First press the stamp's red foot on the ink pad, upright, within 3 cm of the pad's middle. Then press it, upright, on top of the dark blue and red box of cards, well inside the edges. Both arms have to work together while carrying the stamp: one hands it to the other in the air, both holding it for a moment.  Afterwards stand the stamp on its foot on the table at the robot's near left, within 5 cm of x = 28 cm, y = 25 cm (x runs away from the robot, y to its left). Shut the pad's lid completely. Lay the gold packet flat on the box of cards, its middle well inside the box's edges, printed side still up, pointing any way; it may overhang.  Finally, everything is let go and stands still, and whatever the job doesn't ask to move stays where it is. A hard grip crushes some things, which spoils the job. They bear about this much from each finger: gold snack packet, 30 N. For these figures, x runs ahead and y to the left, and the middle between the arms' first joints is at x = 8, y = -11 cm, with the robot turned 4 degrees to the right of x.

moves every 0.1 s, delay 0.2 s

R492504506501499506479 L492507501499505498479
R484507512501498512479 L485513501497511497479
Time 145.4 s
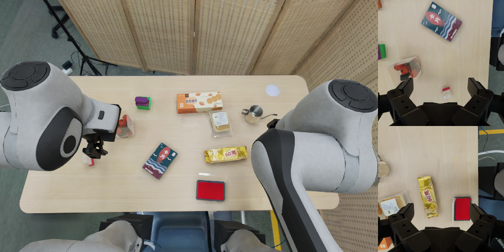C568 R561645286501600498491498400085e552559169 L436645297499600501492501400085e428559178

R471514522502496523481 L471526502495520494480
R463521530502495530500 L460539503492528492495
R460525534501494533500 L451550504490534490500
R461528536500494533500 L447557505489537490500
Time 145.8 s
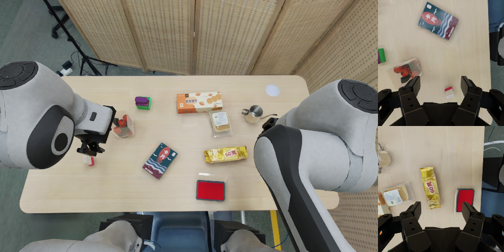C568 R554645290484599502493501400064e555558172 L430648297504600498477499403064e426558182

R469524531499495527500 L446559507488539490500
R476519527499496521500 L447558509488540490500
R486512520499497513500 L446555512488540491500
R492506513500498507500 L443554514488541491500
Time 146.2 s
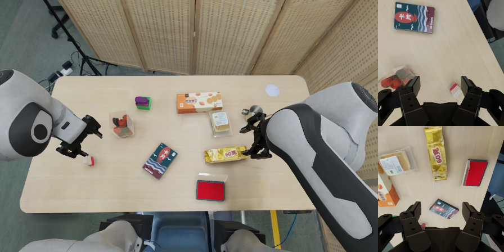C568 R544652297455589501498500400064e561554183 L414663296514598486442497419064e422554196

R496502508500499504500 L442554514488541492500
R497500505 L441556514488541492500
R498500504 L450558513489535493500
R498501503 L460560513490529493500
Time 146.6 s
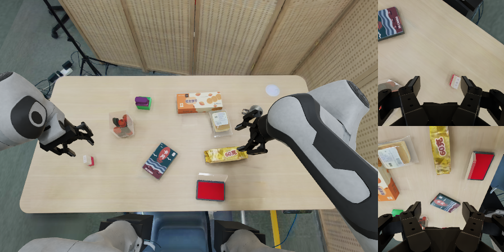C568 R542653300452587501499500400064e562553189 L397677296515594471414498450064e421552220

R498502503 L476554511493519495500
R499502502 L487548508495510497500
R500502502 L494531506497505499500
R500502501 L498517504
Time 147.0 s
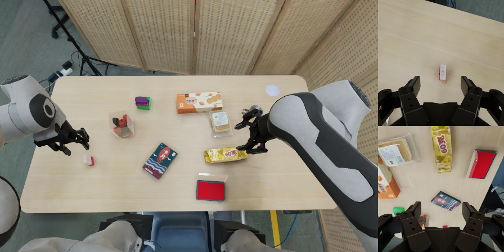C568 R542653300450586501499501400064e562553189 L387693298511591460404499471064e423556241

L500507505
L501502505
L502502504
L502503503
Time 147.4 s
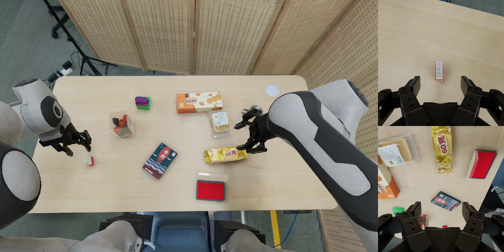C568 R542654301450586500499500400064e562552190 L386696299510590458404498473064e424558248

L502503502
L501503501
L500503501
L499503500
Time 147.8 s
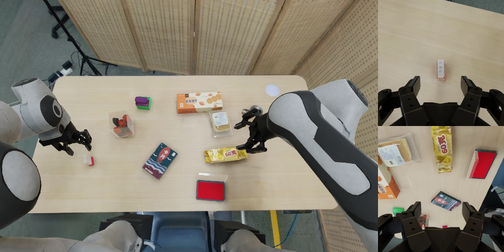C568 R542654301450586500499500400064e562552191 L387696299511591459404500473064e424559248

L498502500
L498502500
hold
hold
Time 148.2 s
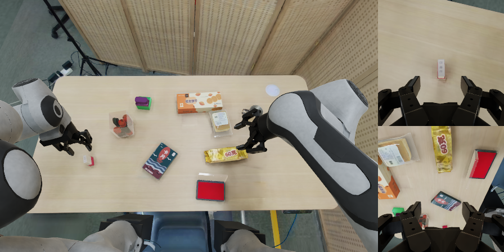C568 R542654301450586500499500400064e562552191 L387697299511590459404500473064e424559248

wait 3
R510499500501500495500 L502508496
R521499500501500491500 L503516492500499500500
R541500499500500484500 L504524488
R557501498500500477500 L504528484
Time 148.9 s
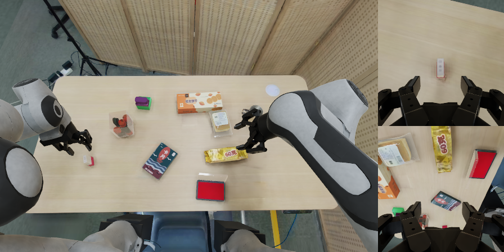C568 R543654301450587500500500400064e562552190 L387698300511591459404500473064e424559250

R571501498500501472500 L505526483
R577500498500502468500 L505521485
R572499499500502470500 L504512489
R565499500501502472500 L504506493
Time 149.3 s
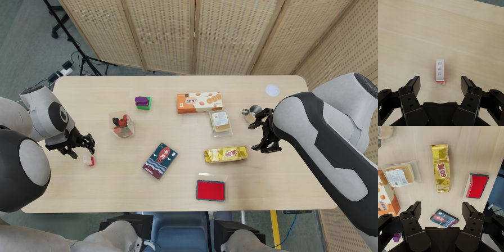C568 R561654300471596499501500400064e561552190 L387706297511590458404499473064e425561253

R549499500501502478500 L503502495
R538500501501502482500 L503500495
R523500501501501487500 L503500495501500499460e495496492
R514500502501501491500 L504500495501500499460
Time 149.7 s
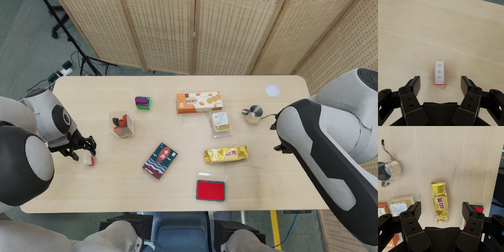C568 R576654300490600499501499400064e558552189 L387707296511590458404499473064e425562255

R509500502501501493500 L503499495501500499460
R507500502501501494500 L502497495501500500460
R507500502501501494500 L502496497501500500466
R507500502501501494500 L502495498501501500478
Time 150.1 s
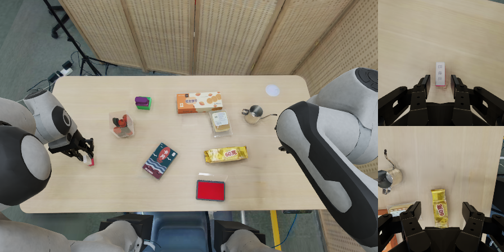C568 R579654300495600499501499400064e558552189 L388708295512590459404500472022e424562254

R505501501501501495500 L501496499501501500486
R503501500501501497500 L500497499500501501486
R502502499 L499498499500501501486
R501502498
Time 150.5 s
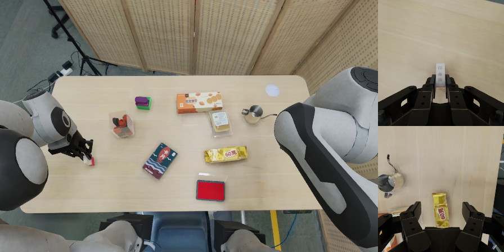C568 R580654301500600500500500400064e557552189 L389707295513591460404501472014e423561253

R500502498
R499501498
hold
L499488500
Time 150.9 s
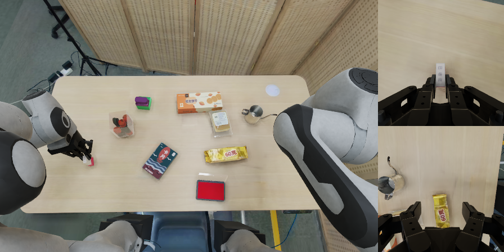C568 R581654301500600500499500400064e557552189 L388707295512591460404501473014e423561252

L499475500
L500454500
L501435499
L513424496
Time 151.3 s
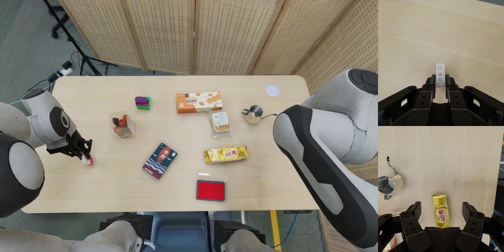C568 R581654301500600500499500400064e557552189 L388703295510591459403500475014e423559247

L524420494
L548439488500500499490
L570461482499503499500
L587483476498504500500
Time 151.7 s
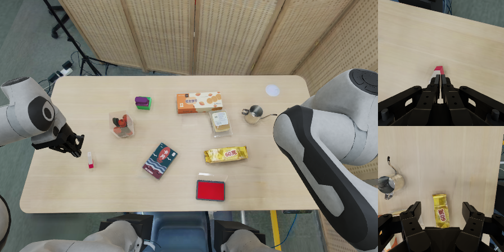C568 R581654300500600501499501400064e557552189 L391682294511591460404500474001e423554231

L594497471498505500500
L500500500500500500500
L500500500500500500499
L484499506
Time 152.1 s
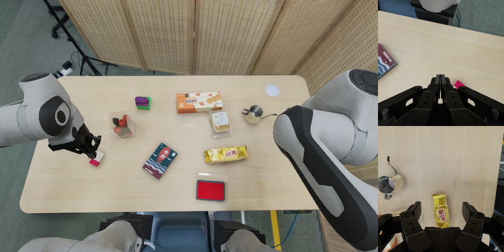C568 R581654300500600501499501400064e557552189 L414678289508591460402499479001e423551218

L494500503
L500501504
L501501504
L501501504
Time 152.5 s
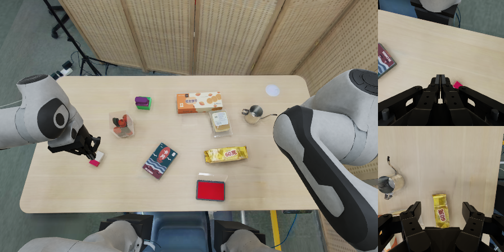C568 R581654300500600501499501400064e557552189 L409678290509592461403499476001e423551217

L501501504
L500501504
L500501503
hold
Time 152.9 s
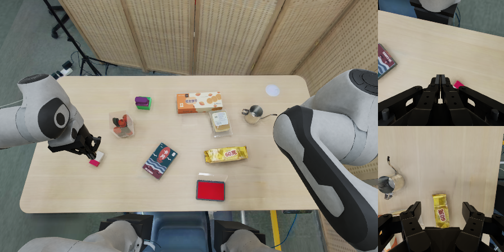C568 R581654300500600501499501400064e557552189 L410677290508592461402499478001e423551217

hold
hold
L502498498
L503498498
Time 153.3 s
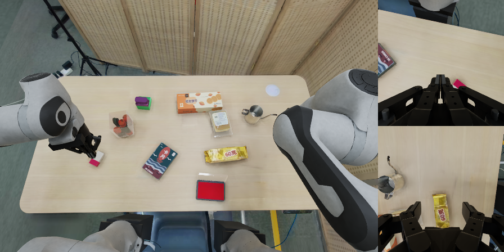C568 R580654300500600501500501400064e557552189 L409678291508591460402499478001e423551219

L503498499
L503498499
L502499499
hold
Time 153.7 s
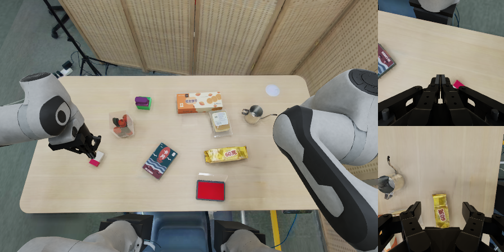C568 R580654300500600501500501400064e557552189 L409678291508591459403499478001e423551219

hold
hold
L499501499501492502540
L497504499501484503540
L493508500501470507540
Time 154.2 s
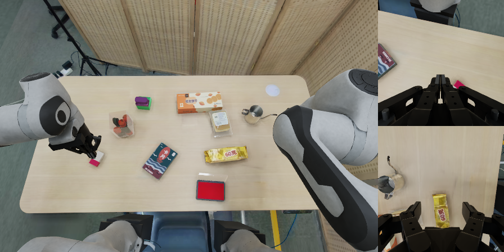C568 R580654300500600501500501400064e557552189 L410678291509591460403499477002e423551219

L489513500502459510540
L486518500502450513540
L485523499502446514530
L486525497502443514518
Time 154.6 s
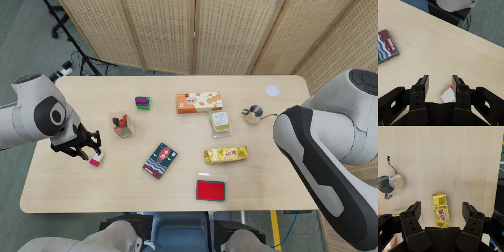C568 R581654300500600501500501400064e557552189 L408679292515592464416493446050e423551219

L486525497502443514507
L486525496502442514500
L487524496502442514500
L487523496502442514500
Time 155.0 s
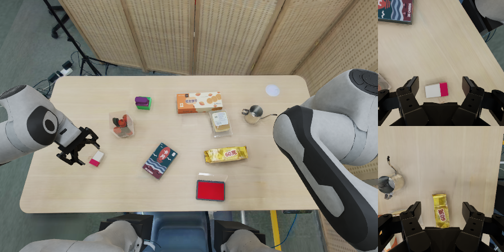C568 R581654300500600501499501400064e557552189 L404684292520594474453486413068e422551218

L488521496502442514500
L489520497503443514500
L489520497503443514500
L490519497503443514500
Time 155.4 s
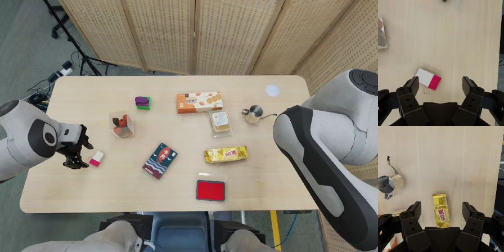C568 R581654300500600501499501400064e557552189 L399690292518597485510483402068e422551218

L489519496503443514500
L489518495502448513500
L488518495502453512500
L489516495501465510500
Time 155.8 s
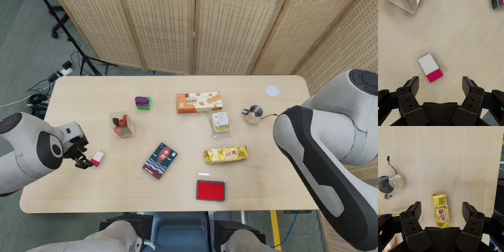C568 R581654300500600501499501400064e557552189 L396695293510599497570491429068e423551218

L491514495500475508500
L494511496500485506500
L495509497500492505500
L496507497500496504500
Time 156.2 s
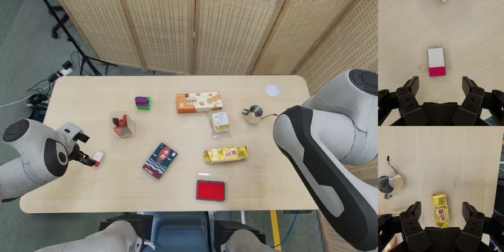C568 R580654300500600501499501400064e557552189 L394698292504600499588496453068e424551219

L497507496500498504500
L497506497500498504500
L497506497501498503500
L499506497
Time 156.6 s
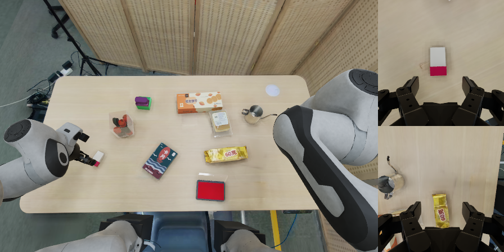C568 R580654300500600501499501400064e557552189 L393698292503600499589497455068e424551220

L499505497
L500503498
hold
hold
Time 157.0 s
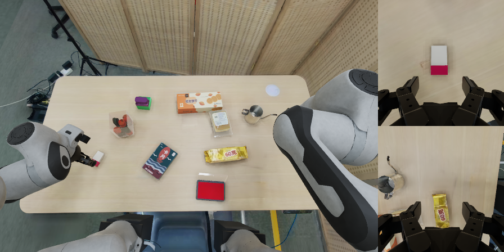C568 R580654300500600501499501400064e557552189 L393700291501600500590499456068e424551221

hold
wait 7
L500509500
L500520500
L501532499
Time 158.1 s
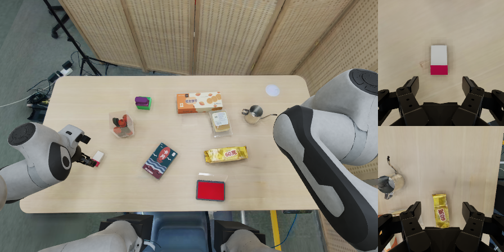C568 R581654300500600501499501400064e557552189 L393700291501600500590499457068e424552222

L502542497
L503544497
L503541498498502500500
L503533500498503500500
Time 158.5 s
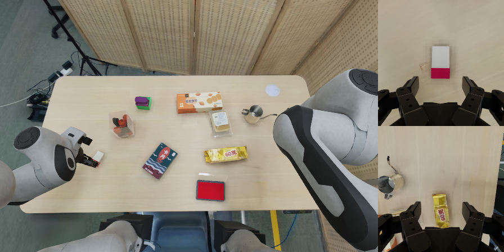C568 R581654300500600501499501400064e557552189 L393708291501600502591500458068e422553231

L502526502498503500500
L500516505
L498509506
L497505506
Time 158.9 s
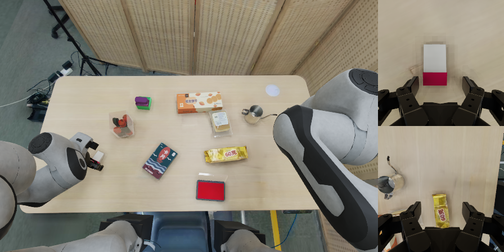C568 R581654300500600501499501400064e557552189 L394716290500600500590499457068e421556241

L497503505
L497502504
L498503503
L499503502500501500460
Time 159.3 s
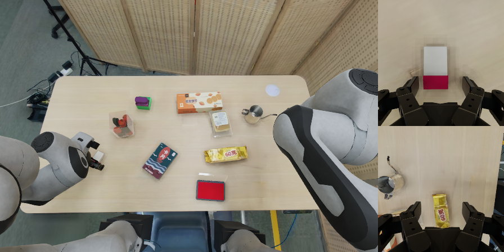C568 R581654300500600501499501400064e557552189 L394716291501600500590499457068e421557243

L500503501500500500460
L501502500500500500460
L500500500500500500460
L501500499500500500462
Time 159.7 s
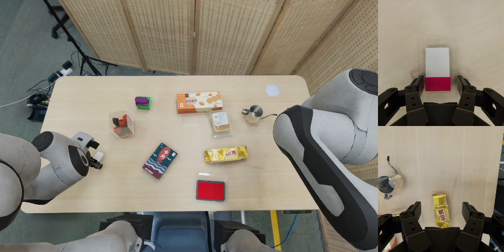C568 R581654300500600501499501400064e557552189 L393717291501600500590499456038e421558244

L501500499500500500464
L501500499500500500464
L501500499500500500464
hold
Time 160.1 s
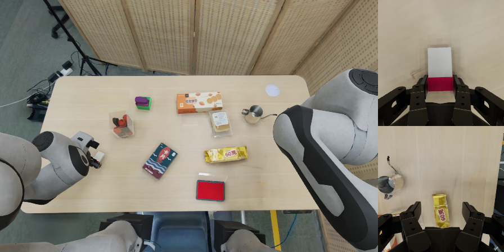C568 R581654300500600501499501400064e557552189 L393717291501600500590499456036e421557244

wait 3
L501487499
L500475499
L501454499
L502434499
R490501500502496502486 L510419501502501496490
R480502501503492505486 L517412501504504494490
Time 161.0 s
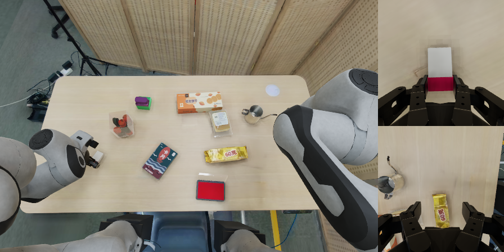C568 R581654300500600501499501400064e557552189 L392712291499600497589499454036e422555236

R460504501505485510488 L537422501506514488490
R444505501508479514500 L552435501508524484490
R428508500511473518500 L566456502509531479490
R417508499513470521500 L575474501510535476490
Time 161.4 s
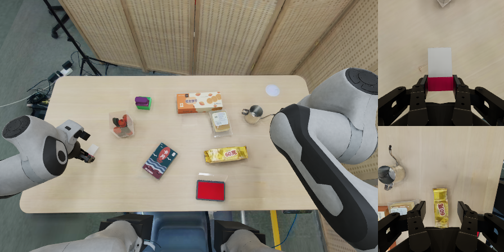C568 R574654302495600501508502400050e558552189 L397692294506600500585495447036e424551215

R411508497515468523500 L577485501509536475490
R410507496515467523500 L576490500508537475490
R411506495515467523500 L575489501508537475490
R412506496515467523500 L573486504508537475490
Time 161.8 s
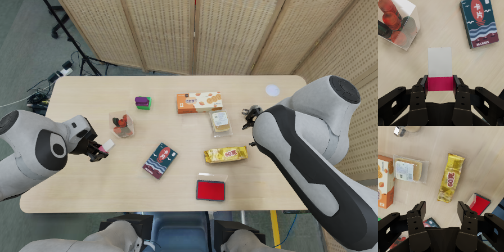C568 R546657304470595506540518410050e563553190 L421684297532595502554484417036e420552204

R414507498515467523500 L571485507508537475490
R415510500514467522500 L568486510508538475490
R419514502513468521500 L566489511507538476490
R421515506512469519500 L564492512507538477490
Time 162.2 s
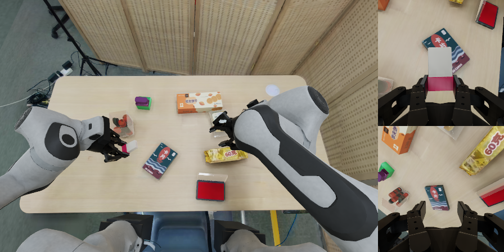C568 R517657301444583503561543433050e568553195 L445680298556583495514484402036e416553210

R433513510511473516500 L559494512506536480490
R442511511509477514500 L554496512506534482490
R459509510507483510500 L541497510504527486490
R473506509505488507500 L529498509503520489490
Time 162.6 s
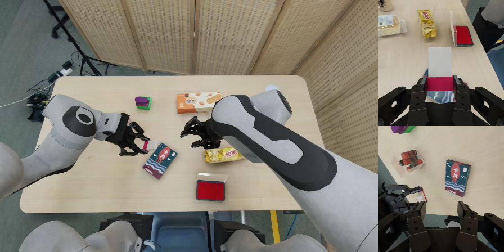C568 R497660301431572493567560456050e565552207 L463677300568571481479493402036e421552223

R487503507503494505500 L514497506501512493490
R495500505502497504500 L505495503500506496490
R499499503501500503500 L500493501499503497490
R500498501 L499491500499501497490
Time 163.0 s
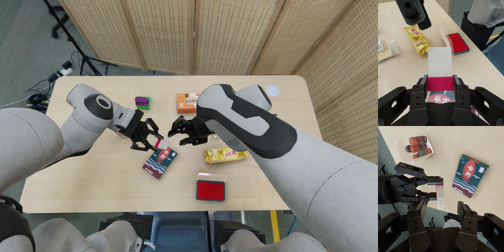C568 R488662302428568487568566468050e558552216 L473679302569565469459499409036e431554235

L500491499499501497490
L499492499499501497490
L498493499
L498495500
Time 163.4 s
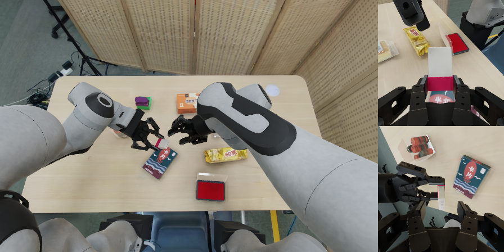C568 R488662303427567487567567468050e557552216 L473678302569564468458500409036e432554236

L498497500
R501501499
R501502498
R501502498
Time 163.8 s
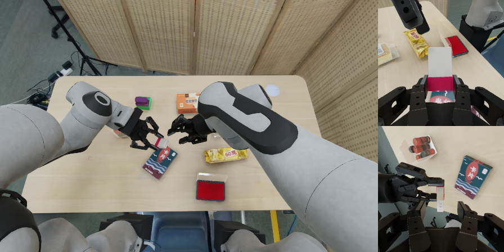C568 R487661303426567488566567468050e557552216 L473677302570563468458500409036e432554236

R501502498
hold
hold
hold
hold
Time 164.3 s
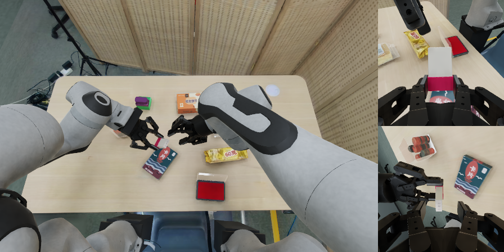C568 R488662303426567487567567468050e557552216 L473677302570563468458500409036e432554236

hold
R492506501500499500500
R484512501499498500500
R478518501499497500500
R473523500498496499500
R474522501498497498500
R476519503499498498500
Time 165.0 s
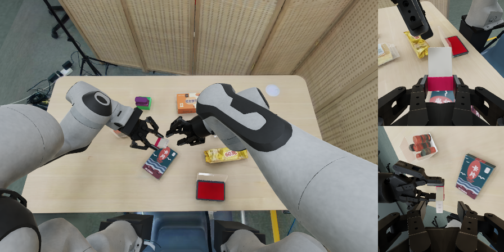C568 R484665302425565487565569468050e555552218 L473677302570563468458500409036e432554236

R483512505
R489507506
R493503506
R494500506
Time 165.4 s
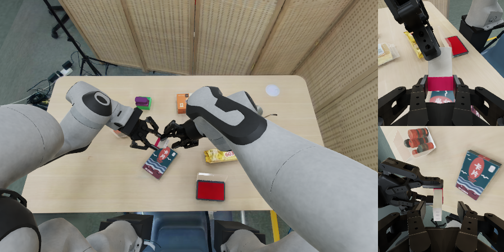C568 R480669301426565484566568468050e551553222 L473677302570563468458500409036e432554236

R494500506
R494500506
R494501505500499498460
R495502503500500498460
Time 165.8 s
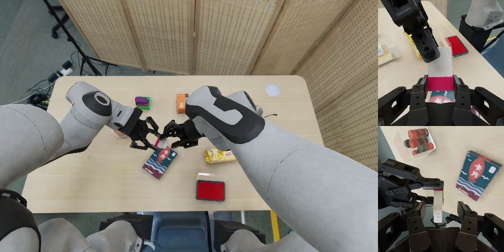C568 R480669302426565485566568468050e550553222 L473677302570563467458500409036e432554236

R497503502499500498460
R499503500499500499467
R501501500499501499481
R501501500499500500487
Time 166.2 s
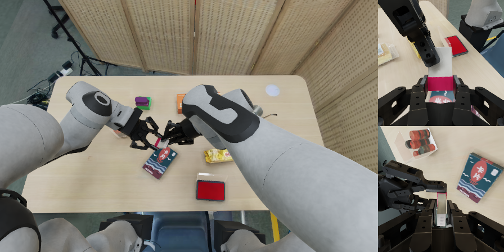C568 R478669302427566484567568470016e549553223 L473677302570563467458500409036e432554236

R501500500499500500487
R501500500499500500487
R501500500
R501500500
R501500500
R501500500
R501500500
R501500500
R501500500
R501500500
R501500500
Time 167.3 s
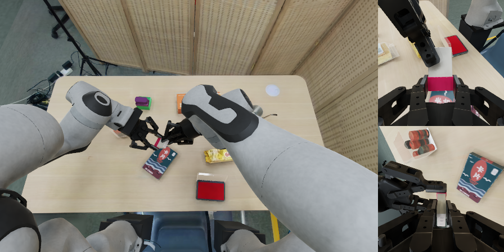C568 R478669302427566484567567468014e549553223 L473677302570563467458500409036e432554236

R501500499
R501500500
R501500499
R501501499 L501499499500500500528
R501501499 L501499499500500500528
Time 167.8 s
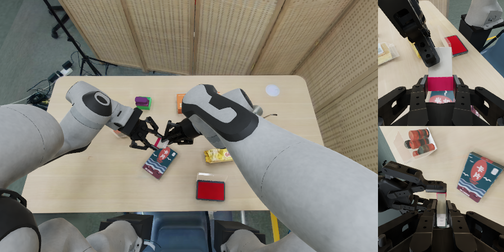C568 R478669302426566484567567468014e549553223 L473677302570563467458500409036e432554236

R501501499 L500499500500500500528
L499499500500499500521
R507498497 L489495504500499501509
R513497494 L481491507
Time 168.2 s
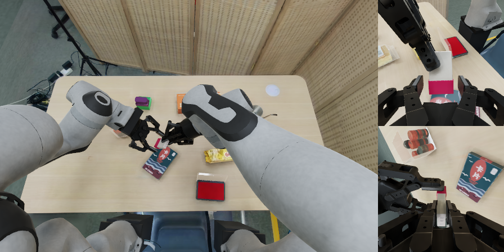C568 R478670302427566484567567468014e548553224 L474676302570563467457501410059e431554235

R522496490 L470482513
R529495485 L462473518
R531496475500498497490 L459476517500498503500
R531495467500496494490 L459483514500497506500
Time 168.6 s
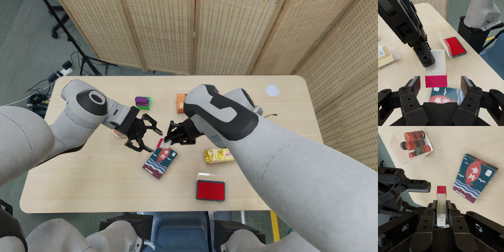C568 R482672303428568483569565468014e549553223 L469672303571563468457501409064e428553232

R534495455498492488490 L450490507501495511500
R539495447497490483490 L442492502501494514500
R546497438497487478490 L427491502503492517500
R550498432496486475490 L417490501505489519500
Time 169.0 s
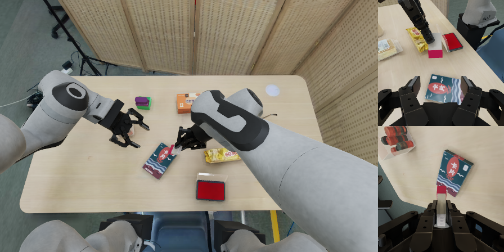C568 R492674296438575477578556472014e553553220 L457667305568567469460499409064e424553228

R553500428496485474490 L411489499506488520500
R554501427497485473490 L410490497506487521500
R551503431497485475490 L411490496506488521500
R548505436498486476490 L412491497506488521500
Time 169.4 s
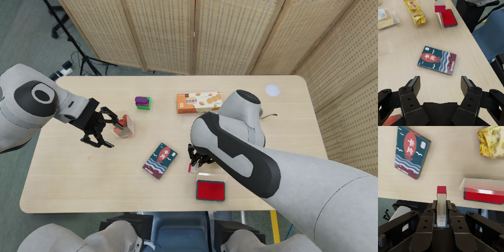C568 R509676279467587463594528484014e560551211 L432664304555580477468495406064e416552217

R535509451499490483490 L413492498506489522500
R524513464501493488490 L412493498505489522500
R512510477502496495490 L411492499505489522500
R506506485502498498490 L409491500504489522500
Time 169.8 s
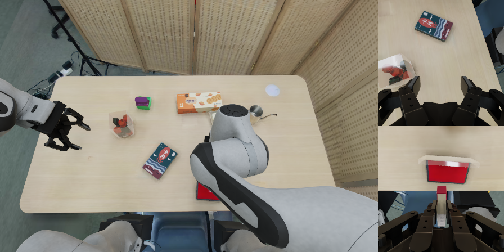C568 R524679262497590456600502498014e564551202 L401660302537592489481496402064e413554204

R502502492 L409490501504489522500
R500500495503500501490 L411489501503489522500
R499499495503500501490 L423491502502491519500
R499499495503500501490 L434493502501492517500
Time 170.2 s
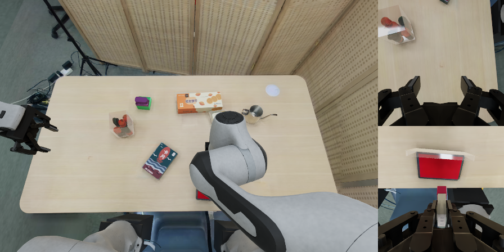C568 R526681260500589455600499499014e564551201 L375657300517598498493499400064e414554200

R499499495503500501490 L451497503499495513500
R499499496503500501490 L463500504498496510500
R500499497 L475503505497497507500
L481505506497498506500
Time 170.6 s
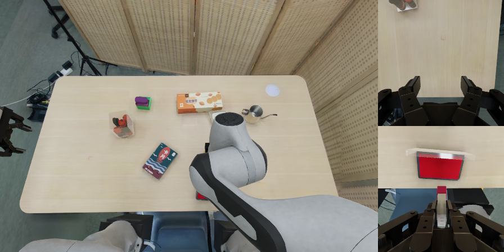C568 R525681259500590456600499499014e565552200 L361653299506600503499503400064e415554198

L484506506496499505500
L485506505496499504500
L486506505496499504500
R500501502 L486506505496499504500
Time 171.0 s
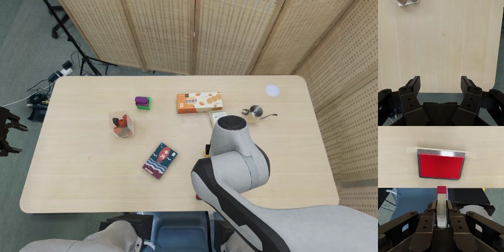C568 R525681258499591458600500499014e566552197 L360653299505600503500503400064e415554199

L487506504496499504500
L491506502496499503500
L495506501497500502500
L498504500
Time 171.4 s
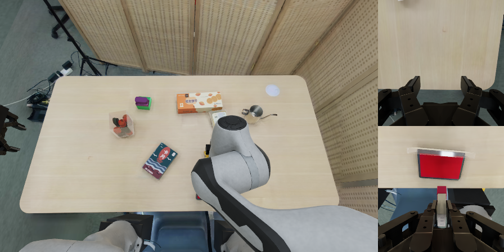C568 R525681259499591458600500499014e566552197 L357654300501600501500501400064e416553202

hold
L501499498
L501498498
L502498499
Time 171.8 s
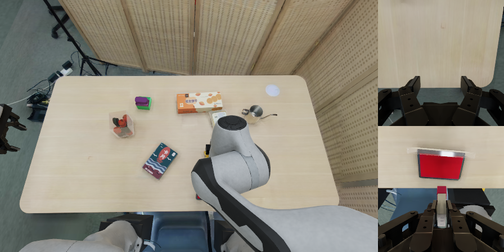C568 R525681259499591458600500499014e566552197 L356655301500600499500499400064e416553205

L503498499
L503498500
L503498499
L503498499
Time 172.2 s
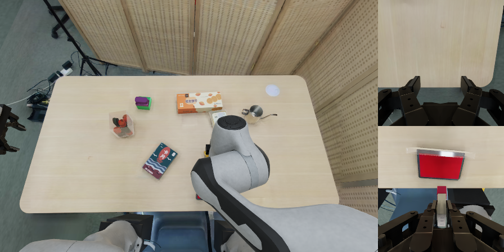C568 R526681259500591458600500499014e566552197 L356655300500600499501499400064e416553205

L503498499
L503499499
L503500498
L503502498
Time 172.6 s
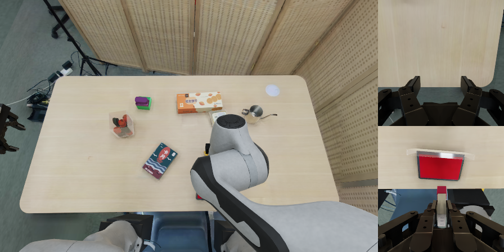C568 R526681259500591458600500499014e565552198 L356654301500600500501500400064e416553204

L503503498
L503503498
L502502499
hold
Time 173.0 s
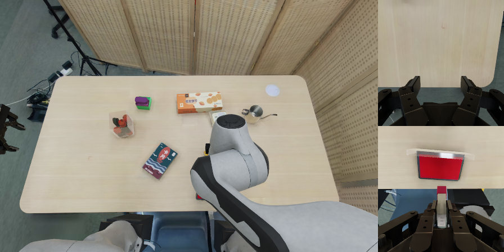C568 R526681259500591458600500499014e565552198 L356654300500600500501500400064e416553204

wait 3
R499512498
R499525498
R498540498
R498553497
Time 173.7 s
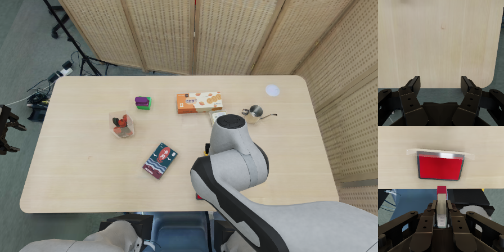C568 R525682259500591458600500499014e564552200 L356655300501600500500500400064e416553204

R497556496
R496555496498501502490
R497544497498501502490
R498534498
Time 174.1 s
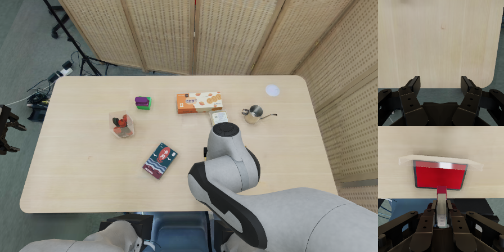C568 R525695259501591459600499500014e558551209 L356655300501600500500500400064e416553204

R498526499
R497521501499502503490
R496514501499502503490
R496509502
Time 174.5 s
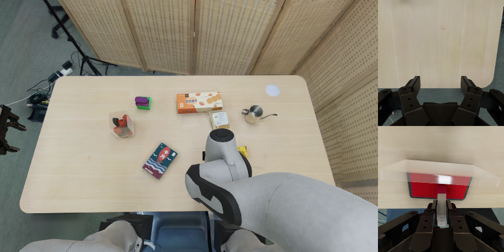C568 R526704258502591458600498501014e552552218 L356655300501600500500500400064e416553204

R497509501
R497509501
R497509501
R497509501
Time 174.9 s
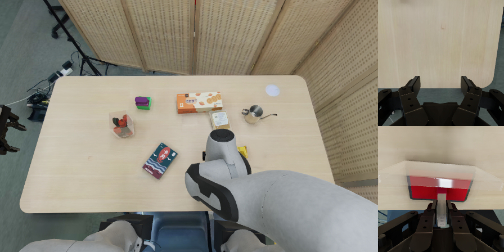C568 R525704258501591457600499500014e551552219 L356655300501600500500500400064e416553204

R498509501
R498509501
R498497501
R498485501
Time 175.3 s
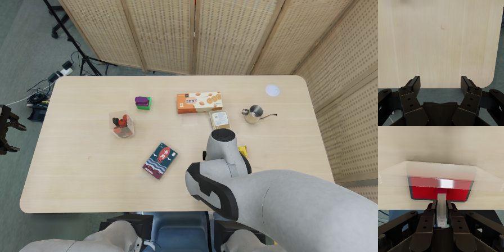C568 R525704258500590457600500500014e552552218 L357655300501600500500500400064e416553204

R498464501
R498443501
R498424502
R498414503503501501490
R484421513504499501490
R470433521504497500490
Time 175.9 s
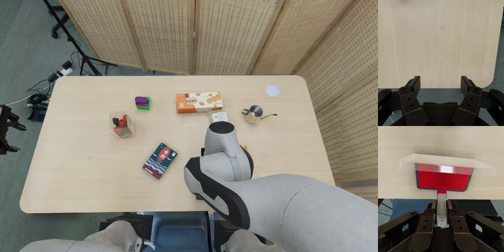C568 R523690259500589454600500501014e557551210 L357655300501600500500500400064e416553204

R453458532503494498490
R440479539501492497490
R430495543499491497490
R425504546497492496490
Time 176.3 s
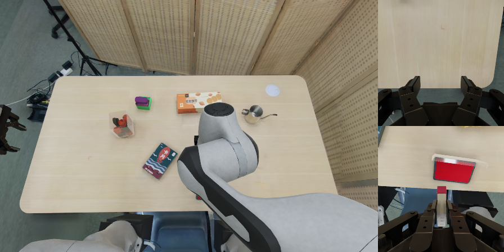C568 R514673266499591459600503505014e562551203 L357655300501600500500500400064e416553204

R424508549496492496490
R424507551496492497490
R425506550496493498490
R427505549496493499490
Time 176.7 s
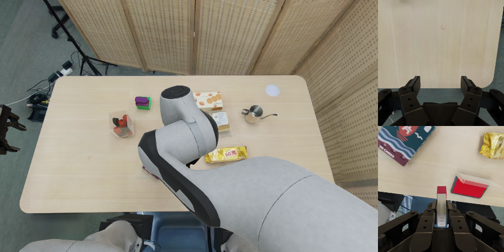C568 R491673280506592461598501517014e546554219 L357655300501600500500500400064e416553204

R441515539496495500490
R453525531497496500490
R471533519497498500490
R484535510497499501490
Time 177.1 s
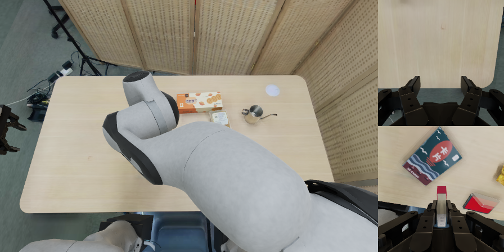C568 R474677291510592461597499524014e532560233 L357655300501600500500500400064e416553204

R491533506
R494530504
R495527503
R495526502
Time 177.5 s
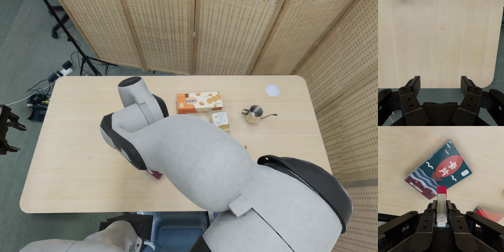C568 R469691295513590459597498526014e523567241 L356655300501600500500500400064e416553204

R495522502
R495518501
R496514501499501503490
R496510501499501503490
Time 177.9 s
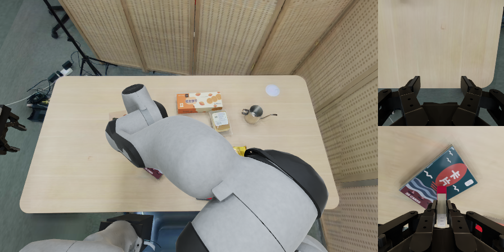C568 R469701295513590459596498526014e520571244 L356655300501600500500500400064e416553204

R496509502499501503490
R496509502499501503490
R496509502499502503490
R496509502500502503490
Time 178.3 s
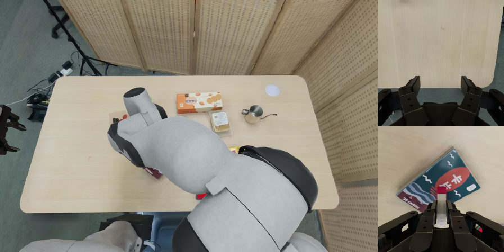C568 R469703295513590459596498526014e520572245 L356655300501600500500500400064e416553204

R496509502500502503490
R496509502500501503490
R496509502500501503490
R496509502500501503490
R496509502500502503490
R496509502500502503490
R496509502500502503490
R496509502500502503490
R496509502500502503490
R496509502500502503490
R496509502500502503490
R496496502500502503490
R496483502500502503490
R495460502500502503490
R494438501500502503490
R480425492499508502490
R467419483500513502490
R446439471500521502490
R432460462500526501490
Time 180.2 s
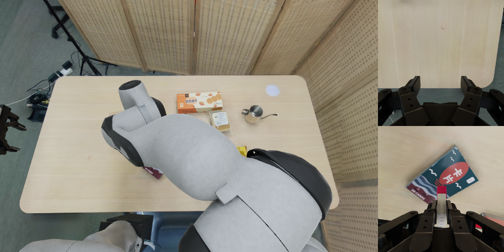C568 R464689294510590459597499523014e522569242 L356655300501600500500500400064e416553204

R424480457499529500490
R420492457499530500490
R419496460499530500490
R418497463499531500490
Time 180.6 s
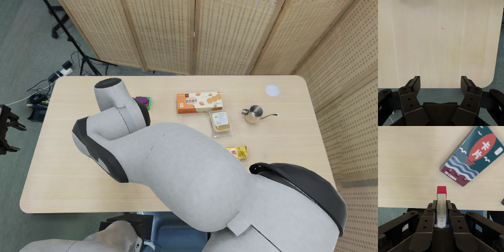C568 R443680282498591458600500497014e521566237 L356655300501600500500500400064e416553204

R418497466499531500490
R418497467499531501490
R430508473499526501490
R442519479499522501490
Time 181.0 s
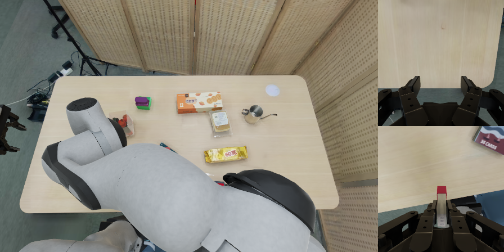C568 R419681269487591461595500467014e515568234 L356655300501600500500500400064e416553204

R462529489499515501490
R477534497498510501490
R487534503498507501490
R492532505498505501490
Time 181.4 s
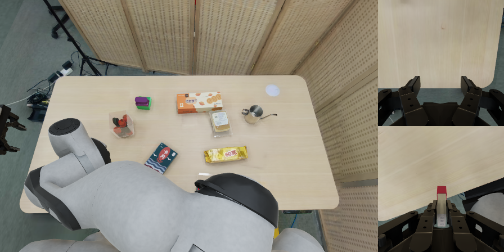C568 R406688263481591464589500454014e509572234 L356655300501600500500500400064e416553204

R492527505498504502490
R491523504499503502490
R491516503499502503490
R491511503499501503490
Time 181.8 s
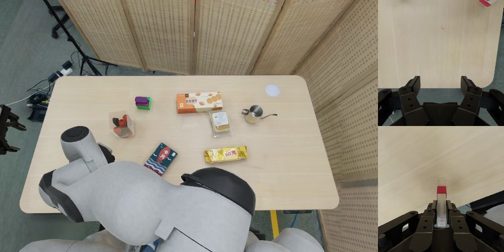C568 R406702263482592464587498450014e504578237 L356655300501600500500500400064e416553204

R491507503499501504490
R491505503499501504490
R492503503499501504490
R493503502499501503490
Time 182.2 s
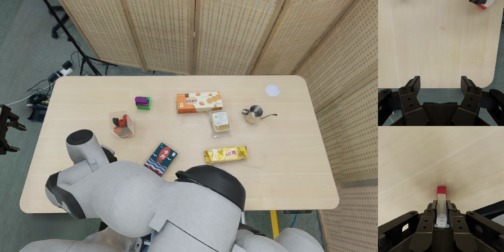C568 R406707263481592464587498450014e502581238 L356655300501600500500500400064e416553204

R493503502498501503490
R493503502498501503490
R493503502498501503490
R493503502499501503490
R494503502499501502540
R495503502499501502540
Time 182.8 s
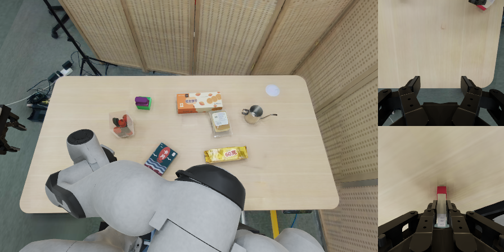C568 R405707263480591464586499450014e502582239 L356655300501600500500500400064e416553204

R495502502499500502540
R496498502499500502539
R500481507500500501527
R503466511500500501516
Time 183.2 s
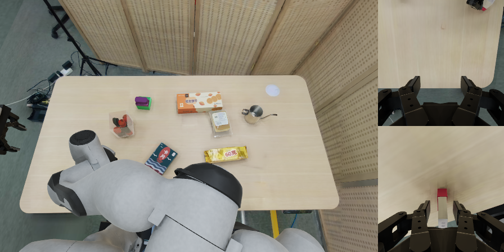C568 R404710263479591463586499450048e501583240 L356655300501600500500500400064e416553204

R509446516
R515430518
R519419516
R521415514
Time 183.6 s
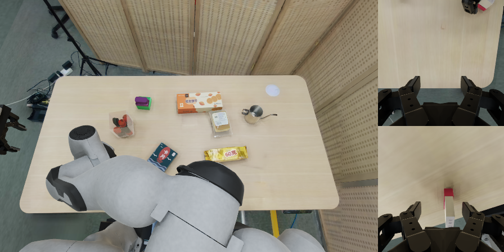C568 R403703268477590463586501449064e504581240 L356655300501600500500500400064e416553204

R520427508501499497500
R519441504502500496500
R517463500502500495500
R516480498502500495500
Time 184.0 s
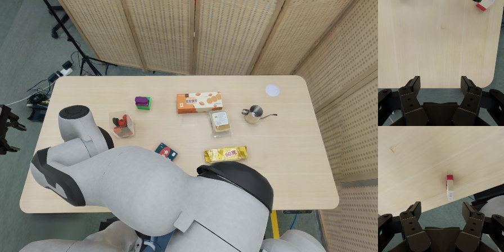C568 R404681272474589462586503450064e510574238 L356655300501600500500500400064e416553204

R516490498502500494500
R516494498502501494500
R515494498502501494500
R515494498502501494500
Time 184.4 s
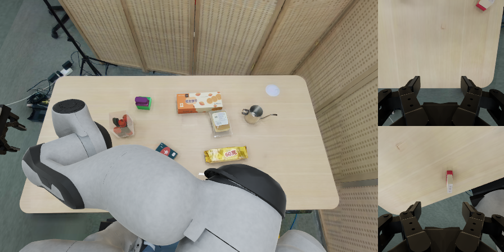C568 R405678272474589462586503450064e512572237 L356655300501600500500500400064e416553204

R513493498501500496500
R511492498
R508493499
R505496499
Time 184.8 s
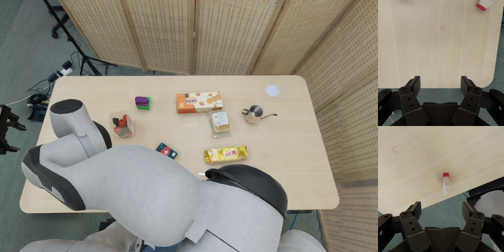C568 R407677272478590462586500450064e513571237 L356655300501600500500500400064e416553204

R502499498
R500502498
R498503499
R498503501
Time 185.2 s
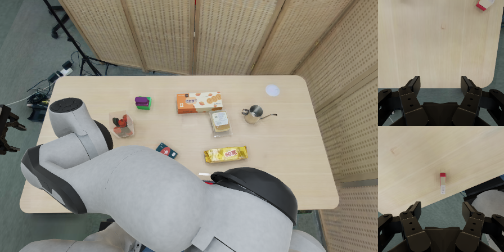C568 R409676272478590463586500450064e514570236 L356655300501600500500500400064e416553204

R497502502
R497501503
R497501502
R497501502
R497501502
R497501502
R507502502501503499460
R517503503501506498460
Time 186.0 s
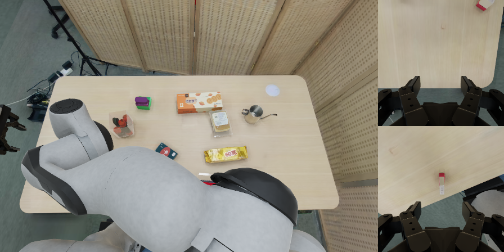C568 R409676272479590463586500450064e514569235 L356655300501600500500500400064e416553204

R538504504502512496460
R558503504503516494460
R579500503504520492467
R594497502505523491481
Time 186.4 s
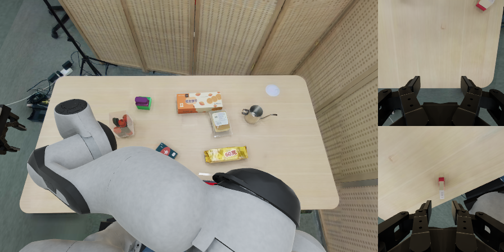C568 R412678274478591466583499444026e516568235 L356655300501600500500500400064e416553204

R603496501505525491494
R606496499506526490500
R606497498506527490500
R604499498506527490500
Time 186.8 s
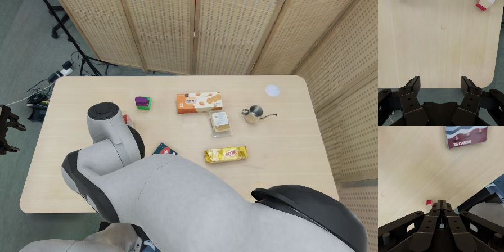C568 R439680279480595476565494424001e528559227 L356655300501600500500500400064e416553204

R602500498506527491499
R601500499506526491499
R601500500506526491499
R600500500506527491499
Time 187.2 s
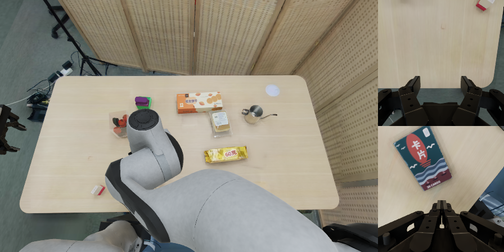C568 R468682281486598486541493409001e542553218 L356655300501600500500500400064e416553204

R599500500506527492499
R598501500506527492499
R592503500506525492499
R586505500506524492499
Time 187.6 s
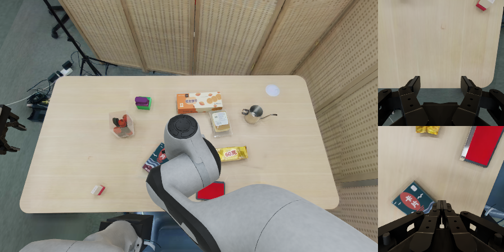C568 R496683284493600494515495401001e553551209 L356655300501600500500500400064e416553204

R561513498504517495499
R539520496503511497499
R520517495502506499499
R510512495501503499499
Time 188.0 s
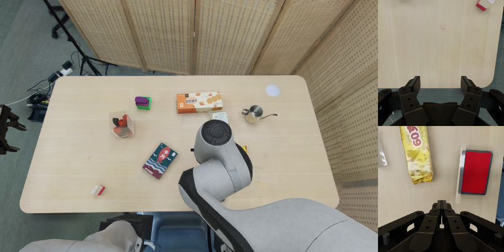C568 R517686285499600499495499400001e558551202 L356655300501600500500500400064e416553204

R506507497
R505505499
R505504500
R505504499
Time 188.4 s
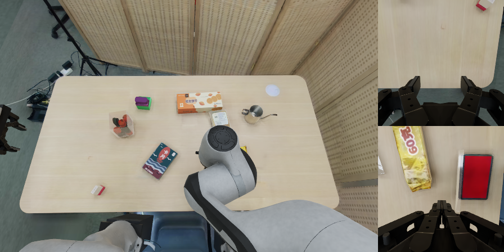C568 R518688284499600500493500400001e558551202 L356655300501600500500500400064e416553204

R505504499
R504504499
R502503500
hold
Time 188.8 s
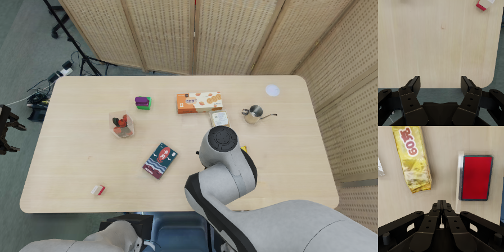C568 R519688284499600500492500400001e557551202 L356655300501600500500500400064e416553204

hold
hold
hold
hold
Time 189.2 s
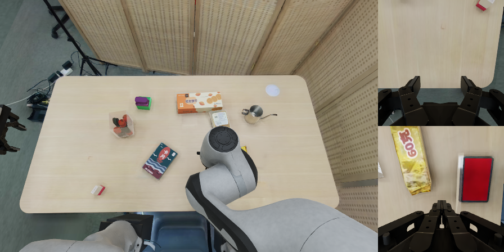C568 R520689284500600500492500400001e557551203 L356655300501600500500500400064e416553204

hold
hold
hold
hold
R500511501493500500499
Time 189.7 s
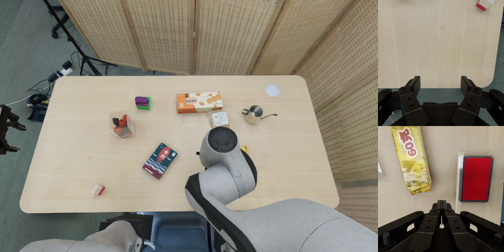C568 R519689284500600500492500400001e557551204 L356655300501600500500500400064e416553204

R500523501486500501499
R500536499477500502499
R499545498472499503499
R496537489477499503499
R493525479485499502499
R491512468491499502499
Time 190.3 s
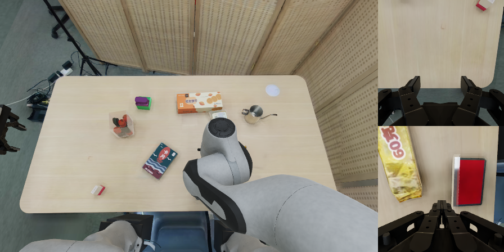C568 R521699282500598480492480402001e552552215 L356655300501600500500500400064e416553204

R489499459495499503499
R489497455498499504499
R490499452499500504499
R492505453500501504499
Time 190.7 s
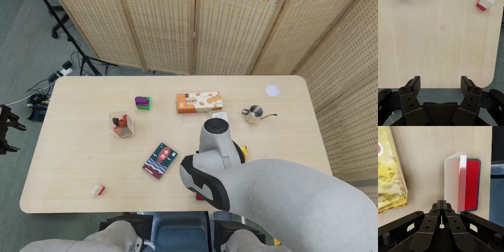C568 R520704276501596473492473404001e548553222 L356655300501600500500500400064e416553204

R493512456501501504499
R494517462501501503499
R494520468501501503499
R495520476
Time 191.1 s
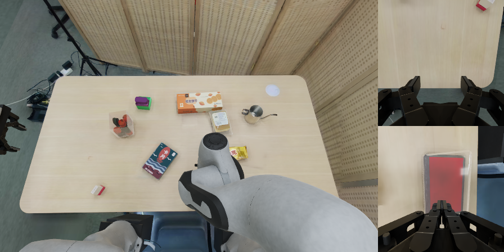C568 R519708263500596473493473404001e548553219 L356655300501600500500500400064e416553204

R496521482
R497516488
R498511492
R498506495
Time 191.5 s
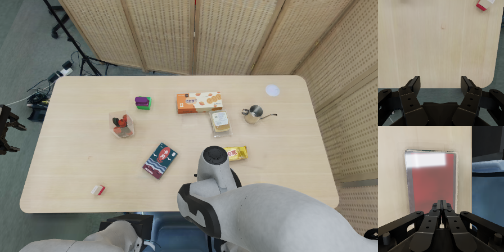C568 R518713257499597474492474404001e546553220 L356655300501600500500500400064e416553204

R498505495
R498492495
R498479495
R501457499
R503435504500498502499
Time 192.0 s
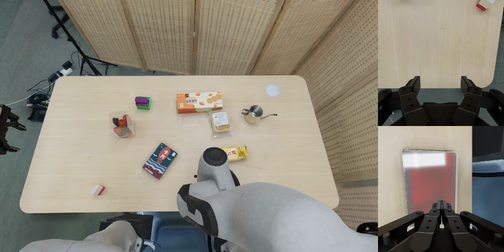C568 R518713257499596474492474404001e546553220 L356655300501600500500500400064e416553204

R516433526505497502540
R529439544510496503540
R542459559513494503540
R549478565513493503540
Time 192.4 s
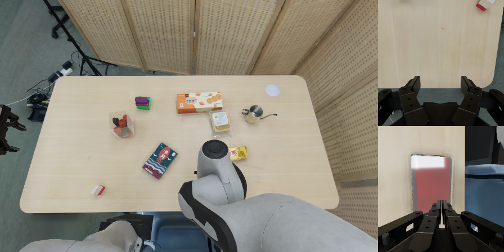C568 R519701262501597475495475403009e553551210 L356655300501600500500500400064e416553204

R551491568511491502540
R550499572511490502540
R544511567510490501529
R539521563509490500517
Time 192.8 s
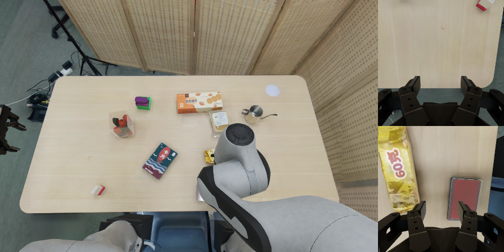C568 R533692281500600491501491400055e558551204 L356655300501600500500500400064e416553204

R526532541505492500505
R514538523501495499500
R505530510499496499500
R501518505498497500500
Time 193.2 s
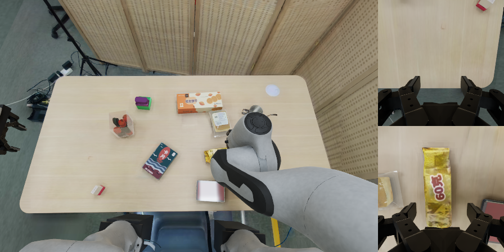C568 R545697299500600502508502400078e556552217 L356655300501600500500500400064e416553204

R499506504
R498499504
R498496503
R498497502
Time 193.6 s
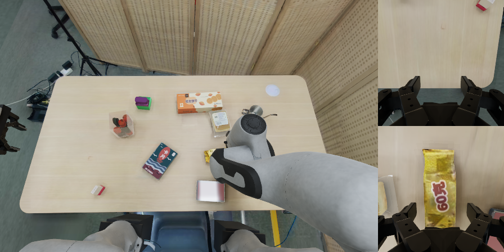C568 R545703299501600500509500400078e553553224 L356655300501600500500500400064e416553204

R498497501
R498498500
R499498499
R500499498
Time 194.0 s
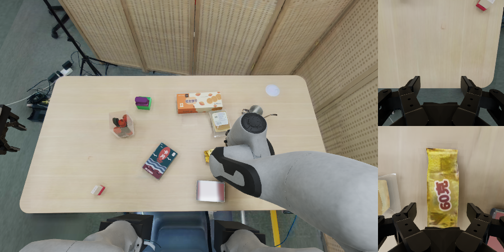C568 R545702300500600501511501401078e553553225 L356655300501600500500500400064e416553204

R500499498
hold
hold
hold
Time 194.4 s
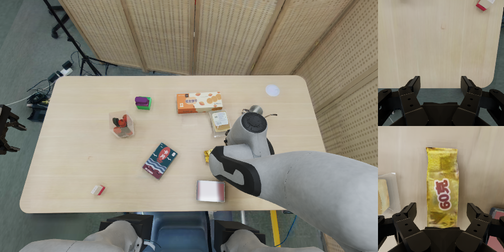C568 R545702300500600500511500401078e553553225 L356655300501600500500500400064e416553204

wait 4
R499507499
R498515499
R497523498
R497531498
R498534498
R498534498
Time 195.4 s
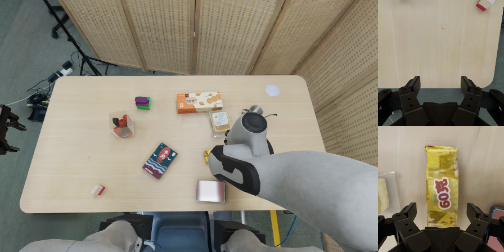C568 R544703300499600500510500401078e553554226 L356655300501600500500500400064e416553204

R498531499
R498527500
R498520502
R499515503
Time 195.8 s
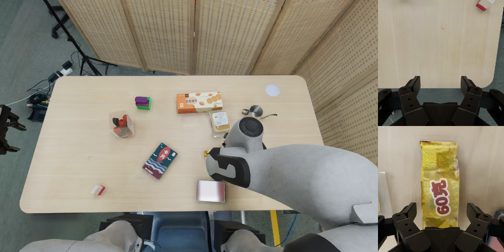C568 R544710299499600499510499401078e551556232 L356655300501600500500500400064e416553204

R499511504
R499509505
R499509505
R499509504
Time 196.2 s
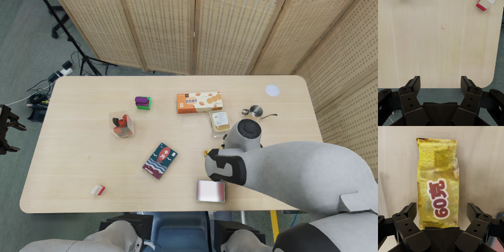C568 R544712298499600499510499401078e550557234 L356655300501600500500500400064e416553204

R499509503501500500473
R501508502500500500473
R502506502500500500476
R502502501500500500490
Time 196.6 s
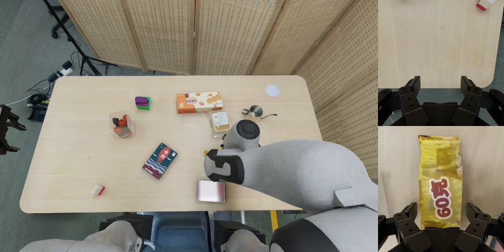C568 R543713299499600500511500401068e549557236 L356655300501600500500500400064e416553204

hold
hold
hold
hold
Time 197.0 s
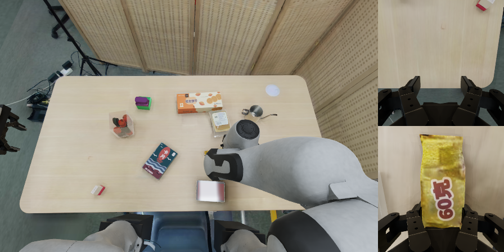C568 R543714299499600500511500401051e549557236 L356655300501600500500500400064e416553204

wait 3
R500487499
R500474499
R500452499
R500430499
R489414499501498500500
R479406497502495500500
R455424493503488499500
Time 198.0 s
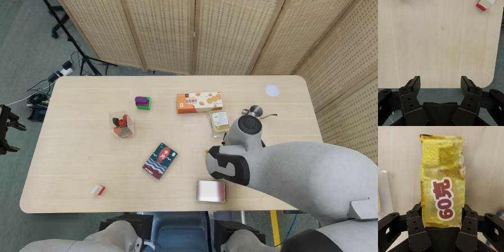C568 R543704300499600498512498401051e552555227 L356655300501600500500500400064e416553204

R434446489503482499500
R417471487502477498500
R410487486500475497500
R409495489500475497500
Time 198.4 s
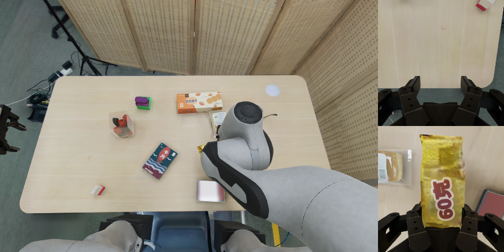C568 R527685299498600501529502404051e555551211 L356655300501600500500500400064e416553204

R410497493499475498500
R410498496499476499500
R410498498498475499500
R413501498498475499500
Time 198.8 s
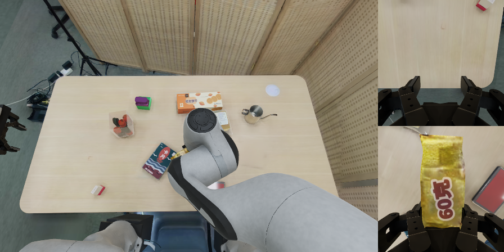C568 R503685295499600502551502414051e550552213 L356655300501600500500500400064e416553204

R415503499498475499500
R435515500499481499500
R454526502499486498500
R477532504500492498500
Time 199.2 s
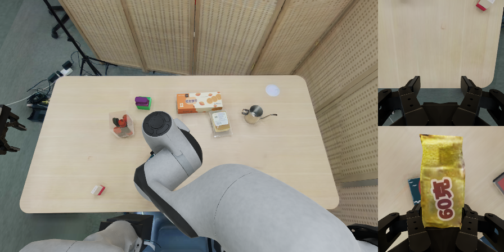C568 R477686293498600501572502430051e541554221 L356655300501600500500500400064e416553204

R491533507501496498500
R498521508502498498500
R500507508503498498500
R500496509503498498500
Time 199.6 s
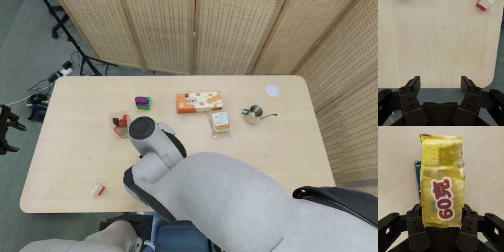C568 R468698291498600497577500436051e533558230 L356655300501600500500500400064e416553204

R500489509504499498500
R501488509504499498500
R502489508503499498500
R503490505503500498500
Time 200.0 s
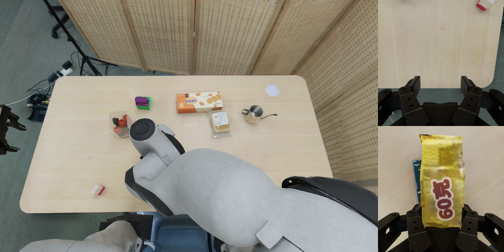C568 R468700292498600497577500437051e532560233 L356655300501600500500500400064e416553204

R503492502
R503494499
R502495496
R501497496
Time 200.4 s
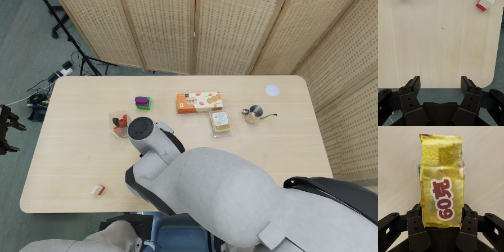C568 R468698294499600500578501437051e532559232 L356655300501600500500500400064e416553204

R501499497
R502501498
R502502498
R502502499
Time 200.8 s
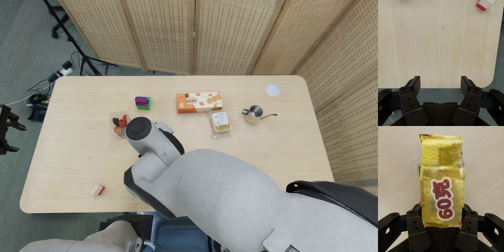C568 R468697294500600500578500437051e532559231 L356655300501600500500500400064e416553204

R501502499
hold
hold
hold
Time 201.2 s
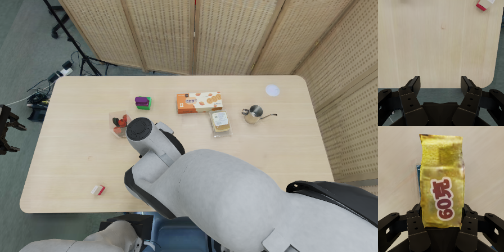C568 R468697293500600500578500437051e532559231 L356655300501600500500500400064e416553204

hold
R499511501
R499521501
R499531500
R499539501
R497538502
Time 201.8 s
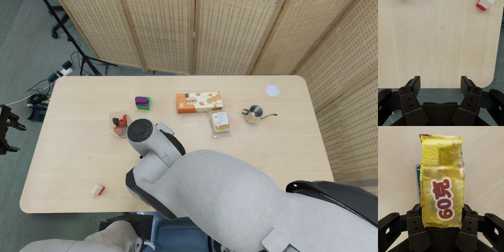C568 R469699293500600501578501437051e532560232 L356655300501600500500500400064e416553204

R496534503
R495524503
R495515504
R494508505
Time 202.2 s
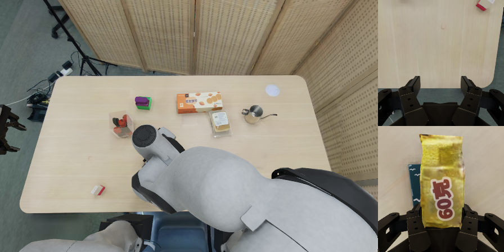C568 R470707292500600501578500437051e529562236 L356655300501600500500500400064e416553204

R494505506
R494505506500500500519
R494504506500500500519
R494504505499500500518
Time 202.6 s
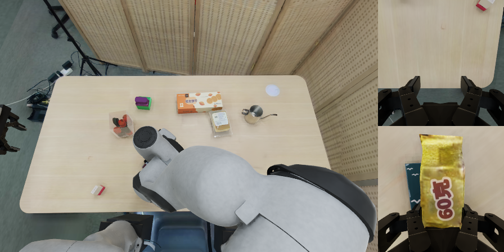C568 R470709292500600500578500437052e528563237 L356655300501600500500500400064e416553204

R496504504499500500506
R498493502
R500480500
R501459499
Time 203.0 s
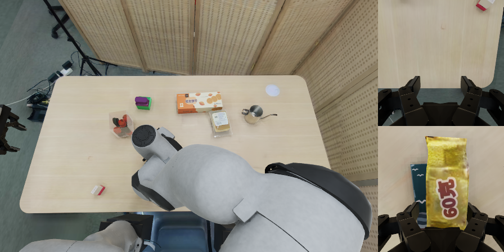C568 R468709293499600501578501437070e528563237 L356655300501600500500500400064e416553204

R502439498
R503427495
R503421492
R504434489
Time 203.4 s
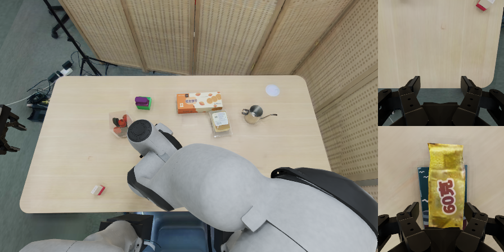C568 R467698296501600502577500437070e531560233 L356655300501600500500500400064e416553204

R505449488498499502500
R506471488497499502500
R505487489496499502500
R505497489496499501500
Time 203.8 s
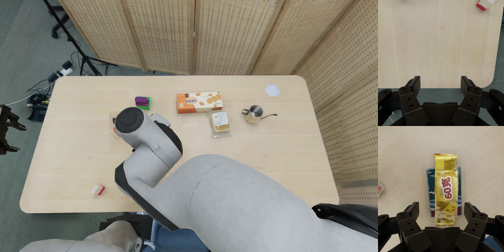C568 R467680296501600504577502436070e537555224 L356655300501600500500500400064e416553204

R505500489496498501500
R504500489496498501500
R504499489496498501500
R504499491497499501500
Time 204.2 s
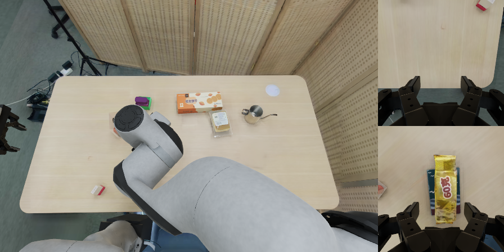C568 R467680296501600503577501436070e538555223 L356655300501600500500500400064e416553204

R504498493
R503497495
R503497497
R502496498
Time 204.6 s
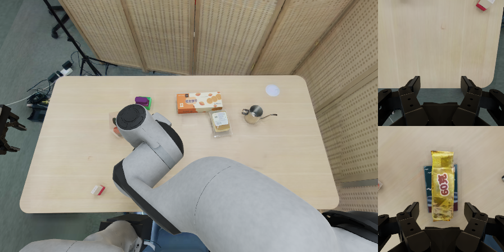C568 R468681294500600500578500437070e539555223 L356655300501600500500500400064e416553204

R501497499
hold
hold
hold
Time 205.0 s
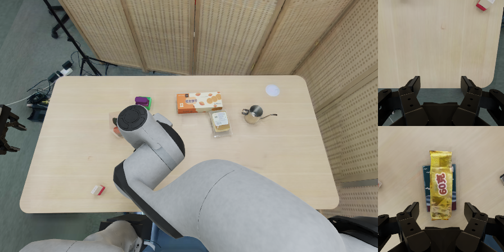C568 R468679293500600500578500437070e539554222 L356655300501600500500500400064e416553204

R499502500
R499502500
R499502501
R499501501
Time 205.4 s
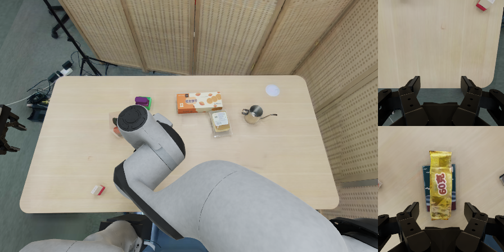C568 R469679293500600500578500437070e540554221 L356655300501600500500500400064e416553204

R498501501
R498501501
R498501501
R498501501
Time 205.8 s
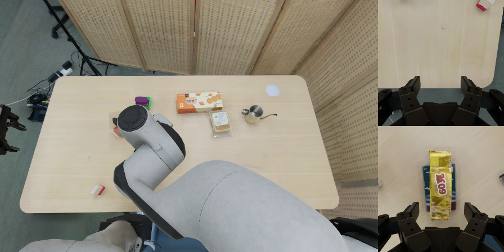C568 R469679293500600500578500437070e540554221 L356655300501600500500500400064e416553204

R498501501
R498501501
R498501501
R498501501
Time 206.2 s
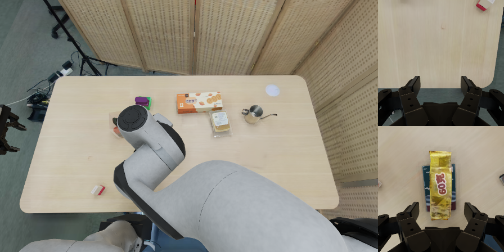C568 R469679293500600500578500437070e540554221 L356655300501600500500500400064e416553204

R498501501
R498501501
R498501501
R498501501
R498501501
done
